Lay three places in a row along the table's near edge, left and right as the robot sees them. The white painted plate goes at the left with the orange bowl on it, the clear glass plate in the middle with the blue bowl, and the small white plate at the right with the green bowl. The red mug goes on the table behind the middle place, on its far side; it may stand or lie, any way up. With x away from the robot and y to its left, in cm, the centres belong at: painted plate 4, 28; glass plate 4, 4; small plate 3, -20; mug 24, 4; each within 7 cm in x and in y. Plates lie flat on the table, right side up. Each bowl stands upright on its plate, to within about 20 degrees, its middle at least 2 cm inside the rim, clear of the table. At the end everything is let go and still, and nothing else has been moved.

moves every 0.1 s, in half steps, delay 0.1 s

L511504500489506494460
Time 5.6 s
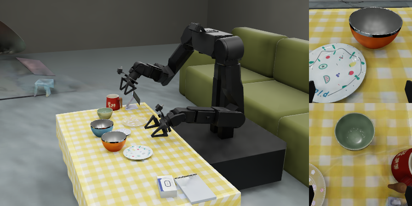C520 R452659742444580478466502594099e513647815 L493676636413539469466499594099e610671664

R501502496 L525506496476510489460
R501502496 L536510494458520481460
R501502496 L546516495444528473460
R501502496 L546514497439532469471
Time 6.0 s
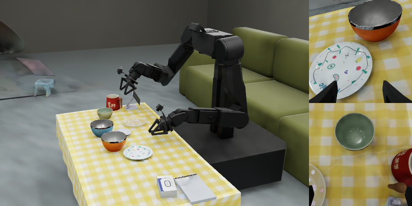C520 R452659742444580478466502594099e513647815 L497678634415541468479529593034e615668657

L540512500441532470487
L538508501441534470500
L538512501439534469500
L539512499439534469500
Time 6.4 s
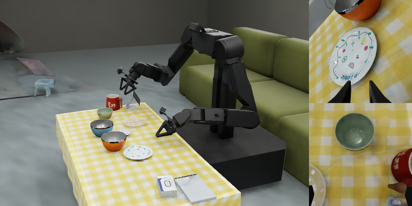C520 R452659742444580478466502594099e513647815 L504681633418546466510570571020e621660641

L539516504441534468500
L537516498444532471500
L536520496450530473500
L513520492464522481500
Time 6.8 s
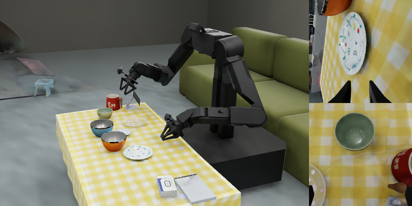C520 R452659742444580478466502594099e513647815 L510684631421549463535586538020e623653629

L491518490477514487500
L468514484487506495500
L458514476
L476514485
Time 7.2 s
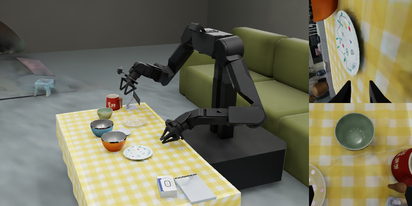C520 R452659742444580478466502594099e513647815 L508686629421549462544587521020e620650624

L491510495
L500508506
L502508507
L502508507
L502508507
L501506504
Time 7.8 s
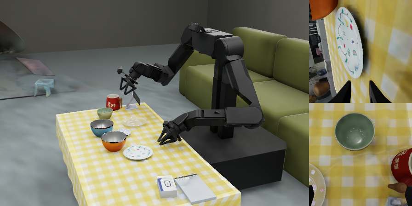C520 R452659742444580478466502594099e513647815 L506687627422549462545587520020e617650623

L501504504
L501502504
hold
hold
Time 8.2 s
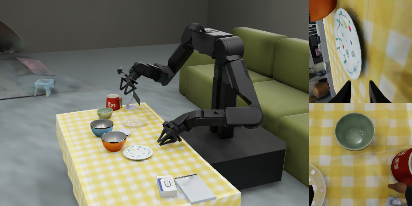C520 R452659742444580478466502594099e513647815 L506687627422549462545587521020e617650624

hold
L491506495
L482512491
L476518485
L468514482
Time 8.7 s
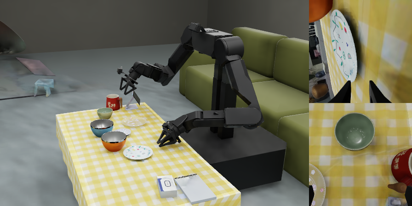C520 R452659742444580478466502594099e513647815 L505690627422550463546587521020e616651624

L469514480
L470516483
L474512484
L474506484
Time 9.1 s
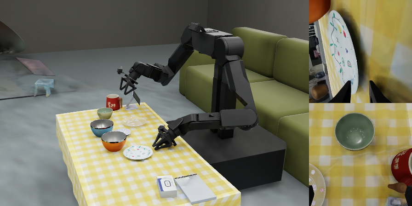C520 R452659742444580478466502594099e513647815 L498693624422550463545587521020e610653624

L476502485
L478500486
L483502489
L484502492
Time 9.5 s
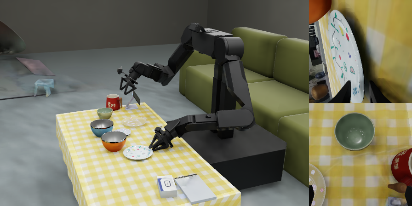C520 R452659742444580478466502594099e513647815 L495693622422550462545587521020e607653624

L489500494500500500480
L495500496501500498480
L497498497500500500492
L497496497
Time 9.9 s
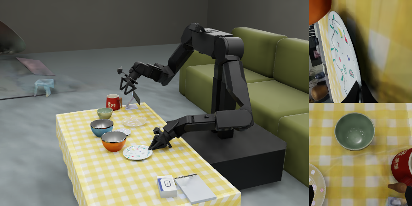C520 R452659742444580478466502594099e513647815 L494694621422550463545587521002e606653624

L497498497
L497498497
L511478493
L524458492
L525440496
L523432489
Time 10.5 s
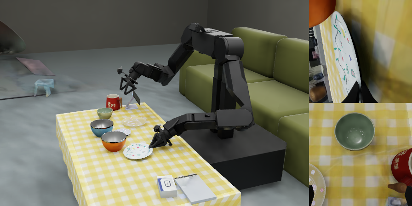C520 R452659742444580478466502594099e513647815 L495691623422552464547586522002e606652623

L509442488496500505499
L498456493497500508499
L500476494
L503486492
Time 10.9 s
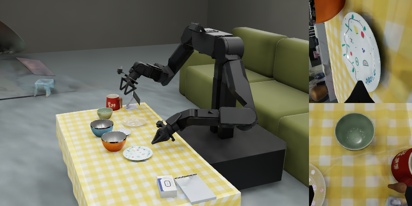C520 R452659742444580478466502594099e513647815 L497685622422551464547586522000e609650621

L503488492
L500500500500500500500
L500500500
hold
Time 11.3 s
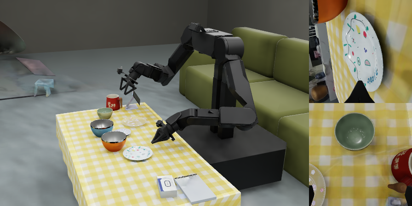C520 R452659742444580478466502594099e513647815 L497685622422551464546586522000e610650621

hold
L523500508499500502521
L544500518499500502521
L576506532498502499516
L590510533
L553508519
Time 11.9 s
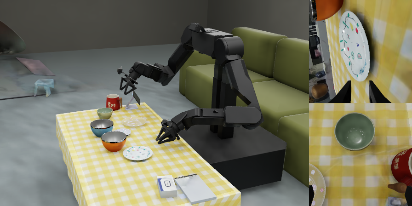C520 R452659742444580478466502594099e513647815 L506685626421550464545587522019e616649622

L510510502
L470506483
L458516476
L471514481
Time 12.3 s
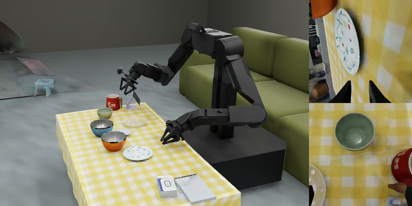C520 R452659742444580478466502594099e513647815 L507686624421549463544587521019e620648622

L488514498
L501512509
L501514509
L501512509
L501512509
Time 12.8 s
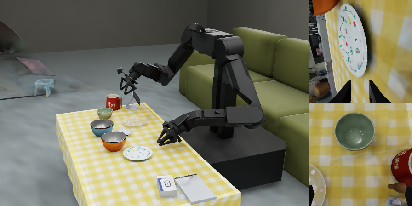C520 R452659742444580478466502594099e513647815 L505686623421549462544587521019e617649621

L502508507
L501504503
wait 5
L492506497
L483512494
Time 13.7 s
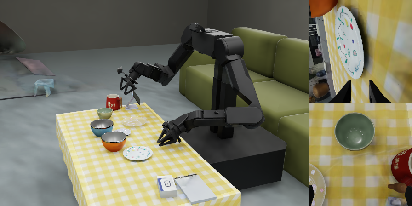C520 R452659742444580478466502594099e513647815 L505687624421549463545587521019e616649622

L476520491
L469514487
L471514487
L472516488
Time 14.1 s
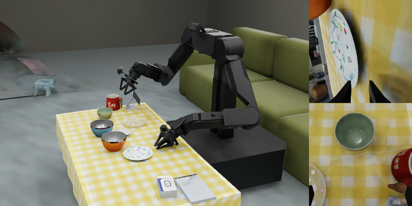C520 R452659742444580478466502594099e513647815 L501692623422550463546587521019e613651623

L482510491
L483502489
L483498489
L481498489
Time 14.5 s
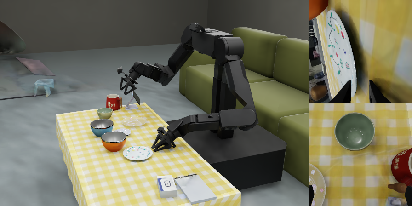C520 R452659742444580478466502594099e513647815 L498693622422550463546587521019e610652623

L484498492
L483500494
L484500492
L484500490
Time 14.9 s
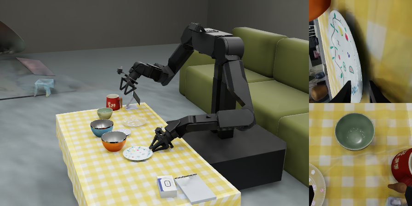C520 R452659742444580478466502594099e513647815 L495693620421550463545587521019e607652623

L486502491
L490502492
L495502496
hold
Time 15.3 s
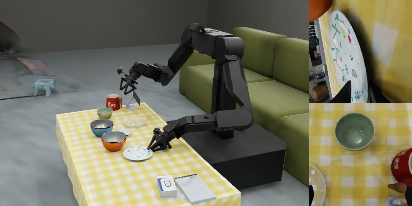C520 R452659742444580478466502594099e513647815 L493693619421549463545587521019e606653623

hold
L499500497500500500480
L501502498500500500480
L498496499499500502493
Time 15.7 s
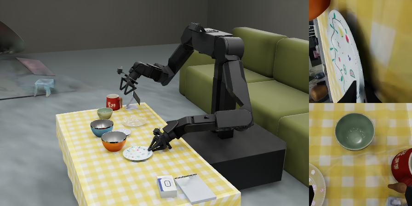C520 R452659742444580478466502594099e513647815 L493694619422550463545587521002e605653623

L498496499
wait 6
L513478498
L527458497
L526438499
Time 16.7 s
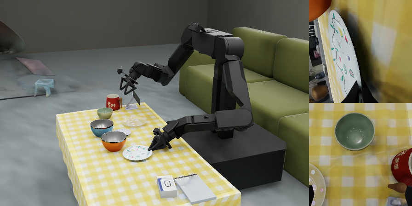C520 R452659742444580478466502594099e513647815 L494693620422550463545587521002e606652623

L525434490
L507444486
L497458490497500508498
L500478494
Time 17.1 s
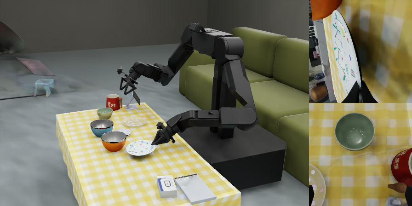C520 R452659742444580478466502594099e513647815 L497686621422551464546586522002e610650621

L501482492
L500482494
L501482492
L501486492
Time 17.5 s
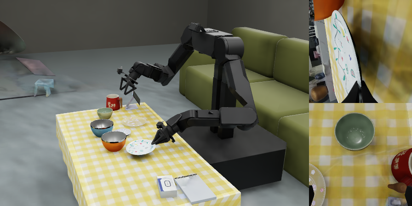C520 R452659742444580478466502594099e513647815 L497686621422551464546586522002e610650621

L502492494
hold
hold
hold
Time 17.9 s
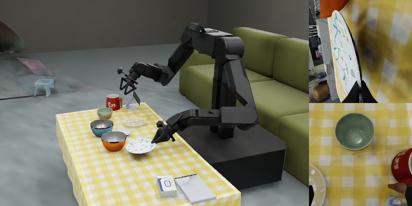C520 R452659742444580478466502594099e513647815 L497684620421550464545587521002e610649620

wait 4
L518500502
L537502505
L573508509499506497498
L596512516501508496498
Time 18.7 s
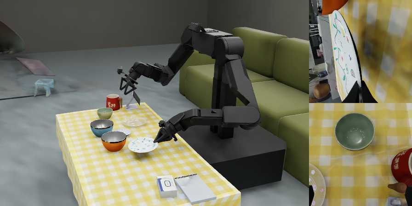C520 R452659742444580478466502594099e513647815 L502683620421549464544587521002e615647620

L615514518499510497498
L616516521500510500498
L608526520499510497498
L596532516499508496498
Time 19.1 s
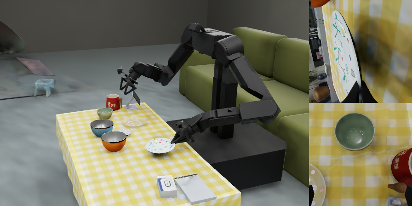C520 R452659742444580478466502594099e513647815 L524686623419549468545587519002e633638619

L562536510
L535536504
L511532498
L510538502
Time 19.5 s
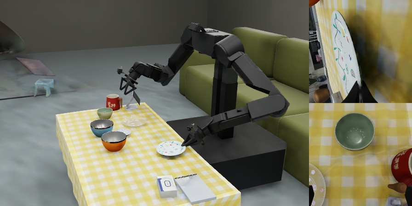C520 R452659742444580478466502594099e513647815 L534690624418549471546587517002e641633619

L507528505
L505522508
L504516508
L504516508
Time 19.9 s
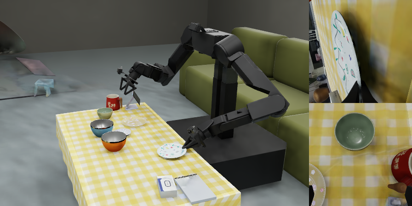C520 R452659742444580478466502594099e513647815 L535693623418549470547587516002e641633620

L504516508
L504514508
L504512506
L502510505
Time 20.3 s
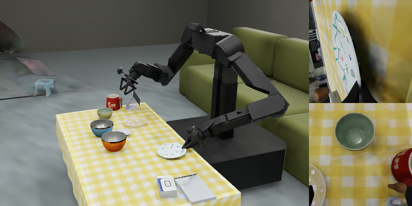C520 R452659742444580478466502594099e513647815 L535693623418549470546587517002e641634620

L502508505
L503508503
L503506503
L503506503
L504506501
R522502487507492505460 L504506501501500498515
R541502474513484511460 L504504501501500498515
R575510453525462520460 L499498497499498502512
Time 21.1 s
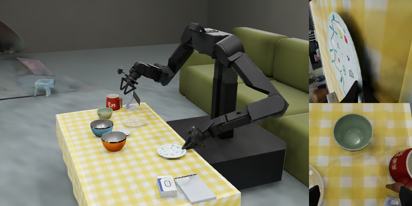C520 R453659741442579480465498594076e512647815 L535694624418550470547587517008e641634621

R596516446535450526460e488484510 L499496496
R603526450539444527474e484480514
R592524463542442530489
R579522471542444532500 L513494500
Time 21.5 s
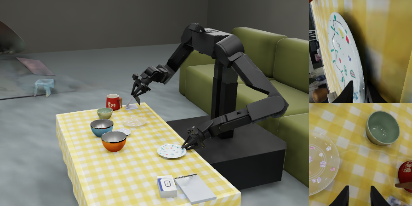C520 R470662732434572479440467573023e511645816 L535694624418549470546587517015e641634621

R582530472542444530500 L528490506
R580538484542444530500 L546478514
R579544488540444530500 L556468516
R579554499543446528500 L542438509
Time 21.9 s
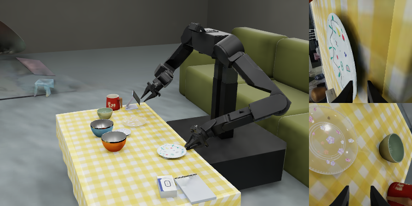C520 R484667726427562471432434531023e510643817 L541694628419550470546587519015e645632621

R580564503543446528500 L522412499
R573574503540454525500e516508508 L498400493495504507500
R566584505537460520500e519516500 L492412497497504508500
R532572494526474511500 L494444498496502505500
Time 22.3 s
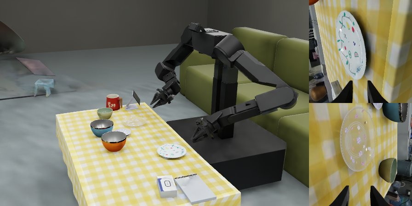C520 R499679725426553459449416483023e510642819 L547683629420552470548586519016e650623619

R498554487517484506500 L493464495496502505500
R468532478509494505500 L491476495498502506500
R456518469 L492478493496502505500
R470510478 L493478491
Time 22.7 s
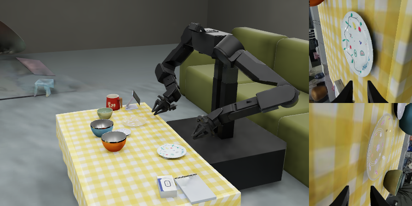C520 R497687722428555458452416473023e510643817 L547681630420552470548586519016e650620618

R486504493 L493478491
R495500496 L494482494
R495498496 L497490497
R495498496 L498494499
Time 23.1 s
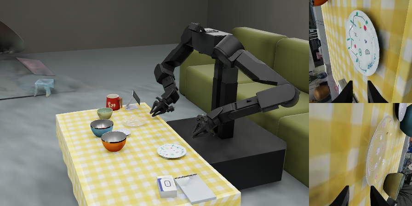C520 R496688721427555459452416472023e509644815 L546679629419550470547587517016e650620617

R495498496
R495498496
R495498496
R496498499
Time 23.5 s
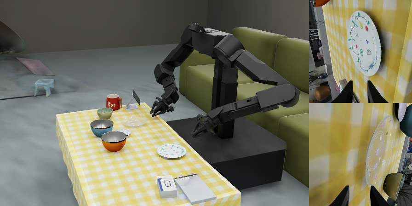C520 R495688721427555459452416473023e509644815 L546678629419550470547587517016e650619617

hold
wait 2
R491504495
R482510491
R472512488
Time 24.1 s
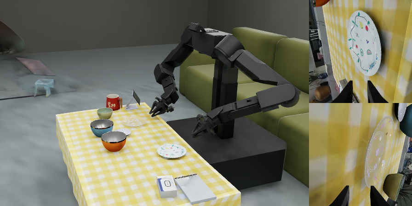C520 R494689720427555458452416473023e508644814 L546678629419550470547587517016e650619617

R469516487
R469516487
R469516487
R472512488
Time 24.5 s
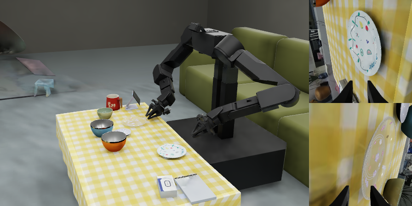C520 R489691718428555458452416473023e506644812 L546678629419550470547587517016e650619617

R472508488
R475504487
R476504489
R482504491
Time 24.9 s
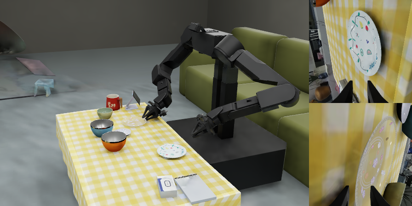C520 R483692715427555459453416473023e505644809 L546678629419550470547587517016e650619617

R486504493
R493502495500500500477
R496500499500500500477
R498500499500500500490
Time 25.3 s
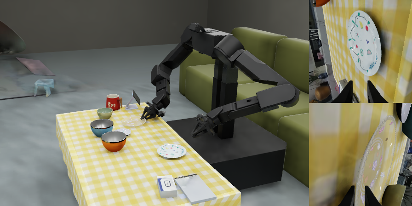C520 R481693714427555459452416472007e504644808 L546678629419550470547587517016e650619617

hold
R501496496
R501494496
R502472494
R502452494
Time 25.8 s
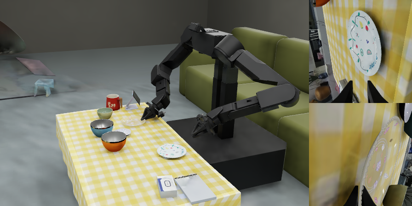C520 R481694715427556460452417471003e503643808 L546678629419550470547587517016e650619617

R507434488
R509432486495498502498
R509458493
R505478498
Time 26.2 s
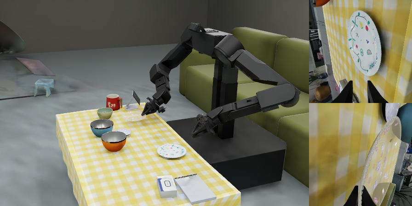C520 R483685712427555459452417472003e502642808 L546678629419550470547587517016e650619617

R501492503
R501494504
R501494504
R501494504
R502496501
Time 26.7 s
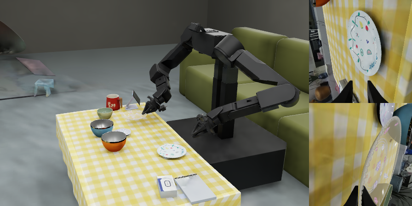C520 R483683711428555458453416473003e501642807 L546678629419550470547587517016e650619617

hold
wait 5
R513502488500498500498
R530504475
R564508447498490499498
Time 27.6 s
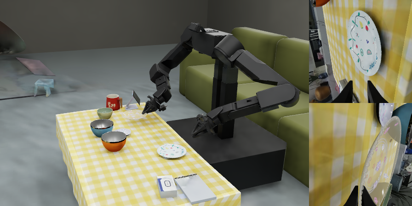C520 R483683712426554460453416472003e502643805 L546678629419550470547587517016e650619617

R596514418497482497498
R621526406498476493498
R622532410501476496498
R608542420503482497498
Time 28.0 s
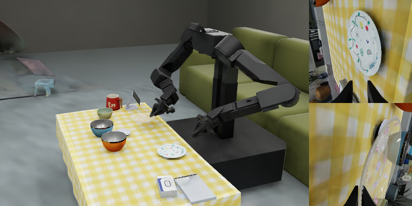C520 R499683696431553450457415469003e505650794 L546678629419550470547587517016e650619617

R599550425503486497498
R572554449503490497498
R549554471503494497498
R524546492
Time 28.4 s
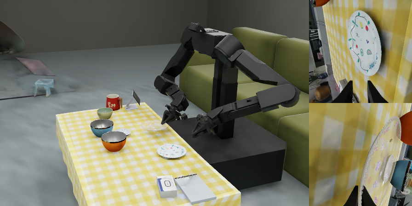C520 R511689686435553446458415467003e509656784 L546678629419550470547587517016e650619617

R521542495
R524526494
R524516494
R522512493
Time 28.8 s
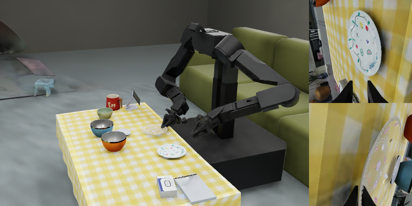C520 R511693686434554448458416466003e511657783 L546678629419550470547587517016e650619617

R522512493
R522510493
R517508493
R510504497
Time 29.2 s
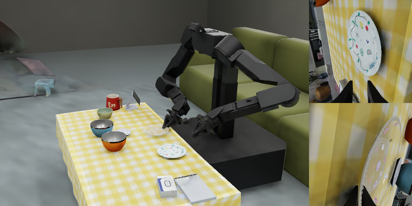C520 R513694686435554447458416466003e511657783 L546678629419550470547587517016e650619617

R503502499
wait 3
R503500499500500500515
R502500501500500500515
R502502501501500498512
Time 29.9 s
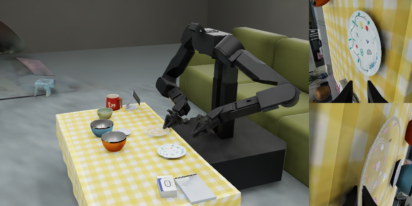C520 R513694685435554446458416466009e511658782 L546678629419550470547587517016e650619617

R501504503
R501504503
R501504503
R501504503
R501504503
R501504503
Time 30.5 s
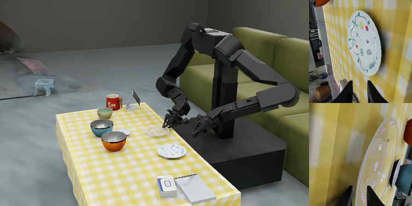C520 R513694685435554446458416466015e512658782 L546678629419550470547587517016e650619617

R501504503
R516498514
R532494529
R544478537
R544460537
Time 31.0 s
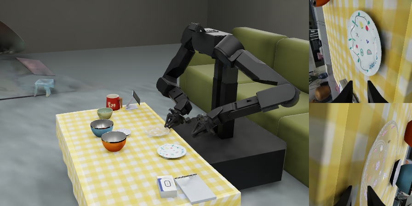C520 R519693687436555446457417465016e513658783 L546678629419550470547587517016e650619617

R516442531500498500508
R503434520498496499507e495494526
R456444516499494497505e474476535
R405456517499498497500
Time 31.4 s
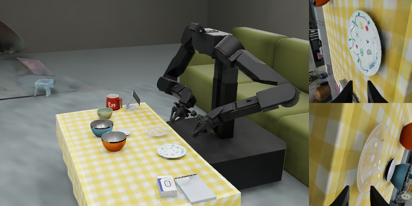C520 R524685691440558444457418461022e512657787 L546678629419550470547587517016e650619617

R355480524504496501500
R333492520506494500500
R320504520510496502500
R320516516510496502500
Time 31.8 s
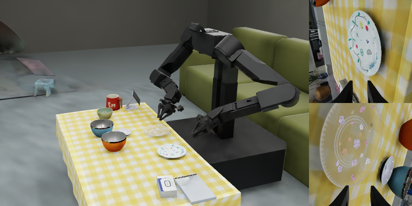C520 R500683692451563440456423454023e499645794 L546678629419550470547587517016e650619617

R341518500508500503500
R359520489509504503500
R401518475506504502500
R424508464501506504500
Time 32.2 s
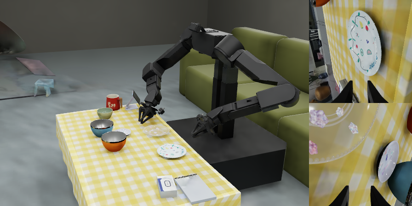C520 R479688691454567442457425449023e491636794 L546678629419550470547587517016e650619617

R460498470
R472492490
R476488502
R478486503
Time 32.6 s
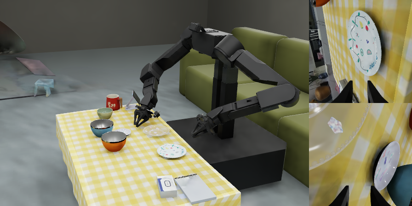C520 R474690687454567442457426449023e490636789 L546678629419550470547587517016e650619617

R478486503
R478486503
R480488501
R489494502
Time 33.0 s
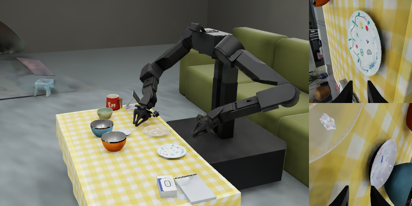C520 R473689686453566442457425450023e489636789 L546678629419550470547587517016e650619617

R495500502
hold
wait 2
R491504495
R483508488
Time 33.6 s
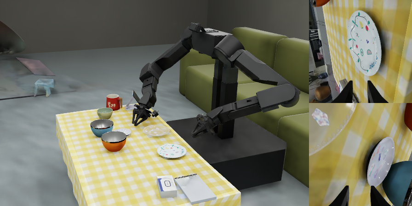C520 R472688686452566442458425450023e489635788 L546678629419550470547587517016e650619617

R474512484
R475510476
R478510473
R477512477
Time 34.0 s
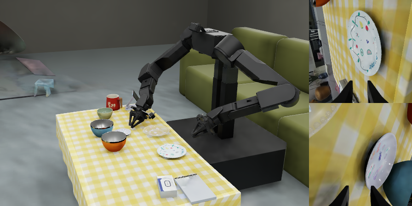C520 R466691684451566442457425450023e488635785 L546678629419550470547587517016e650619617

R480510478
R485508477
R489506477
R490504480
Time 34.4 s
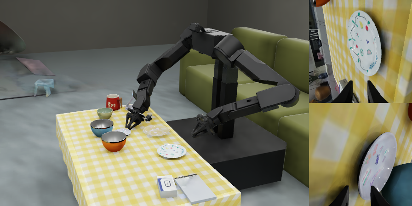C520 R462693681451566443457425450023e488635781 L546678629419550470547587517016e650619617

R493504483
R495502483
R500502487500498500477
R503500491500498500477
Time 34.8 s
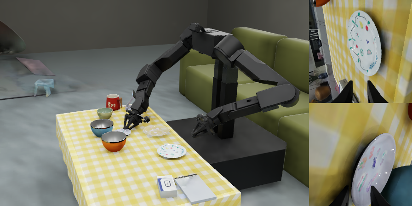C520 R460693679451566443457425450011e487635779 L546678629419550470547587517016e650619617

R505500493500498500489
R506500494
R506500494
R507498492
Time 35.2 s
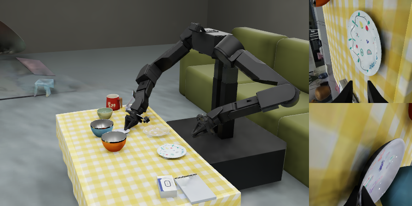C520 R460694679451566443457425450003e487635779 L546678629419550470547587517016e650619617

R520492497
R532484505
R545464510
R555452512
R537454515
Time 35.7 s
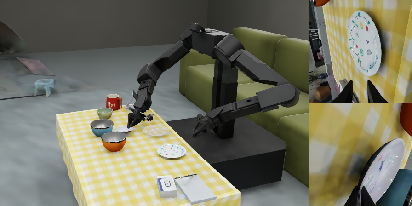C520 R467688678451566443459425449003e487634780 L546678629419550470547587517016e650619617

R521458512
R512476509
R504488508
R497496508
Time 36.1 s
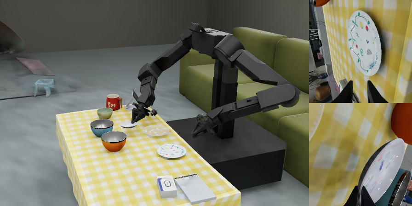C520 R470683679452566442458424449003e487634782 L546678629419550470547587517016e650619617

R497496509
R497496509
R497498508
hold
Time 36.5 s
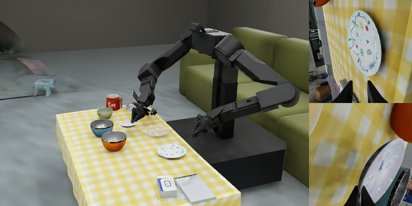C520 R470683680452565442458424450003e487634783 L546678629419550470547587517016e650619617

hold
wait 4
R509502522
R516504544
R531510586501504498498
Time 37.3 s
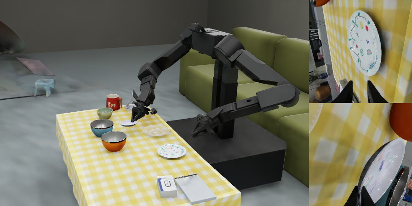C520 R470682682451565442458424450003e488633786 L546678629419550470547587517016e650619617

R545514610501506498498
R556514622501504498498
R556512622500504500498
R558512623
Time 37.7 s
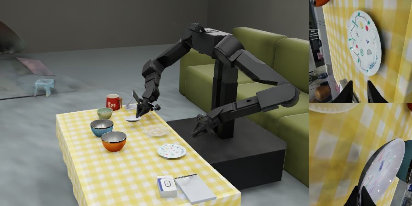C520 R477684707448565445455424453003e494632808 L546678629419550470547587517016e650619617

R561520624501502498498
R560528622503502499498
R564538617503500497498
R552544585502500494498
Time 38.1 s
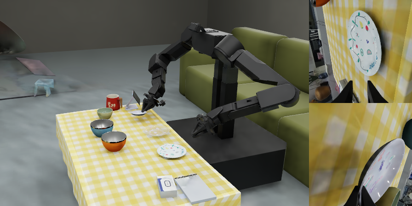C520 R485687731445563446455423456003e503627827 L546678629419550470547587517016e650619617

R536548558504500495498
R522540523
R513542511
R509532503
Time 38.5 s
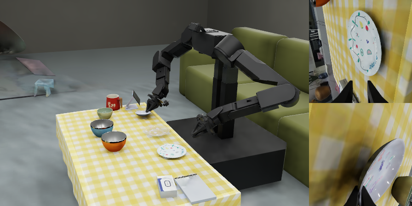C520 R488691738445564446454423455003e507625833 L546678629419550470547587517016e650619617

R510522502
R514516497
R514516497
R514516497
R514516497
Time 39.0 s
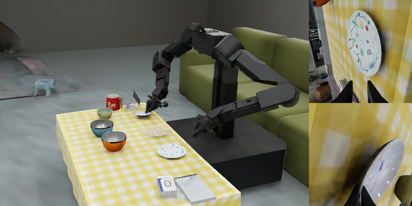C520 R488693739445565447454424455003e508625833 L546678629419550470547587517016e650619617

R512512496
R505506498
hold
hold
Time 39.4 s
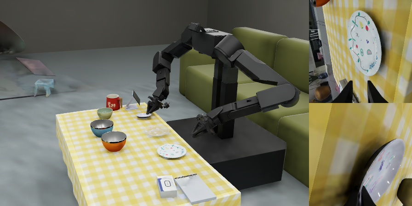C520 R489694739446565447453424454003e508626833 L546678629419550470547587517016e649620617

hold
R500502500500500500515 L476496502505498498524
R502502501500500500515 L450490503511496493524
R502502501500500500512 L395466507520494492513
L369456516531494486500
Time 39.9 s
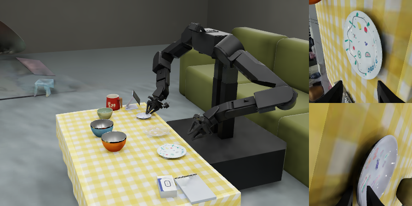C520 R489694739445565447454424455015e508626833 L539680629426561472555579528039e641625615

L346442514536492488500
L346450514543488481500
R512498513 L348468509547486477500
R523494523 L347476500548482473500
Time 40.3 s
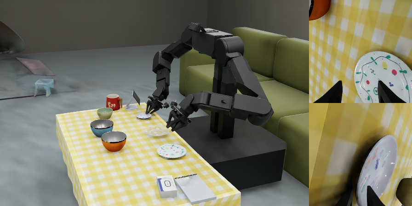C520 R489694739445564447454424455015e508626833 L515670633437577488563560550039e617636611

R538482535 L349484499548482468500
R546472544 L349492505548484468500
R531444537 L354500509543486471500
R518418519 L360506511538486471500e342454509
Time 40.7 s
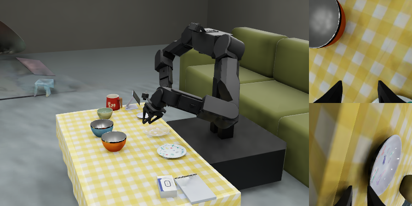C520 R496692744446566447453425454016e510623837 L487663634454588510566527571039e582639611

R509414503 L395522515527492478500e383452506
R498422499494498504500 L427534503510494484500
R491448497 L462554512506496489500
R485466499 L474564525505500493500
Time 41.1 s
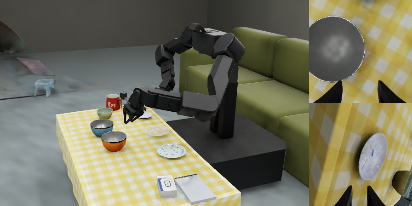C520 R501682747448567447453426453016e511617841 L467666635463590521563508577039e561632612

R484478498 L487540523e482498508
R484478498 L497520514e491494501
R484478498 L499506508
R484478498 L495498502
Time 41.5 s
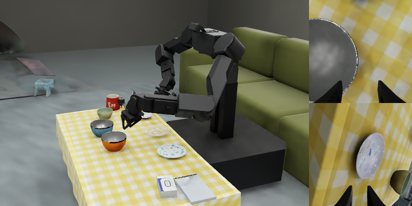C520 R501681747448567446453426453016e511616842 L466672639465591523565506576039e559633614

R485484499 L495498502
R493492502 L495498502
R497496501 L496500501
R498496499
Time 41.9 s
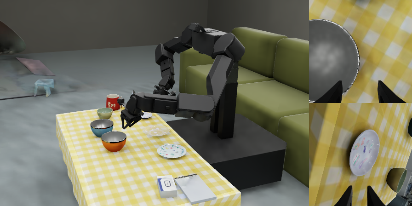C520 R499679747447566446454425454016e511615842 L466671638464591523564506576039e558633614

hold
hold
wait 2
L490520505
L478540509
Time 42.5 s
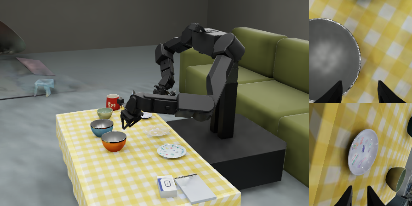C520 R499679747447565446454424454016e511615842 L465672638464590523564506577039e558633615

L474554514
L475556523
L481546518
L487538512
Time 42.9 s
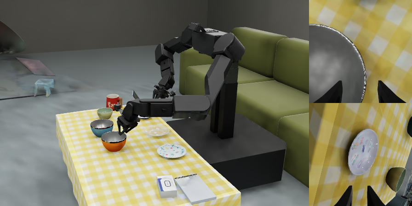C520 R499679747447565446454424454016e511615842 L460682640464590523564506577039e553633618

L488524509
L490518509
L492510510
L495508509
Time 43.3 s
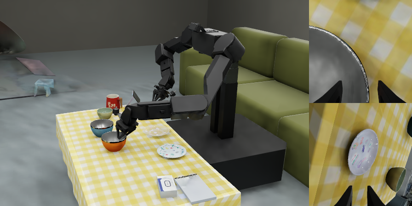C520 R499679747447565446454424454016e511615842 L459686640464591523563505577039e551633619

L495504509500502500461
L497502509500502500461
L497500509500502500475
L497500508500500500494
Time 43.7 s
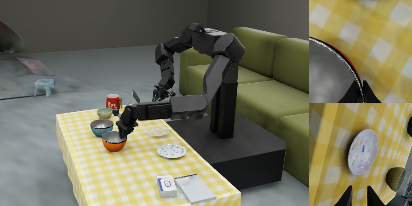C520 R499679747447565446454424454016e511615842 L459686641465591523564505577007e551633620

L497502508500500500494
L497500509500502500494
L502478507
L502456505
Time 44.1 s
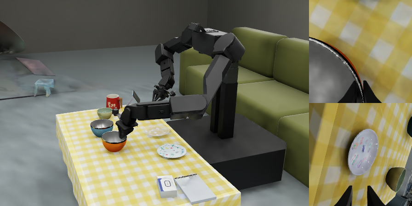C520 R499679747447565446454424454016e511615842 L459686641466591523564505577007e551633620

L506440502
L506432494500500506494
L506454489500500506494
L507478481
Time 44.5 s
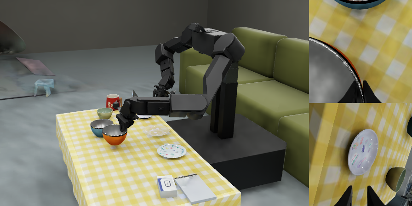C520 R499679747447565446454424454016e511615842 L459678645467591524566504575007e551633620

L507492479
L504492482
L504492484
L504492482
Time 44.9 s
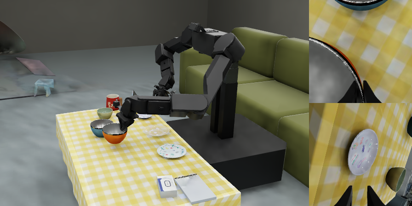C520 R499679747447565446454424454016e511615842 L460677644466591524565505575007e552633619

L505494487
L502496494
hold
hold
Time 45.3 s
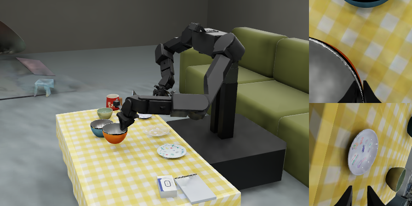C520 R499679747447565446454424454016e511615842 L460676642465591523565506576007e553633618

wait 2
L522502497
L543502494
L582504485
L605504481
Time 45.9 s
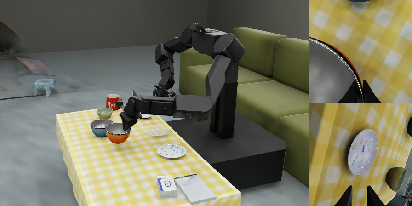C520 R499679747447565446454424454016e511615842 L468676641465590525564504576007e562635615

L621502482
L624500485
L624496487
L624498487e624472464
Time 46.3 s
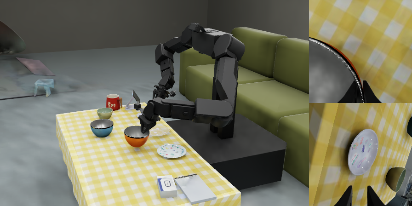C520 R499679747447565446454424454016e511615842 L490678638465591524564504577007e581637609

L624502485e623460466
L629508485
L619514488
L613520488
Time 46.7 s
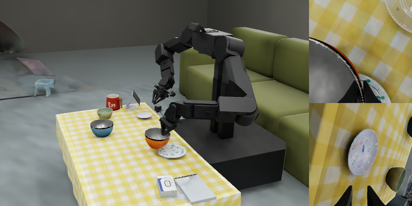C520 R499679747447565446454424454016e511615842 L517680634465590525564504576007e607630603

L579522488
L550528491
L516524497
L505520498
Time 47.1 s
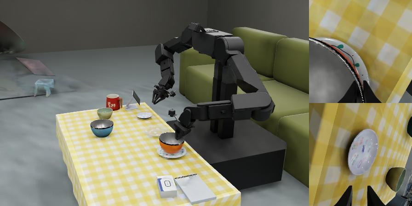C520 R499679747447565446454424454016e511615842 L528685633465590524565505576007e618624602

L501516496
L501512498
L501510496
L501510496
L501510496
L501512498
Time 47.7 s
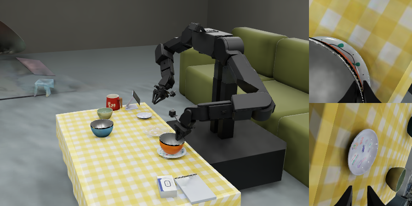C520 R499679747447565446454424454016e511615842 L529685632464590524565506576007e619624603

L501508498
L501506503
L499504502
L500504500
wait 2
R484496486499504496520 L500504500500498500522
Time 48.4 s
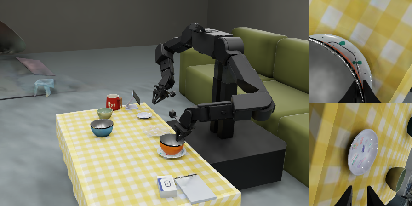C520 R499679747447565446454424454016e510615842 L529686632464591523564506576007e619624603

R469490469499506491520 L500504500500498500522
R430472441497510484512 L501502503500500500517
R412468419495516473500
R381456417492522474500
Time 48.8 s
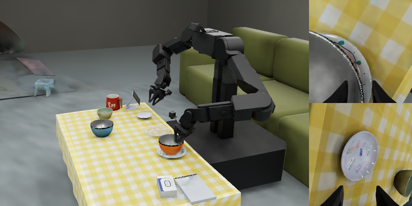C520 R493677741455574450440433456035e506615838 L529687632465591523564506577026e619625603

R375464427495526466500
R363466450498530463500 L503478499
R356468463497532461500 L505458498
R350470492498532463500 L510416495
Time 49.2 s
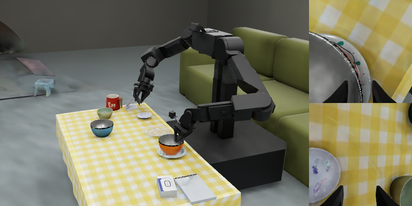C520 R473669727471583453416454470035e494614826 L529685633465590524564505577026e619624602

R352478515500532464500 L515386482
R358490529501530468500 L514396479492504504500
R365500532501526473500 L512422490495504502500
R405526521502518482500 L509460499
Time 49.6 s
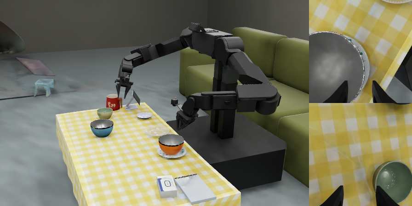C520 R449664728486589455404478485035e487608818 L531668630464590524564505577026e622613598

R435546510502514490500 L505482498
R476562502502506494500 L503494499
R492566499503504497500 L503494499
R508552503504500495500 L501492498
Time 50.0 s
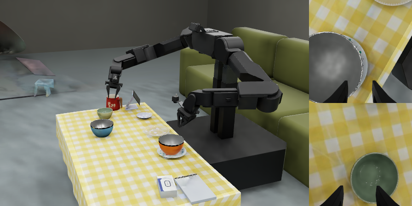C520 R437668729487588455402482492035e483608813 L532666630465590524564505577026e623610598

R509534505504500495500 L501492498
R505520504 L501492498
R505520504 L501494498
R505520504
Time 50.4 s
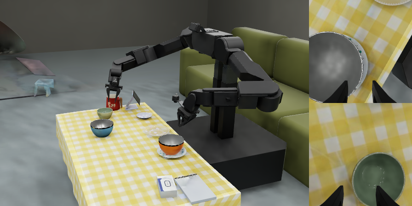C520 R437671729488588455402483492035e483609812 L532665630464590523564506576026e623609597

R505518504
R508516503
R506512500
R504508499
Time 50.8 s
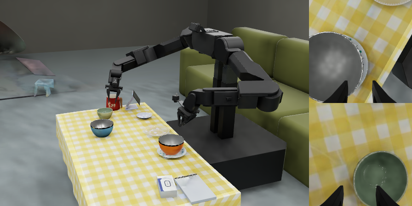C520 R437673729489589456402484492035e483610811 L532665630464590523564506576026e623609597

hold
hold
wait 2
R499522497
R495544496
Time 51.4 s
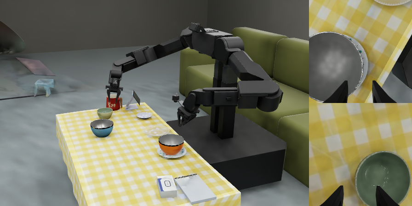C520 R438674729489589456402483492035e483611811 L532665630464590523564506576026e623609597

R498558495
R498558495
R497546497
R497538497
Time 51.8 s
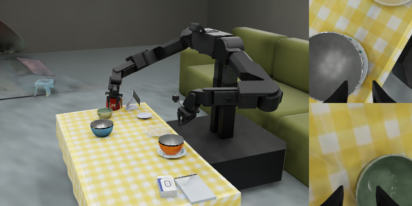C520 R437684728489589456402483492035e483614807 L532665630464590523564506576026e623609597

R498526499
R498518499
R498512499
R498508499
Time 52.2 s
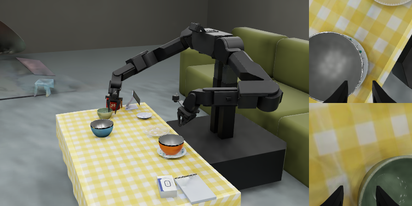C520 R437689727489589456402484492035e483616805 L532665630464590523564506576026e623609597

R500504500500500500465
R498502499500502500465
R498500499500502500479
R500500500500500500494
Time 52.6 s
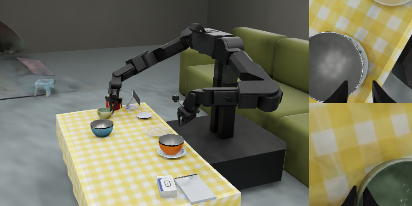C520 R437690727489589456402484492007e483617804 L532665630464590523564506576026e623609597

R500500500500500500494
R500500500500500500494
R502478501
R504454499
R507438498
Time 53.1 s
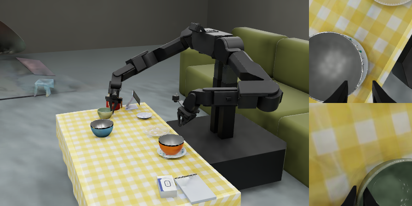C520 R438689727490590458401485492007e483616805 L532665630464590523564506576026e623609597

R508428496
R492440504496500505494
R485456501495500507494
R484468496494502504494
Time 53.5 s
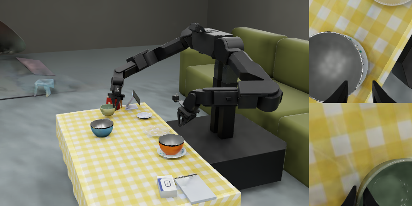C520 R441684727492590458401487491007e484615807 L532665630464590523564506576026e623609597

R486472497494500504494
R485472499
R485474501
R487478502
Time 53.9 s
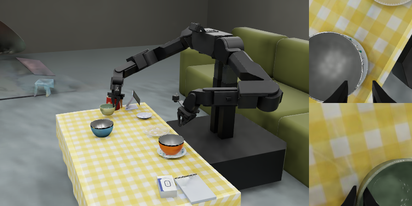C520 R441682727491590457401486491007e484615808 L532665630464590523564506576026e623609597

R492486499
R498494499
hold
hold
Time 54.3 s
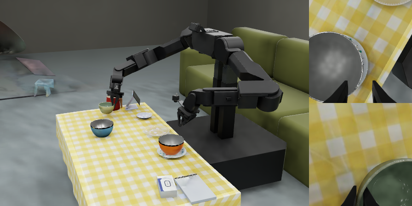C520 R440680727490589456402485491007e483614808 L532665630464590523564506576026e623609597

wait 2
R519500490
R540500478
R587504470
R625514473
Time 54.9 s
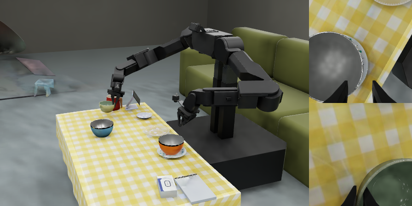C520 R442678724487589456402482494007e485615810 L532665630464590523564506576026e623609597

R652516487499494496494
R654508498499494496494
R653504513499492497494
R647504521497494497494
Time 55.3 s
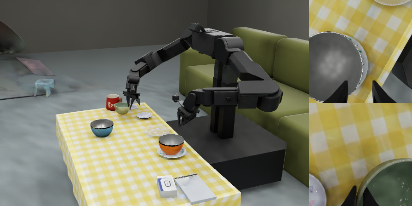C520 R466680723487590457402483494007e492621818 L532665630464590523564506576026e623609597

R640516525499494497494
R631526526499494497494
R596536516499496496494
R568548512502496494494
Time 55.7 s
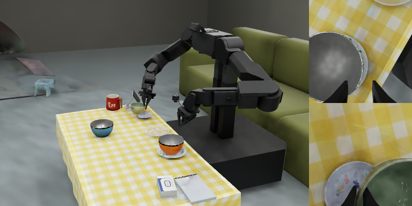C520 R488682728487589456402482494007e500625826 L532665630464590523564506576026e623609597

R534544506502498494494
R522540504502498494494
R518532504504498495494
R515528505506500496494
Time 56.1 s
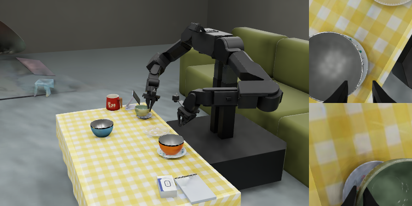C520 R492687729487588455402482493007e503627827 L532665630464590523564506576026e623609597

R518520504504498495494
R518520504504498495494
R515520505
R516520504
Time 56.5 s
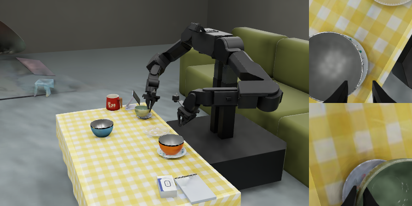C520 R492687729487589455402482492007e503627827 L532665630464590523564506576026e623609597

R514516503
R509508499
R503502497
R503502497
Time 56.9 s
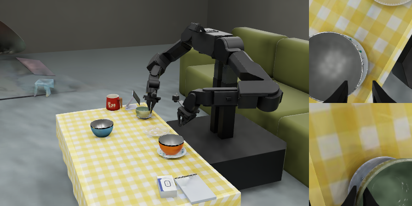C520 R494689730489589457402484492007e503628827 L532665630464590523564506576026e622610597

R503502497
R503502497
R503502497500500500522 L479500511500500500513
R503502497500500500522 L458498523500502500513
R503502499500500500518 L410490548504506506507
R501502504 L387494565507506505500
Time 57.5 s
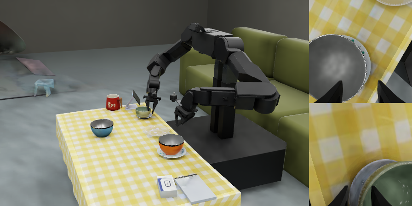C520 R494689729489589456402484492027e503628827 L527664632467592521566507575038e614616598

R499502504 L370494572507508505500
R499500504 L370494570506510502500
R500484506 L369494569504510501500e351528518
R501466509 L369496568504510501500e350504520
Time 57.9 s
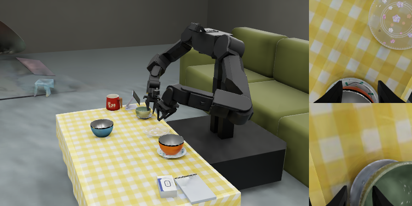C520 R494689730489590457402484492027e503628827 L506662644466591525569506572038e593629602

R504428508 L373496563500514500500
R498398512 L372500566501512498500
R489374502494500506500 L370502572501512498500
R493370489493498508500 L371502568500510500500e360464547
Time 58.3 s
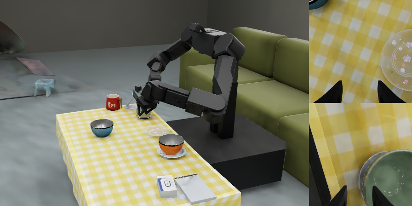C520 R497679733492591459401488492027e503624829 L482661657468590528576506565038e566629608

R500396483493496508500 L371502564501508498500e365450551
R500418483492498505500 L373504556495510496500
R498454493 L376510561499506497500
R494470494496500505500 L386518563499504497500
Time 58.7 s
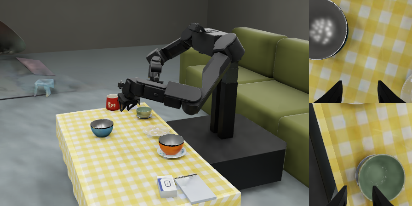C520 R498664731492590458401487491027e500620830 L458660669470590531580507559038e542623619

R492482497 L419528541
R493482495 L449532522498500495500
R493482495496500505500 L477544511
R493482495496498505500 L484548503
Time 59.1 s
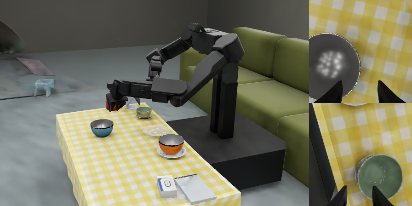C520 R498663731491590458401486492027e500619830 L445665676471590532582506557038e529619630

R495486496 L491526512
R494494500 L496510516
L495500513
L495500513
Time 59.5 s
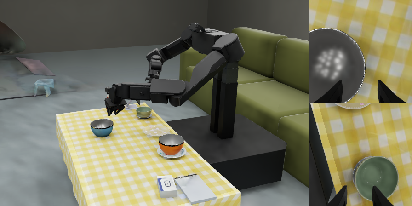C520 R497661730490590457402485491027e500619830 L444670676471591531581506558038e528619632

L495500513
L495500513
L498500512
L498498506
hold
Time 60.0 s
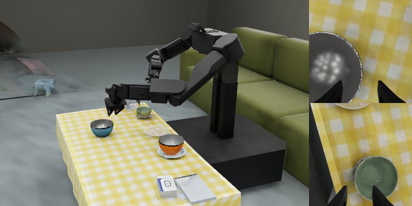C520 R497661730490590457402485491027e500619830 L444670677472591531582505558038e527619633

hold
L492520504
L488540509
L492556510
L497560508
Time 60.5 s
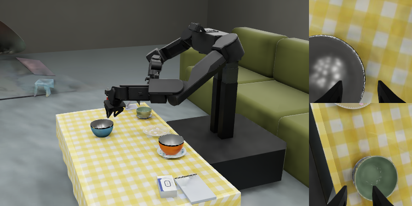C520 R497661730490590457402484491027e500619830 L441676679471590531582507557038e525619636

L500556500
L502546501
L502534501
L503526503
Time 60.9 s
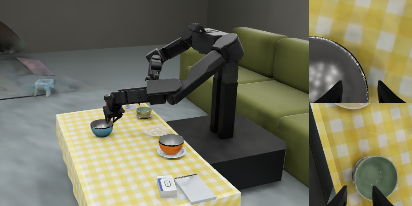C520 R497661730490590457402484491027e500619830 L440683679471590531582507557038e523619639

L504520501
L506516502
L506512502501500498461
L506508502501500498461
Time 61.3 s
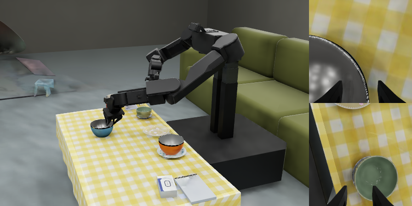C520 R497661730490590457402484491027e500619830 L440685679471591531582507557031e522619640

L505508504501500498476
L503506503502500501495
L503506503502500501495
L505506504501500498495
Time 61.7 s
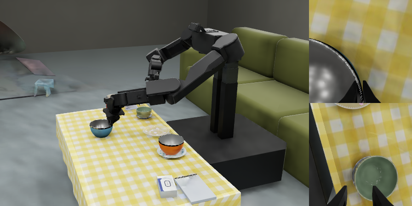C520 R497661730490590457402484491027e500619830 L440685679471591531582507557006e522619640

L508484503
L507460505
L509444503
L506434494502500505495
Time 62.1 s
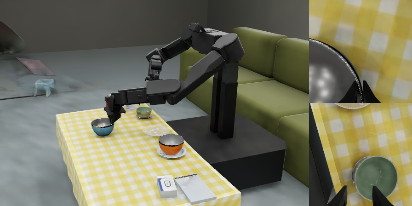C520 R497661730490590457402484491027e500619830 L443682683475592531583504556006e523620640

L502454484502498507495
L498478489502498505495
L498492493
L497492490
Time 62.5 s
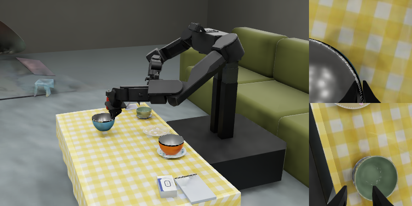C520 R497661730490590457402484491027e500619830 L443677682473591531582505556006e525620637

L497490490
L497490490
L497490490
L497494490
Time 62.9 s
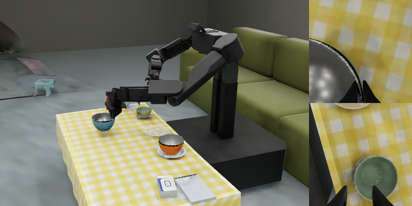C520 R497661730490590457402484491027e500619830 L443676682473591531582505557006e525620637

L498496495
hold
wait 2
L522500499500502500495
L544500501
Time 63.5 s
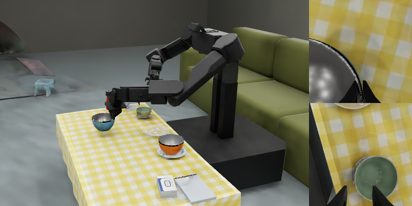C520 R497661730490590457402484491027e500619830 L443676681472591531582505557006e527621635

L585504505501506503495
L615508512502510501495
L631502520501516503495
L630494522501516504495
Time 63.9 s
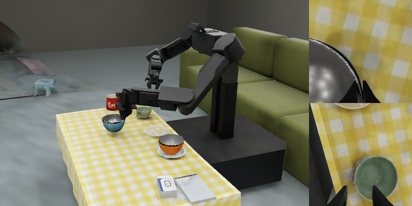C520 R497661730490590457402484491027e500619830 L463678680474591531584505555006e542630625

L632492524502516505495
L635498521503516503495
L636504517502516501495
L634506517501514503495
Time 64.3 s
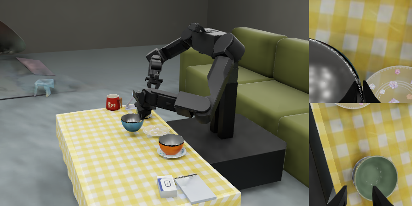C520 R497661730490590457402484491027e500619830 L486678682476591534587505548006e558636617

L626510516501512503495
L622516515499510502495
L587522512499506502495
L560526511
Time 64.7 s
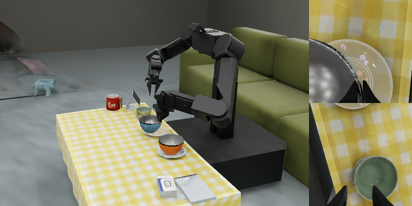C520 R497661730490590457402484491027e500619830 L509681683477591535590506543006e575638612

L525526507
L509524503
L504518501
L504514501
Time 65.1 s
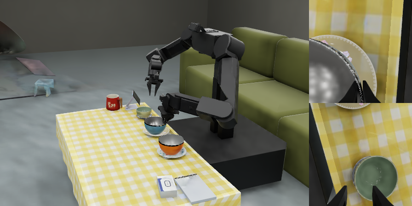C520 R497661730490590457402484491027e500619830 L514684684476590536590507543006e580639611

L504512501
L504512501
L502510501
L502512501
L504510501
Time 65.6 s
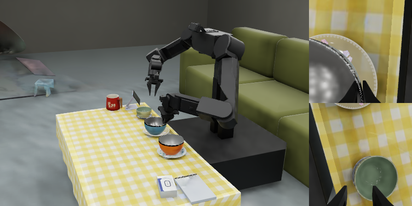C520 R497661730490590457402484491027e500618830 L514684684476590536590507543006e580639611

L504510501
L504510501
L504508501
R483492511501502498507 L504508499499500497523
R466486524501504498507 L504508499499500497523
R424480547502510501500 L502508501501500498518
R402482565504512499500
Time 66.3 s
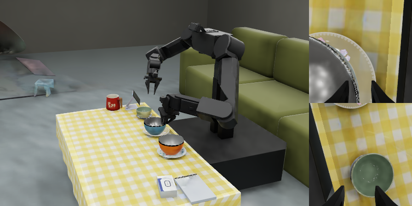C520 R493658734492589456401487491033e500613834 L514686684477591536590506543027e580640611

R379484575506516500500
R378486577507520498500
R376492578507522498500 L499476497
R378496579505520498500 L502458494
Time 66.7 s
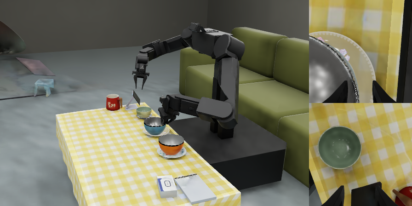C520 R475655746489591460401487497033e502604839 L515686683478591535590506543027e580639611

R377502581506522496500 L504422495
R377504581506522496500 L500394483
R378506579504522495500 L503406463499502508500
R376510578504522495500 L516432457499502508500
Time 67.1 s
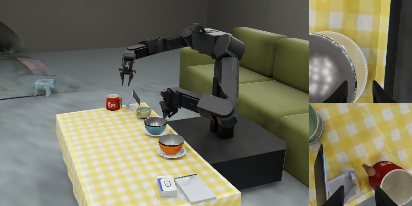C520 R453654761487593464401489506033e501599840 L517674682480591537591503542027e581635607

R384520569503518497500 L540466425
R392528552501514496500 L554476409e583410441
R427542527502510494500 L565486392e599396444
R449548511501510496500 L569488393
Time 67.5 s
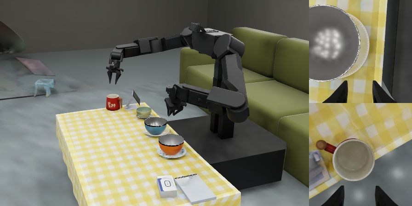C520 R430657775485593468402490517033e497599836 L526668664477591536591506542027e594619598

R479556493 L566488400
R492558480 L563488395
R502542482 L560490388
R510530491 L559492385494496498500
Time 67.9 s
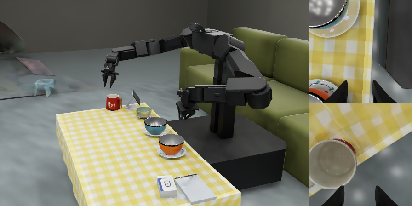C520 R426663774483593467402489518033e494601832 L537666649477590538591506540027e609602592

R508520496 L546494408496496499500
R508518496 L534496429496494499500
R508518496 L517496466
R508518496 L508496484
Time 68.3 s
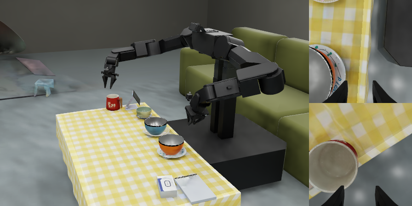C520 R426664774484593467402490519033e493602831 L546665633477590536590506542027e618587592

R508516495 L498496495
R506510496 L497496497
R503506497 L497496497
R503504499 L499496497
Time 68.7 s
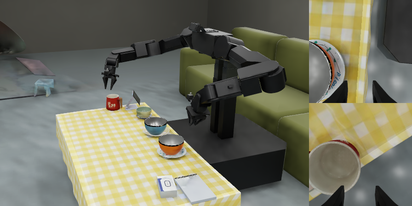C520 R427665773485593467402491518033e493603830 L546665633477590536590506542027e619585592

hold
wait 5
R497520490
R495540483
R495554479
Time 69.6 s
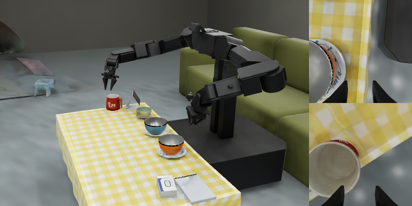C520 R426669772485593468402490517033e492604829 L546665633477591536590506542027e619585592

R493554483
R493542491
R494536494
R494526498
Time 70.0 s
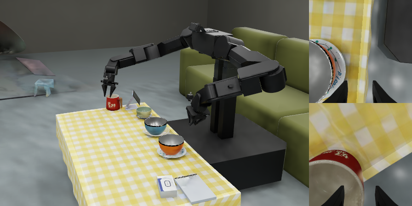C520 R425678768485593468402490517033e490608824 L546665633477591536590506542027e619585592

R496520499
R496512501
R497508503
R499506502500502500467
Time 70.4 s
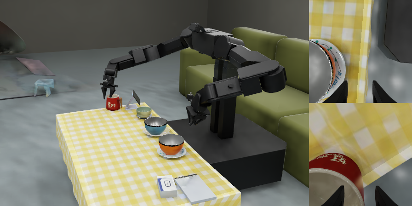C520 R425681767485593468402491518033e490610823 L546665632477591536590506542027e619585592

R499502504500500500467
R499500502500500500480
R497500503500502500493
R497500501500500500493
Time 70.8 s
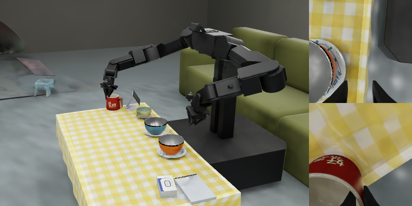C520 R425681767485593467402491518008e490610822 L546665632477591536590506542027e619585592

R497500501500500500493
R497478501
R498454499
R499438491
R493424478496498505493
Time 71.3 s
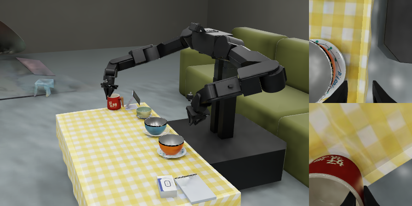C520 R427679766489595469402494517008e490610823 L546665632477591536590506542027e619585592

R487438489495500507493
R486460497495500507493
R490474503496500505493
R490474505496500505493
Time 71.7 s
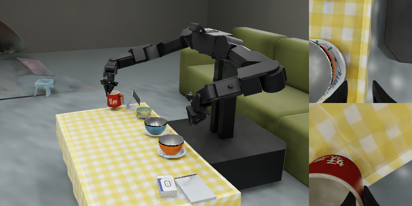C520 R427675765488594469402493517008e489608823 L546665632477591536590506542027e619585592

R490474505498500506493
R490476505
R489478500
R491482497
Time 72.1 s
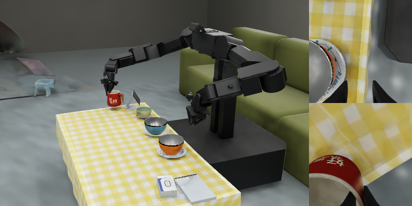C520 R426674765487594469402493517008e490608824 L546665632477591536590506542027e619585592

R494490498
R498496499
hold
hold
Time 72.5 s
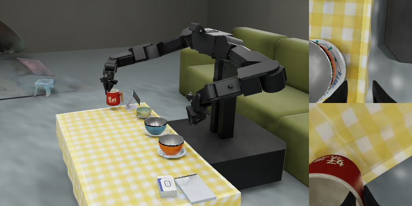C520 R425672765486594468402492517008e490607824 L546665632477591536590506542027e619585592

R505500481
R509500458
R519502413
R527506384
R539510346494492498493
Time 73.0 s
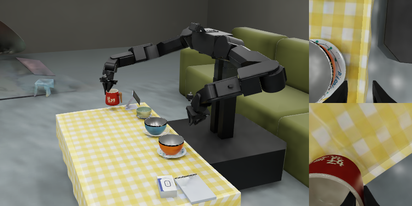C520 R425671760483594471403489521008e489608822 L546665632477591536590506542027e619585592

R545512342495492496493
R543514352498492495493
R541516357498494495493
R541518357499494497493
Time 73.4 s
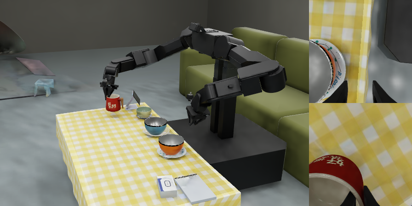C520 R430671730484593468403491521008e484615806 L546665632477591536590506542027e619585592

R542516356499494497493
R542514356501494498493
R534512359
R532516365
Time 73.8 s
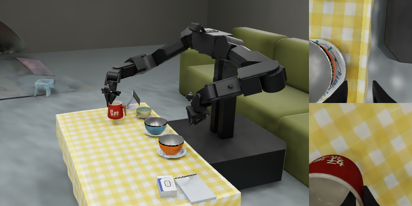C520 R436672706485593467402491519008e481620790 L546665632477591536590506542027e619585592

R531520369
R533522367
R532522365
R531526373
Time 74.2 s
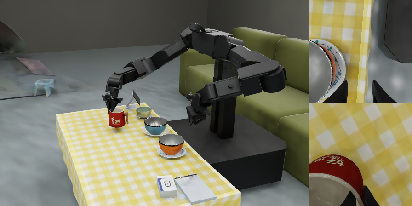C520 R441673677485593466402491519008e480621765 L546665632477591536590506542027e619585592

R527530384
R519538424
R512540455505500498493
R505538485
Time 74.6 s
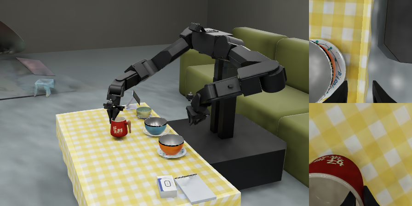C520 R445677659487592464402492517008e483619748 L546665632477591536590506542027e619585592

R502536501506502500493
R504524501
R510516497
R513512494
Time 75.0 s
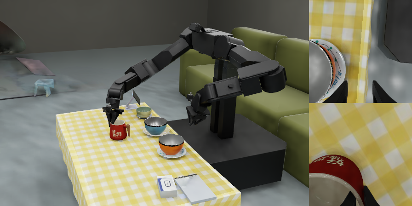C520 R443681661486593467402492520008e483618745 L546665632477591536590506542027e619585592

R513512492
R513512492
R513512492
R513510494
R513510494
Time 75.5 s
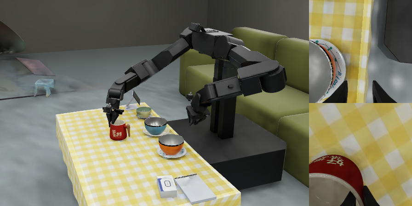C520 R443681660485593467402491519008e483618745 L546665633477591536590506542027e619585592

R510506495
R508506496
R508508496
R507506498
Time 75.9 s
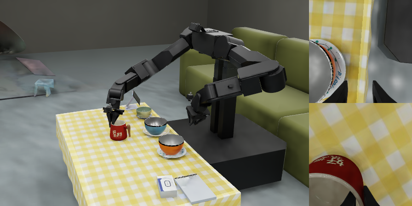C520 R444681660485593467402491519008e484618744 L546665633477591536590506542027e619585592

R506506500
R506506500501498498521
R506506500501498498521
R504506501502500501518
R495506509
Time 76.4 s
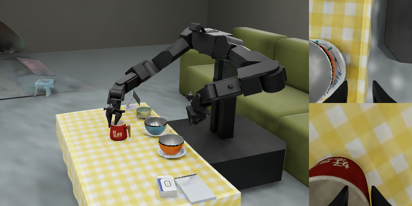C520 R445681658486593467402492518027e484618743 L546665633477591536590506542027e619585592

R493502508
R493500508
R494498506
R496482505
R499466504
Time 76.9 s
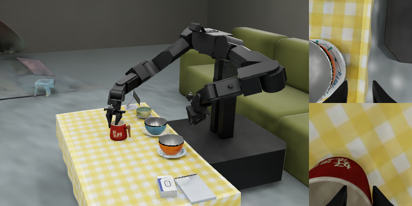C520 R446682659486594468402491518027e484619744 L546665633477591536590506542027e619585592

R501432504
R499408508
R500396513491500501500
R500394517491498501500
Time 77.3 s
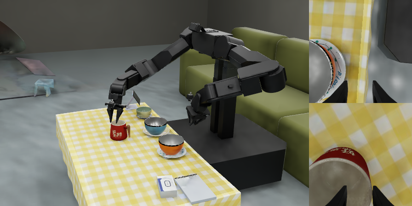C520 R447673662487595471402492518027e482618749 L546665633477591536590506542027e619585592

R502406541493498502500
R501414562492500504500
R503434556492500504500e478480579
R507454541493500502500e481472559
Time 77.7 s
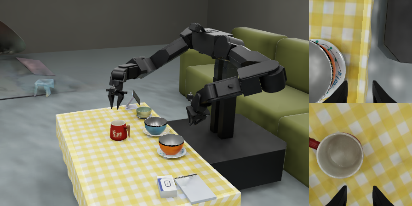C520 R448656672488594467402494519027e479617761 L546665633477591536590506542027e619585592

R505476521501496504500
R502476501
R499486497
R498488499
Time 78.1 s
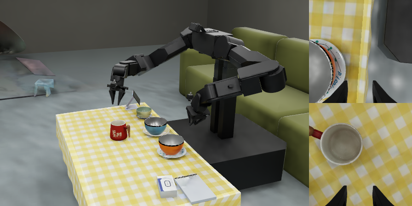C520 R449655675487594468402492518027e477615766 L546665633477591536590506542027e619585592

R498488499
R498488499
R498490499
R500494500
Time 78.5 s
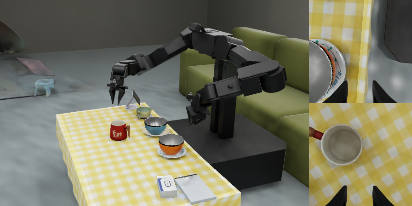C520 R449654674487593467402492518028e477615766 L546665633477591536590506542027e619585592

hold
hold
hold
hold
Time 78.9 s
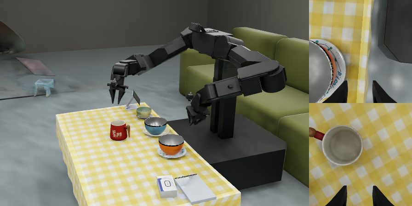C520 R449653674487593467402492518028e477615766 L546665633477591536590506542027e619585592

hold
hold
hold
hold
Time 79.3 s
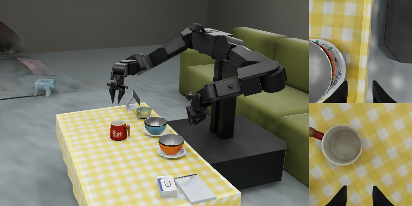C520 R449653674487593467402492518028e477614766 L546665633477591536590506542027e619585592

hold
hold
hold
hold
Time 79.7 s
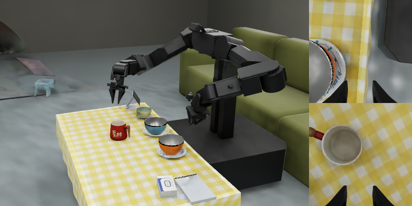C520 R449653674486593467402492518028e477614766 L546665633477591536590506542027e619585592

done
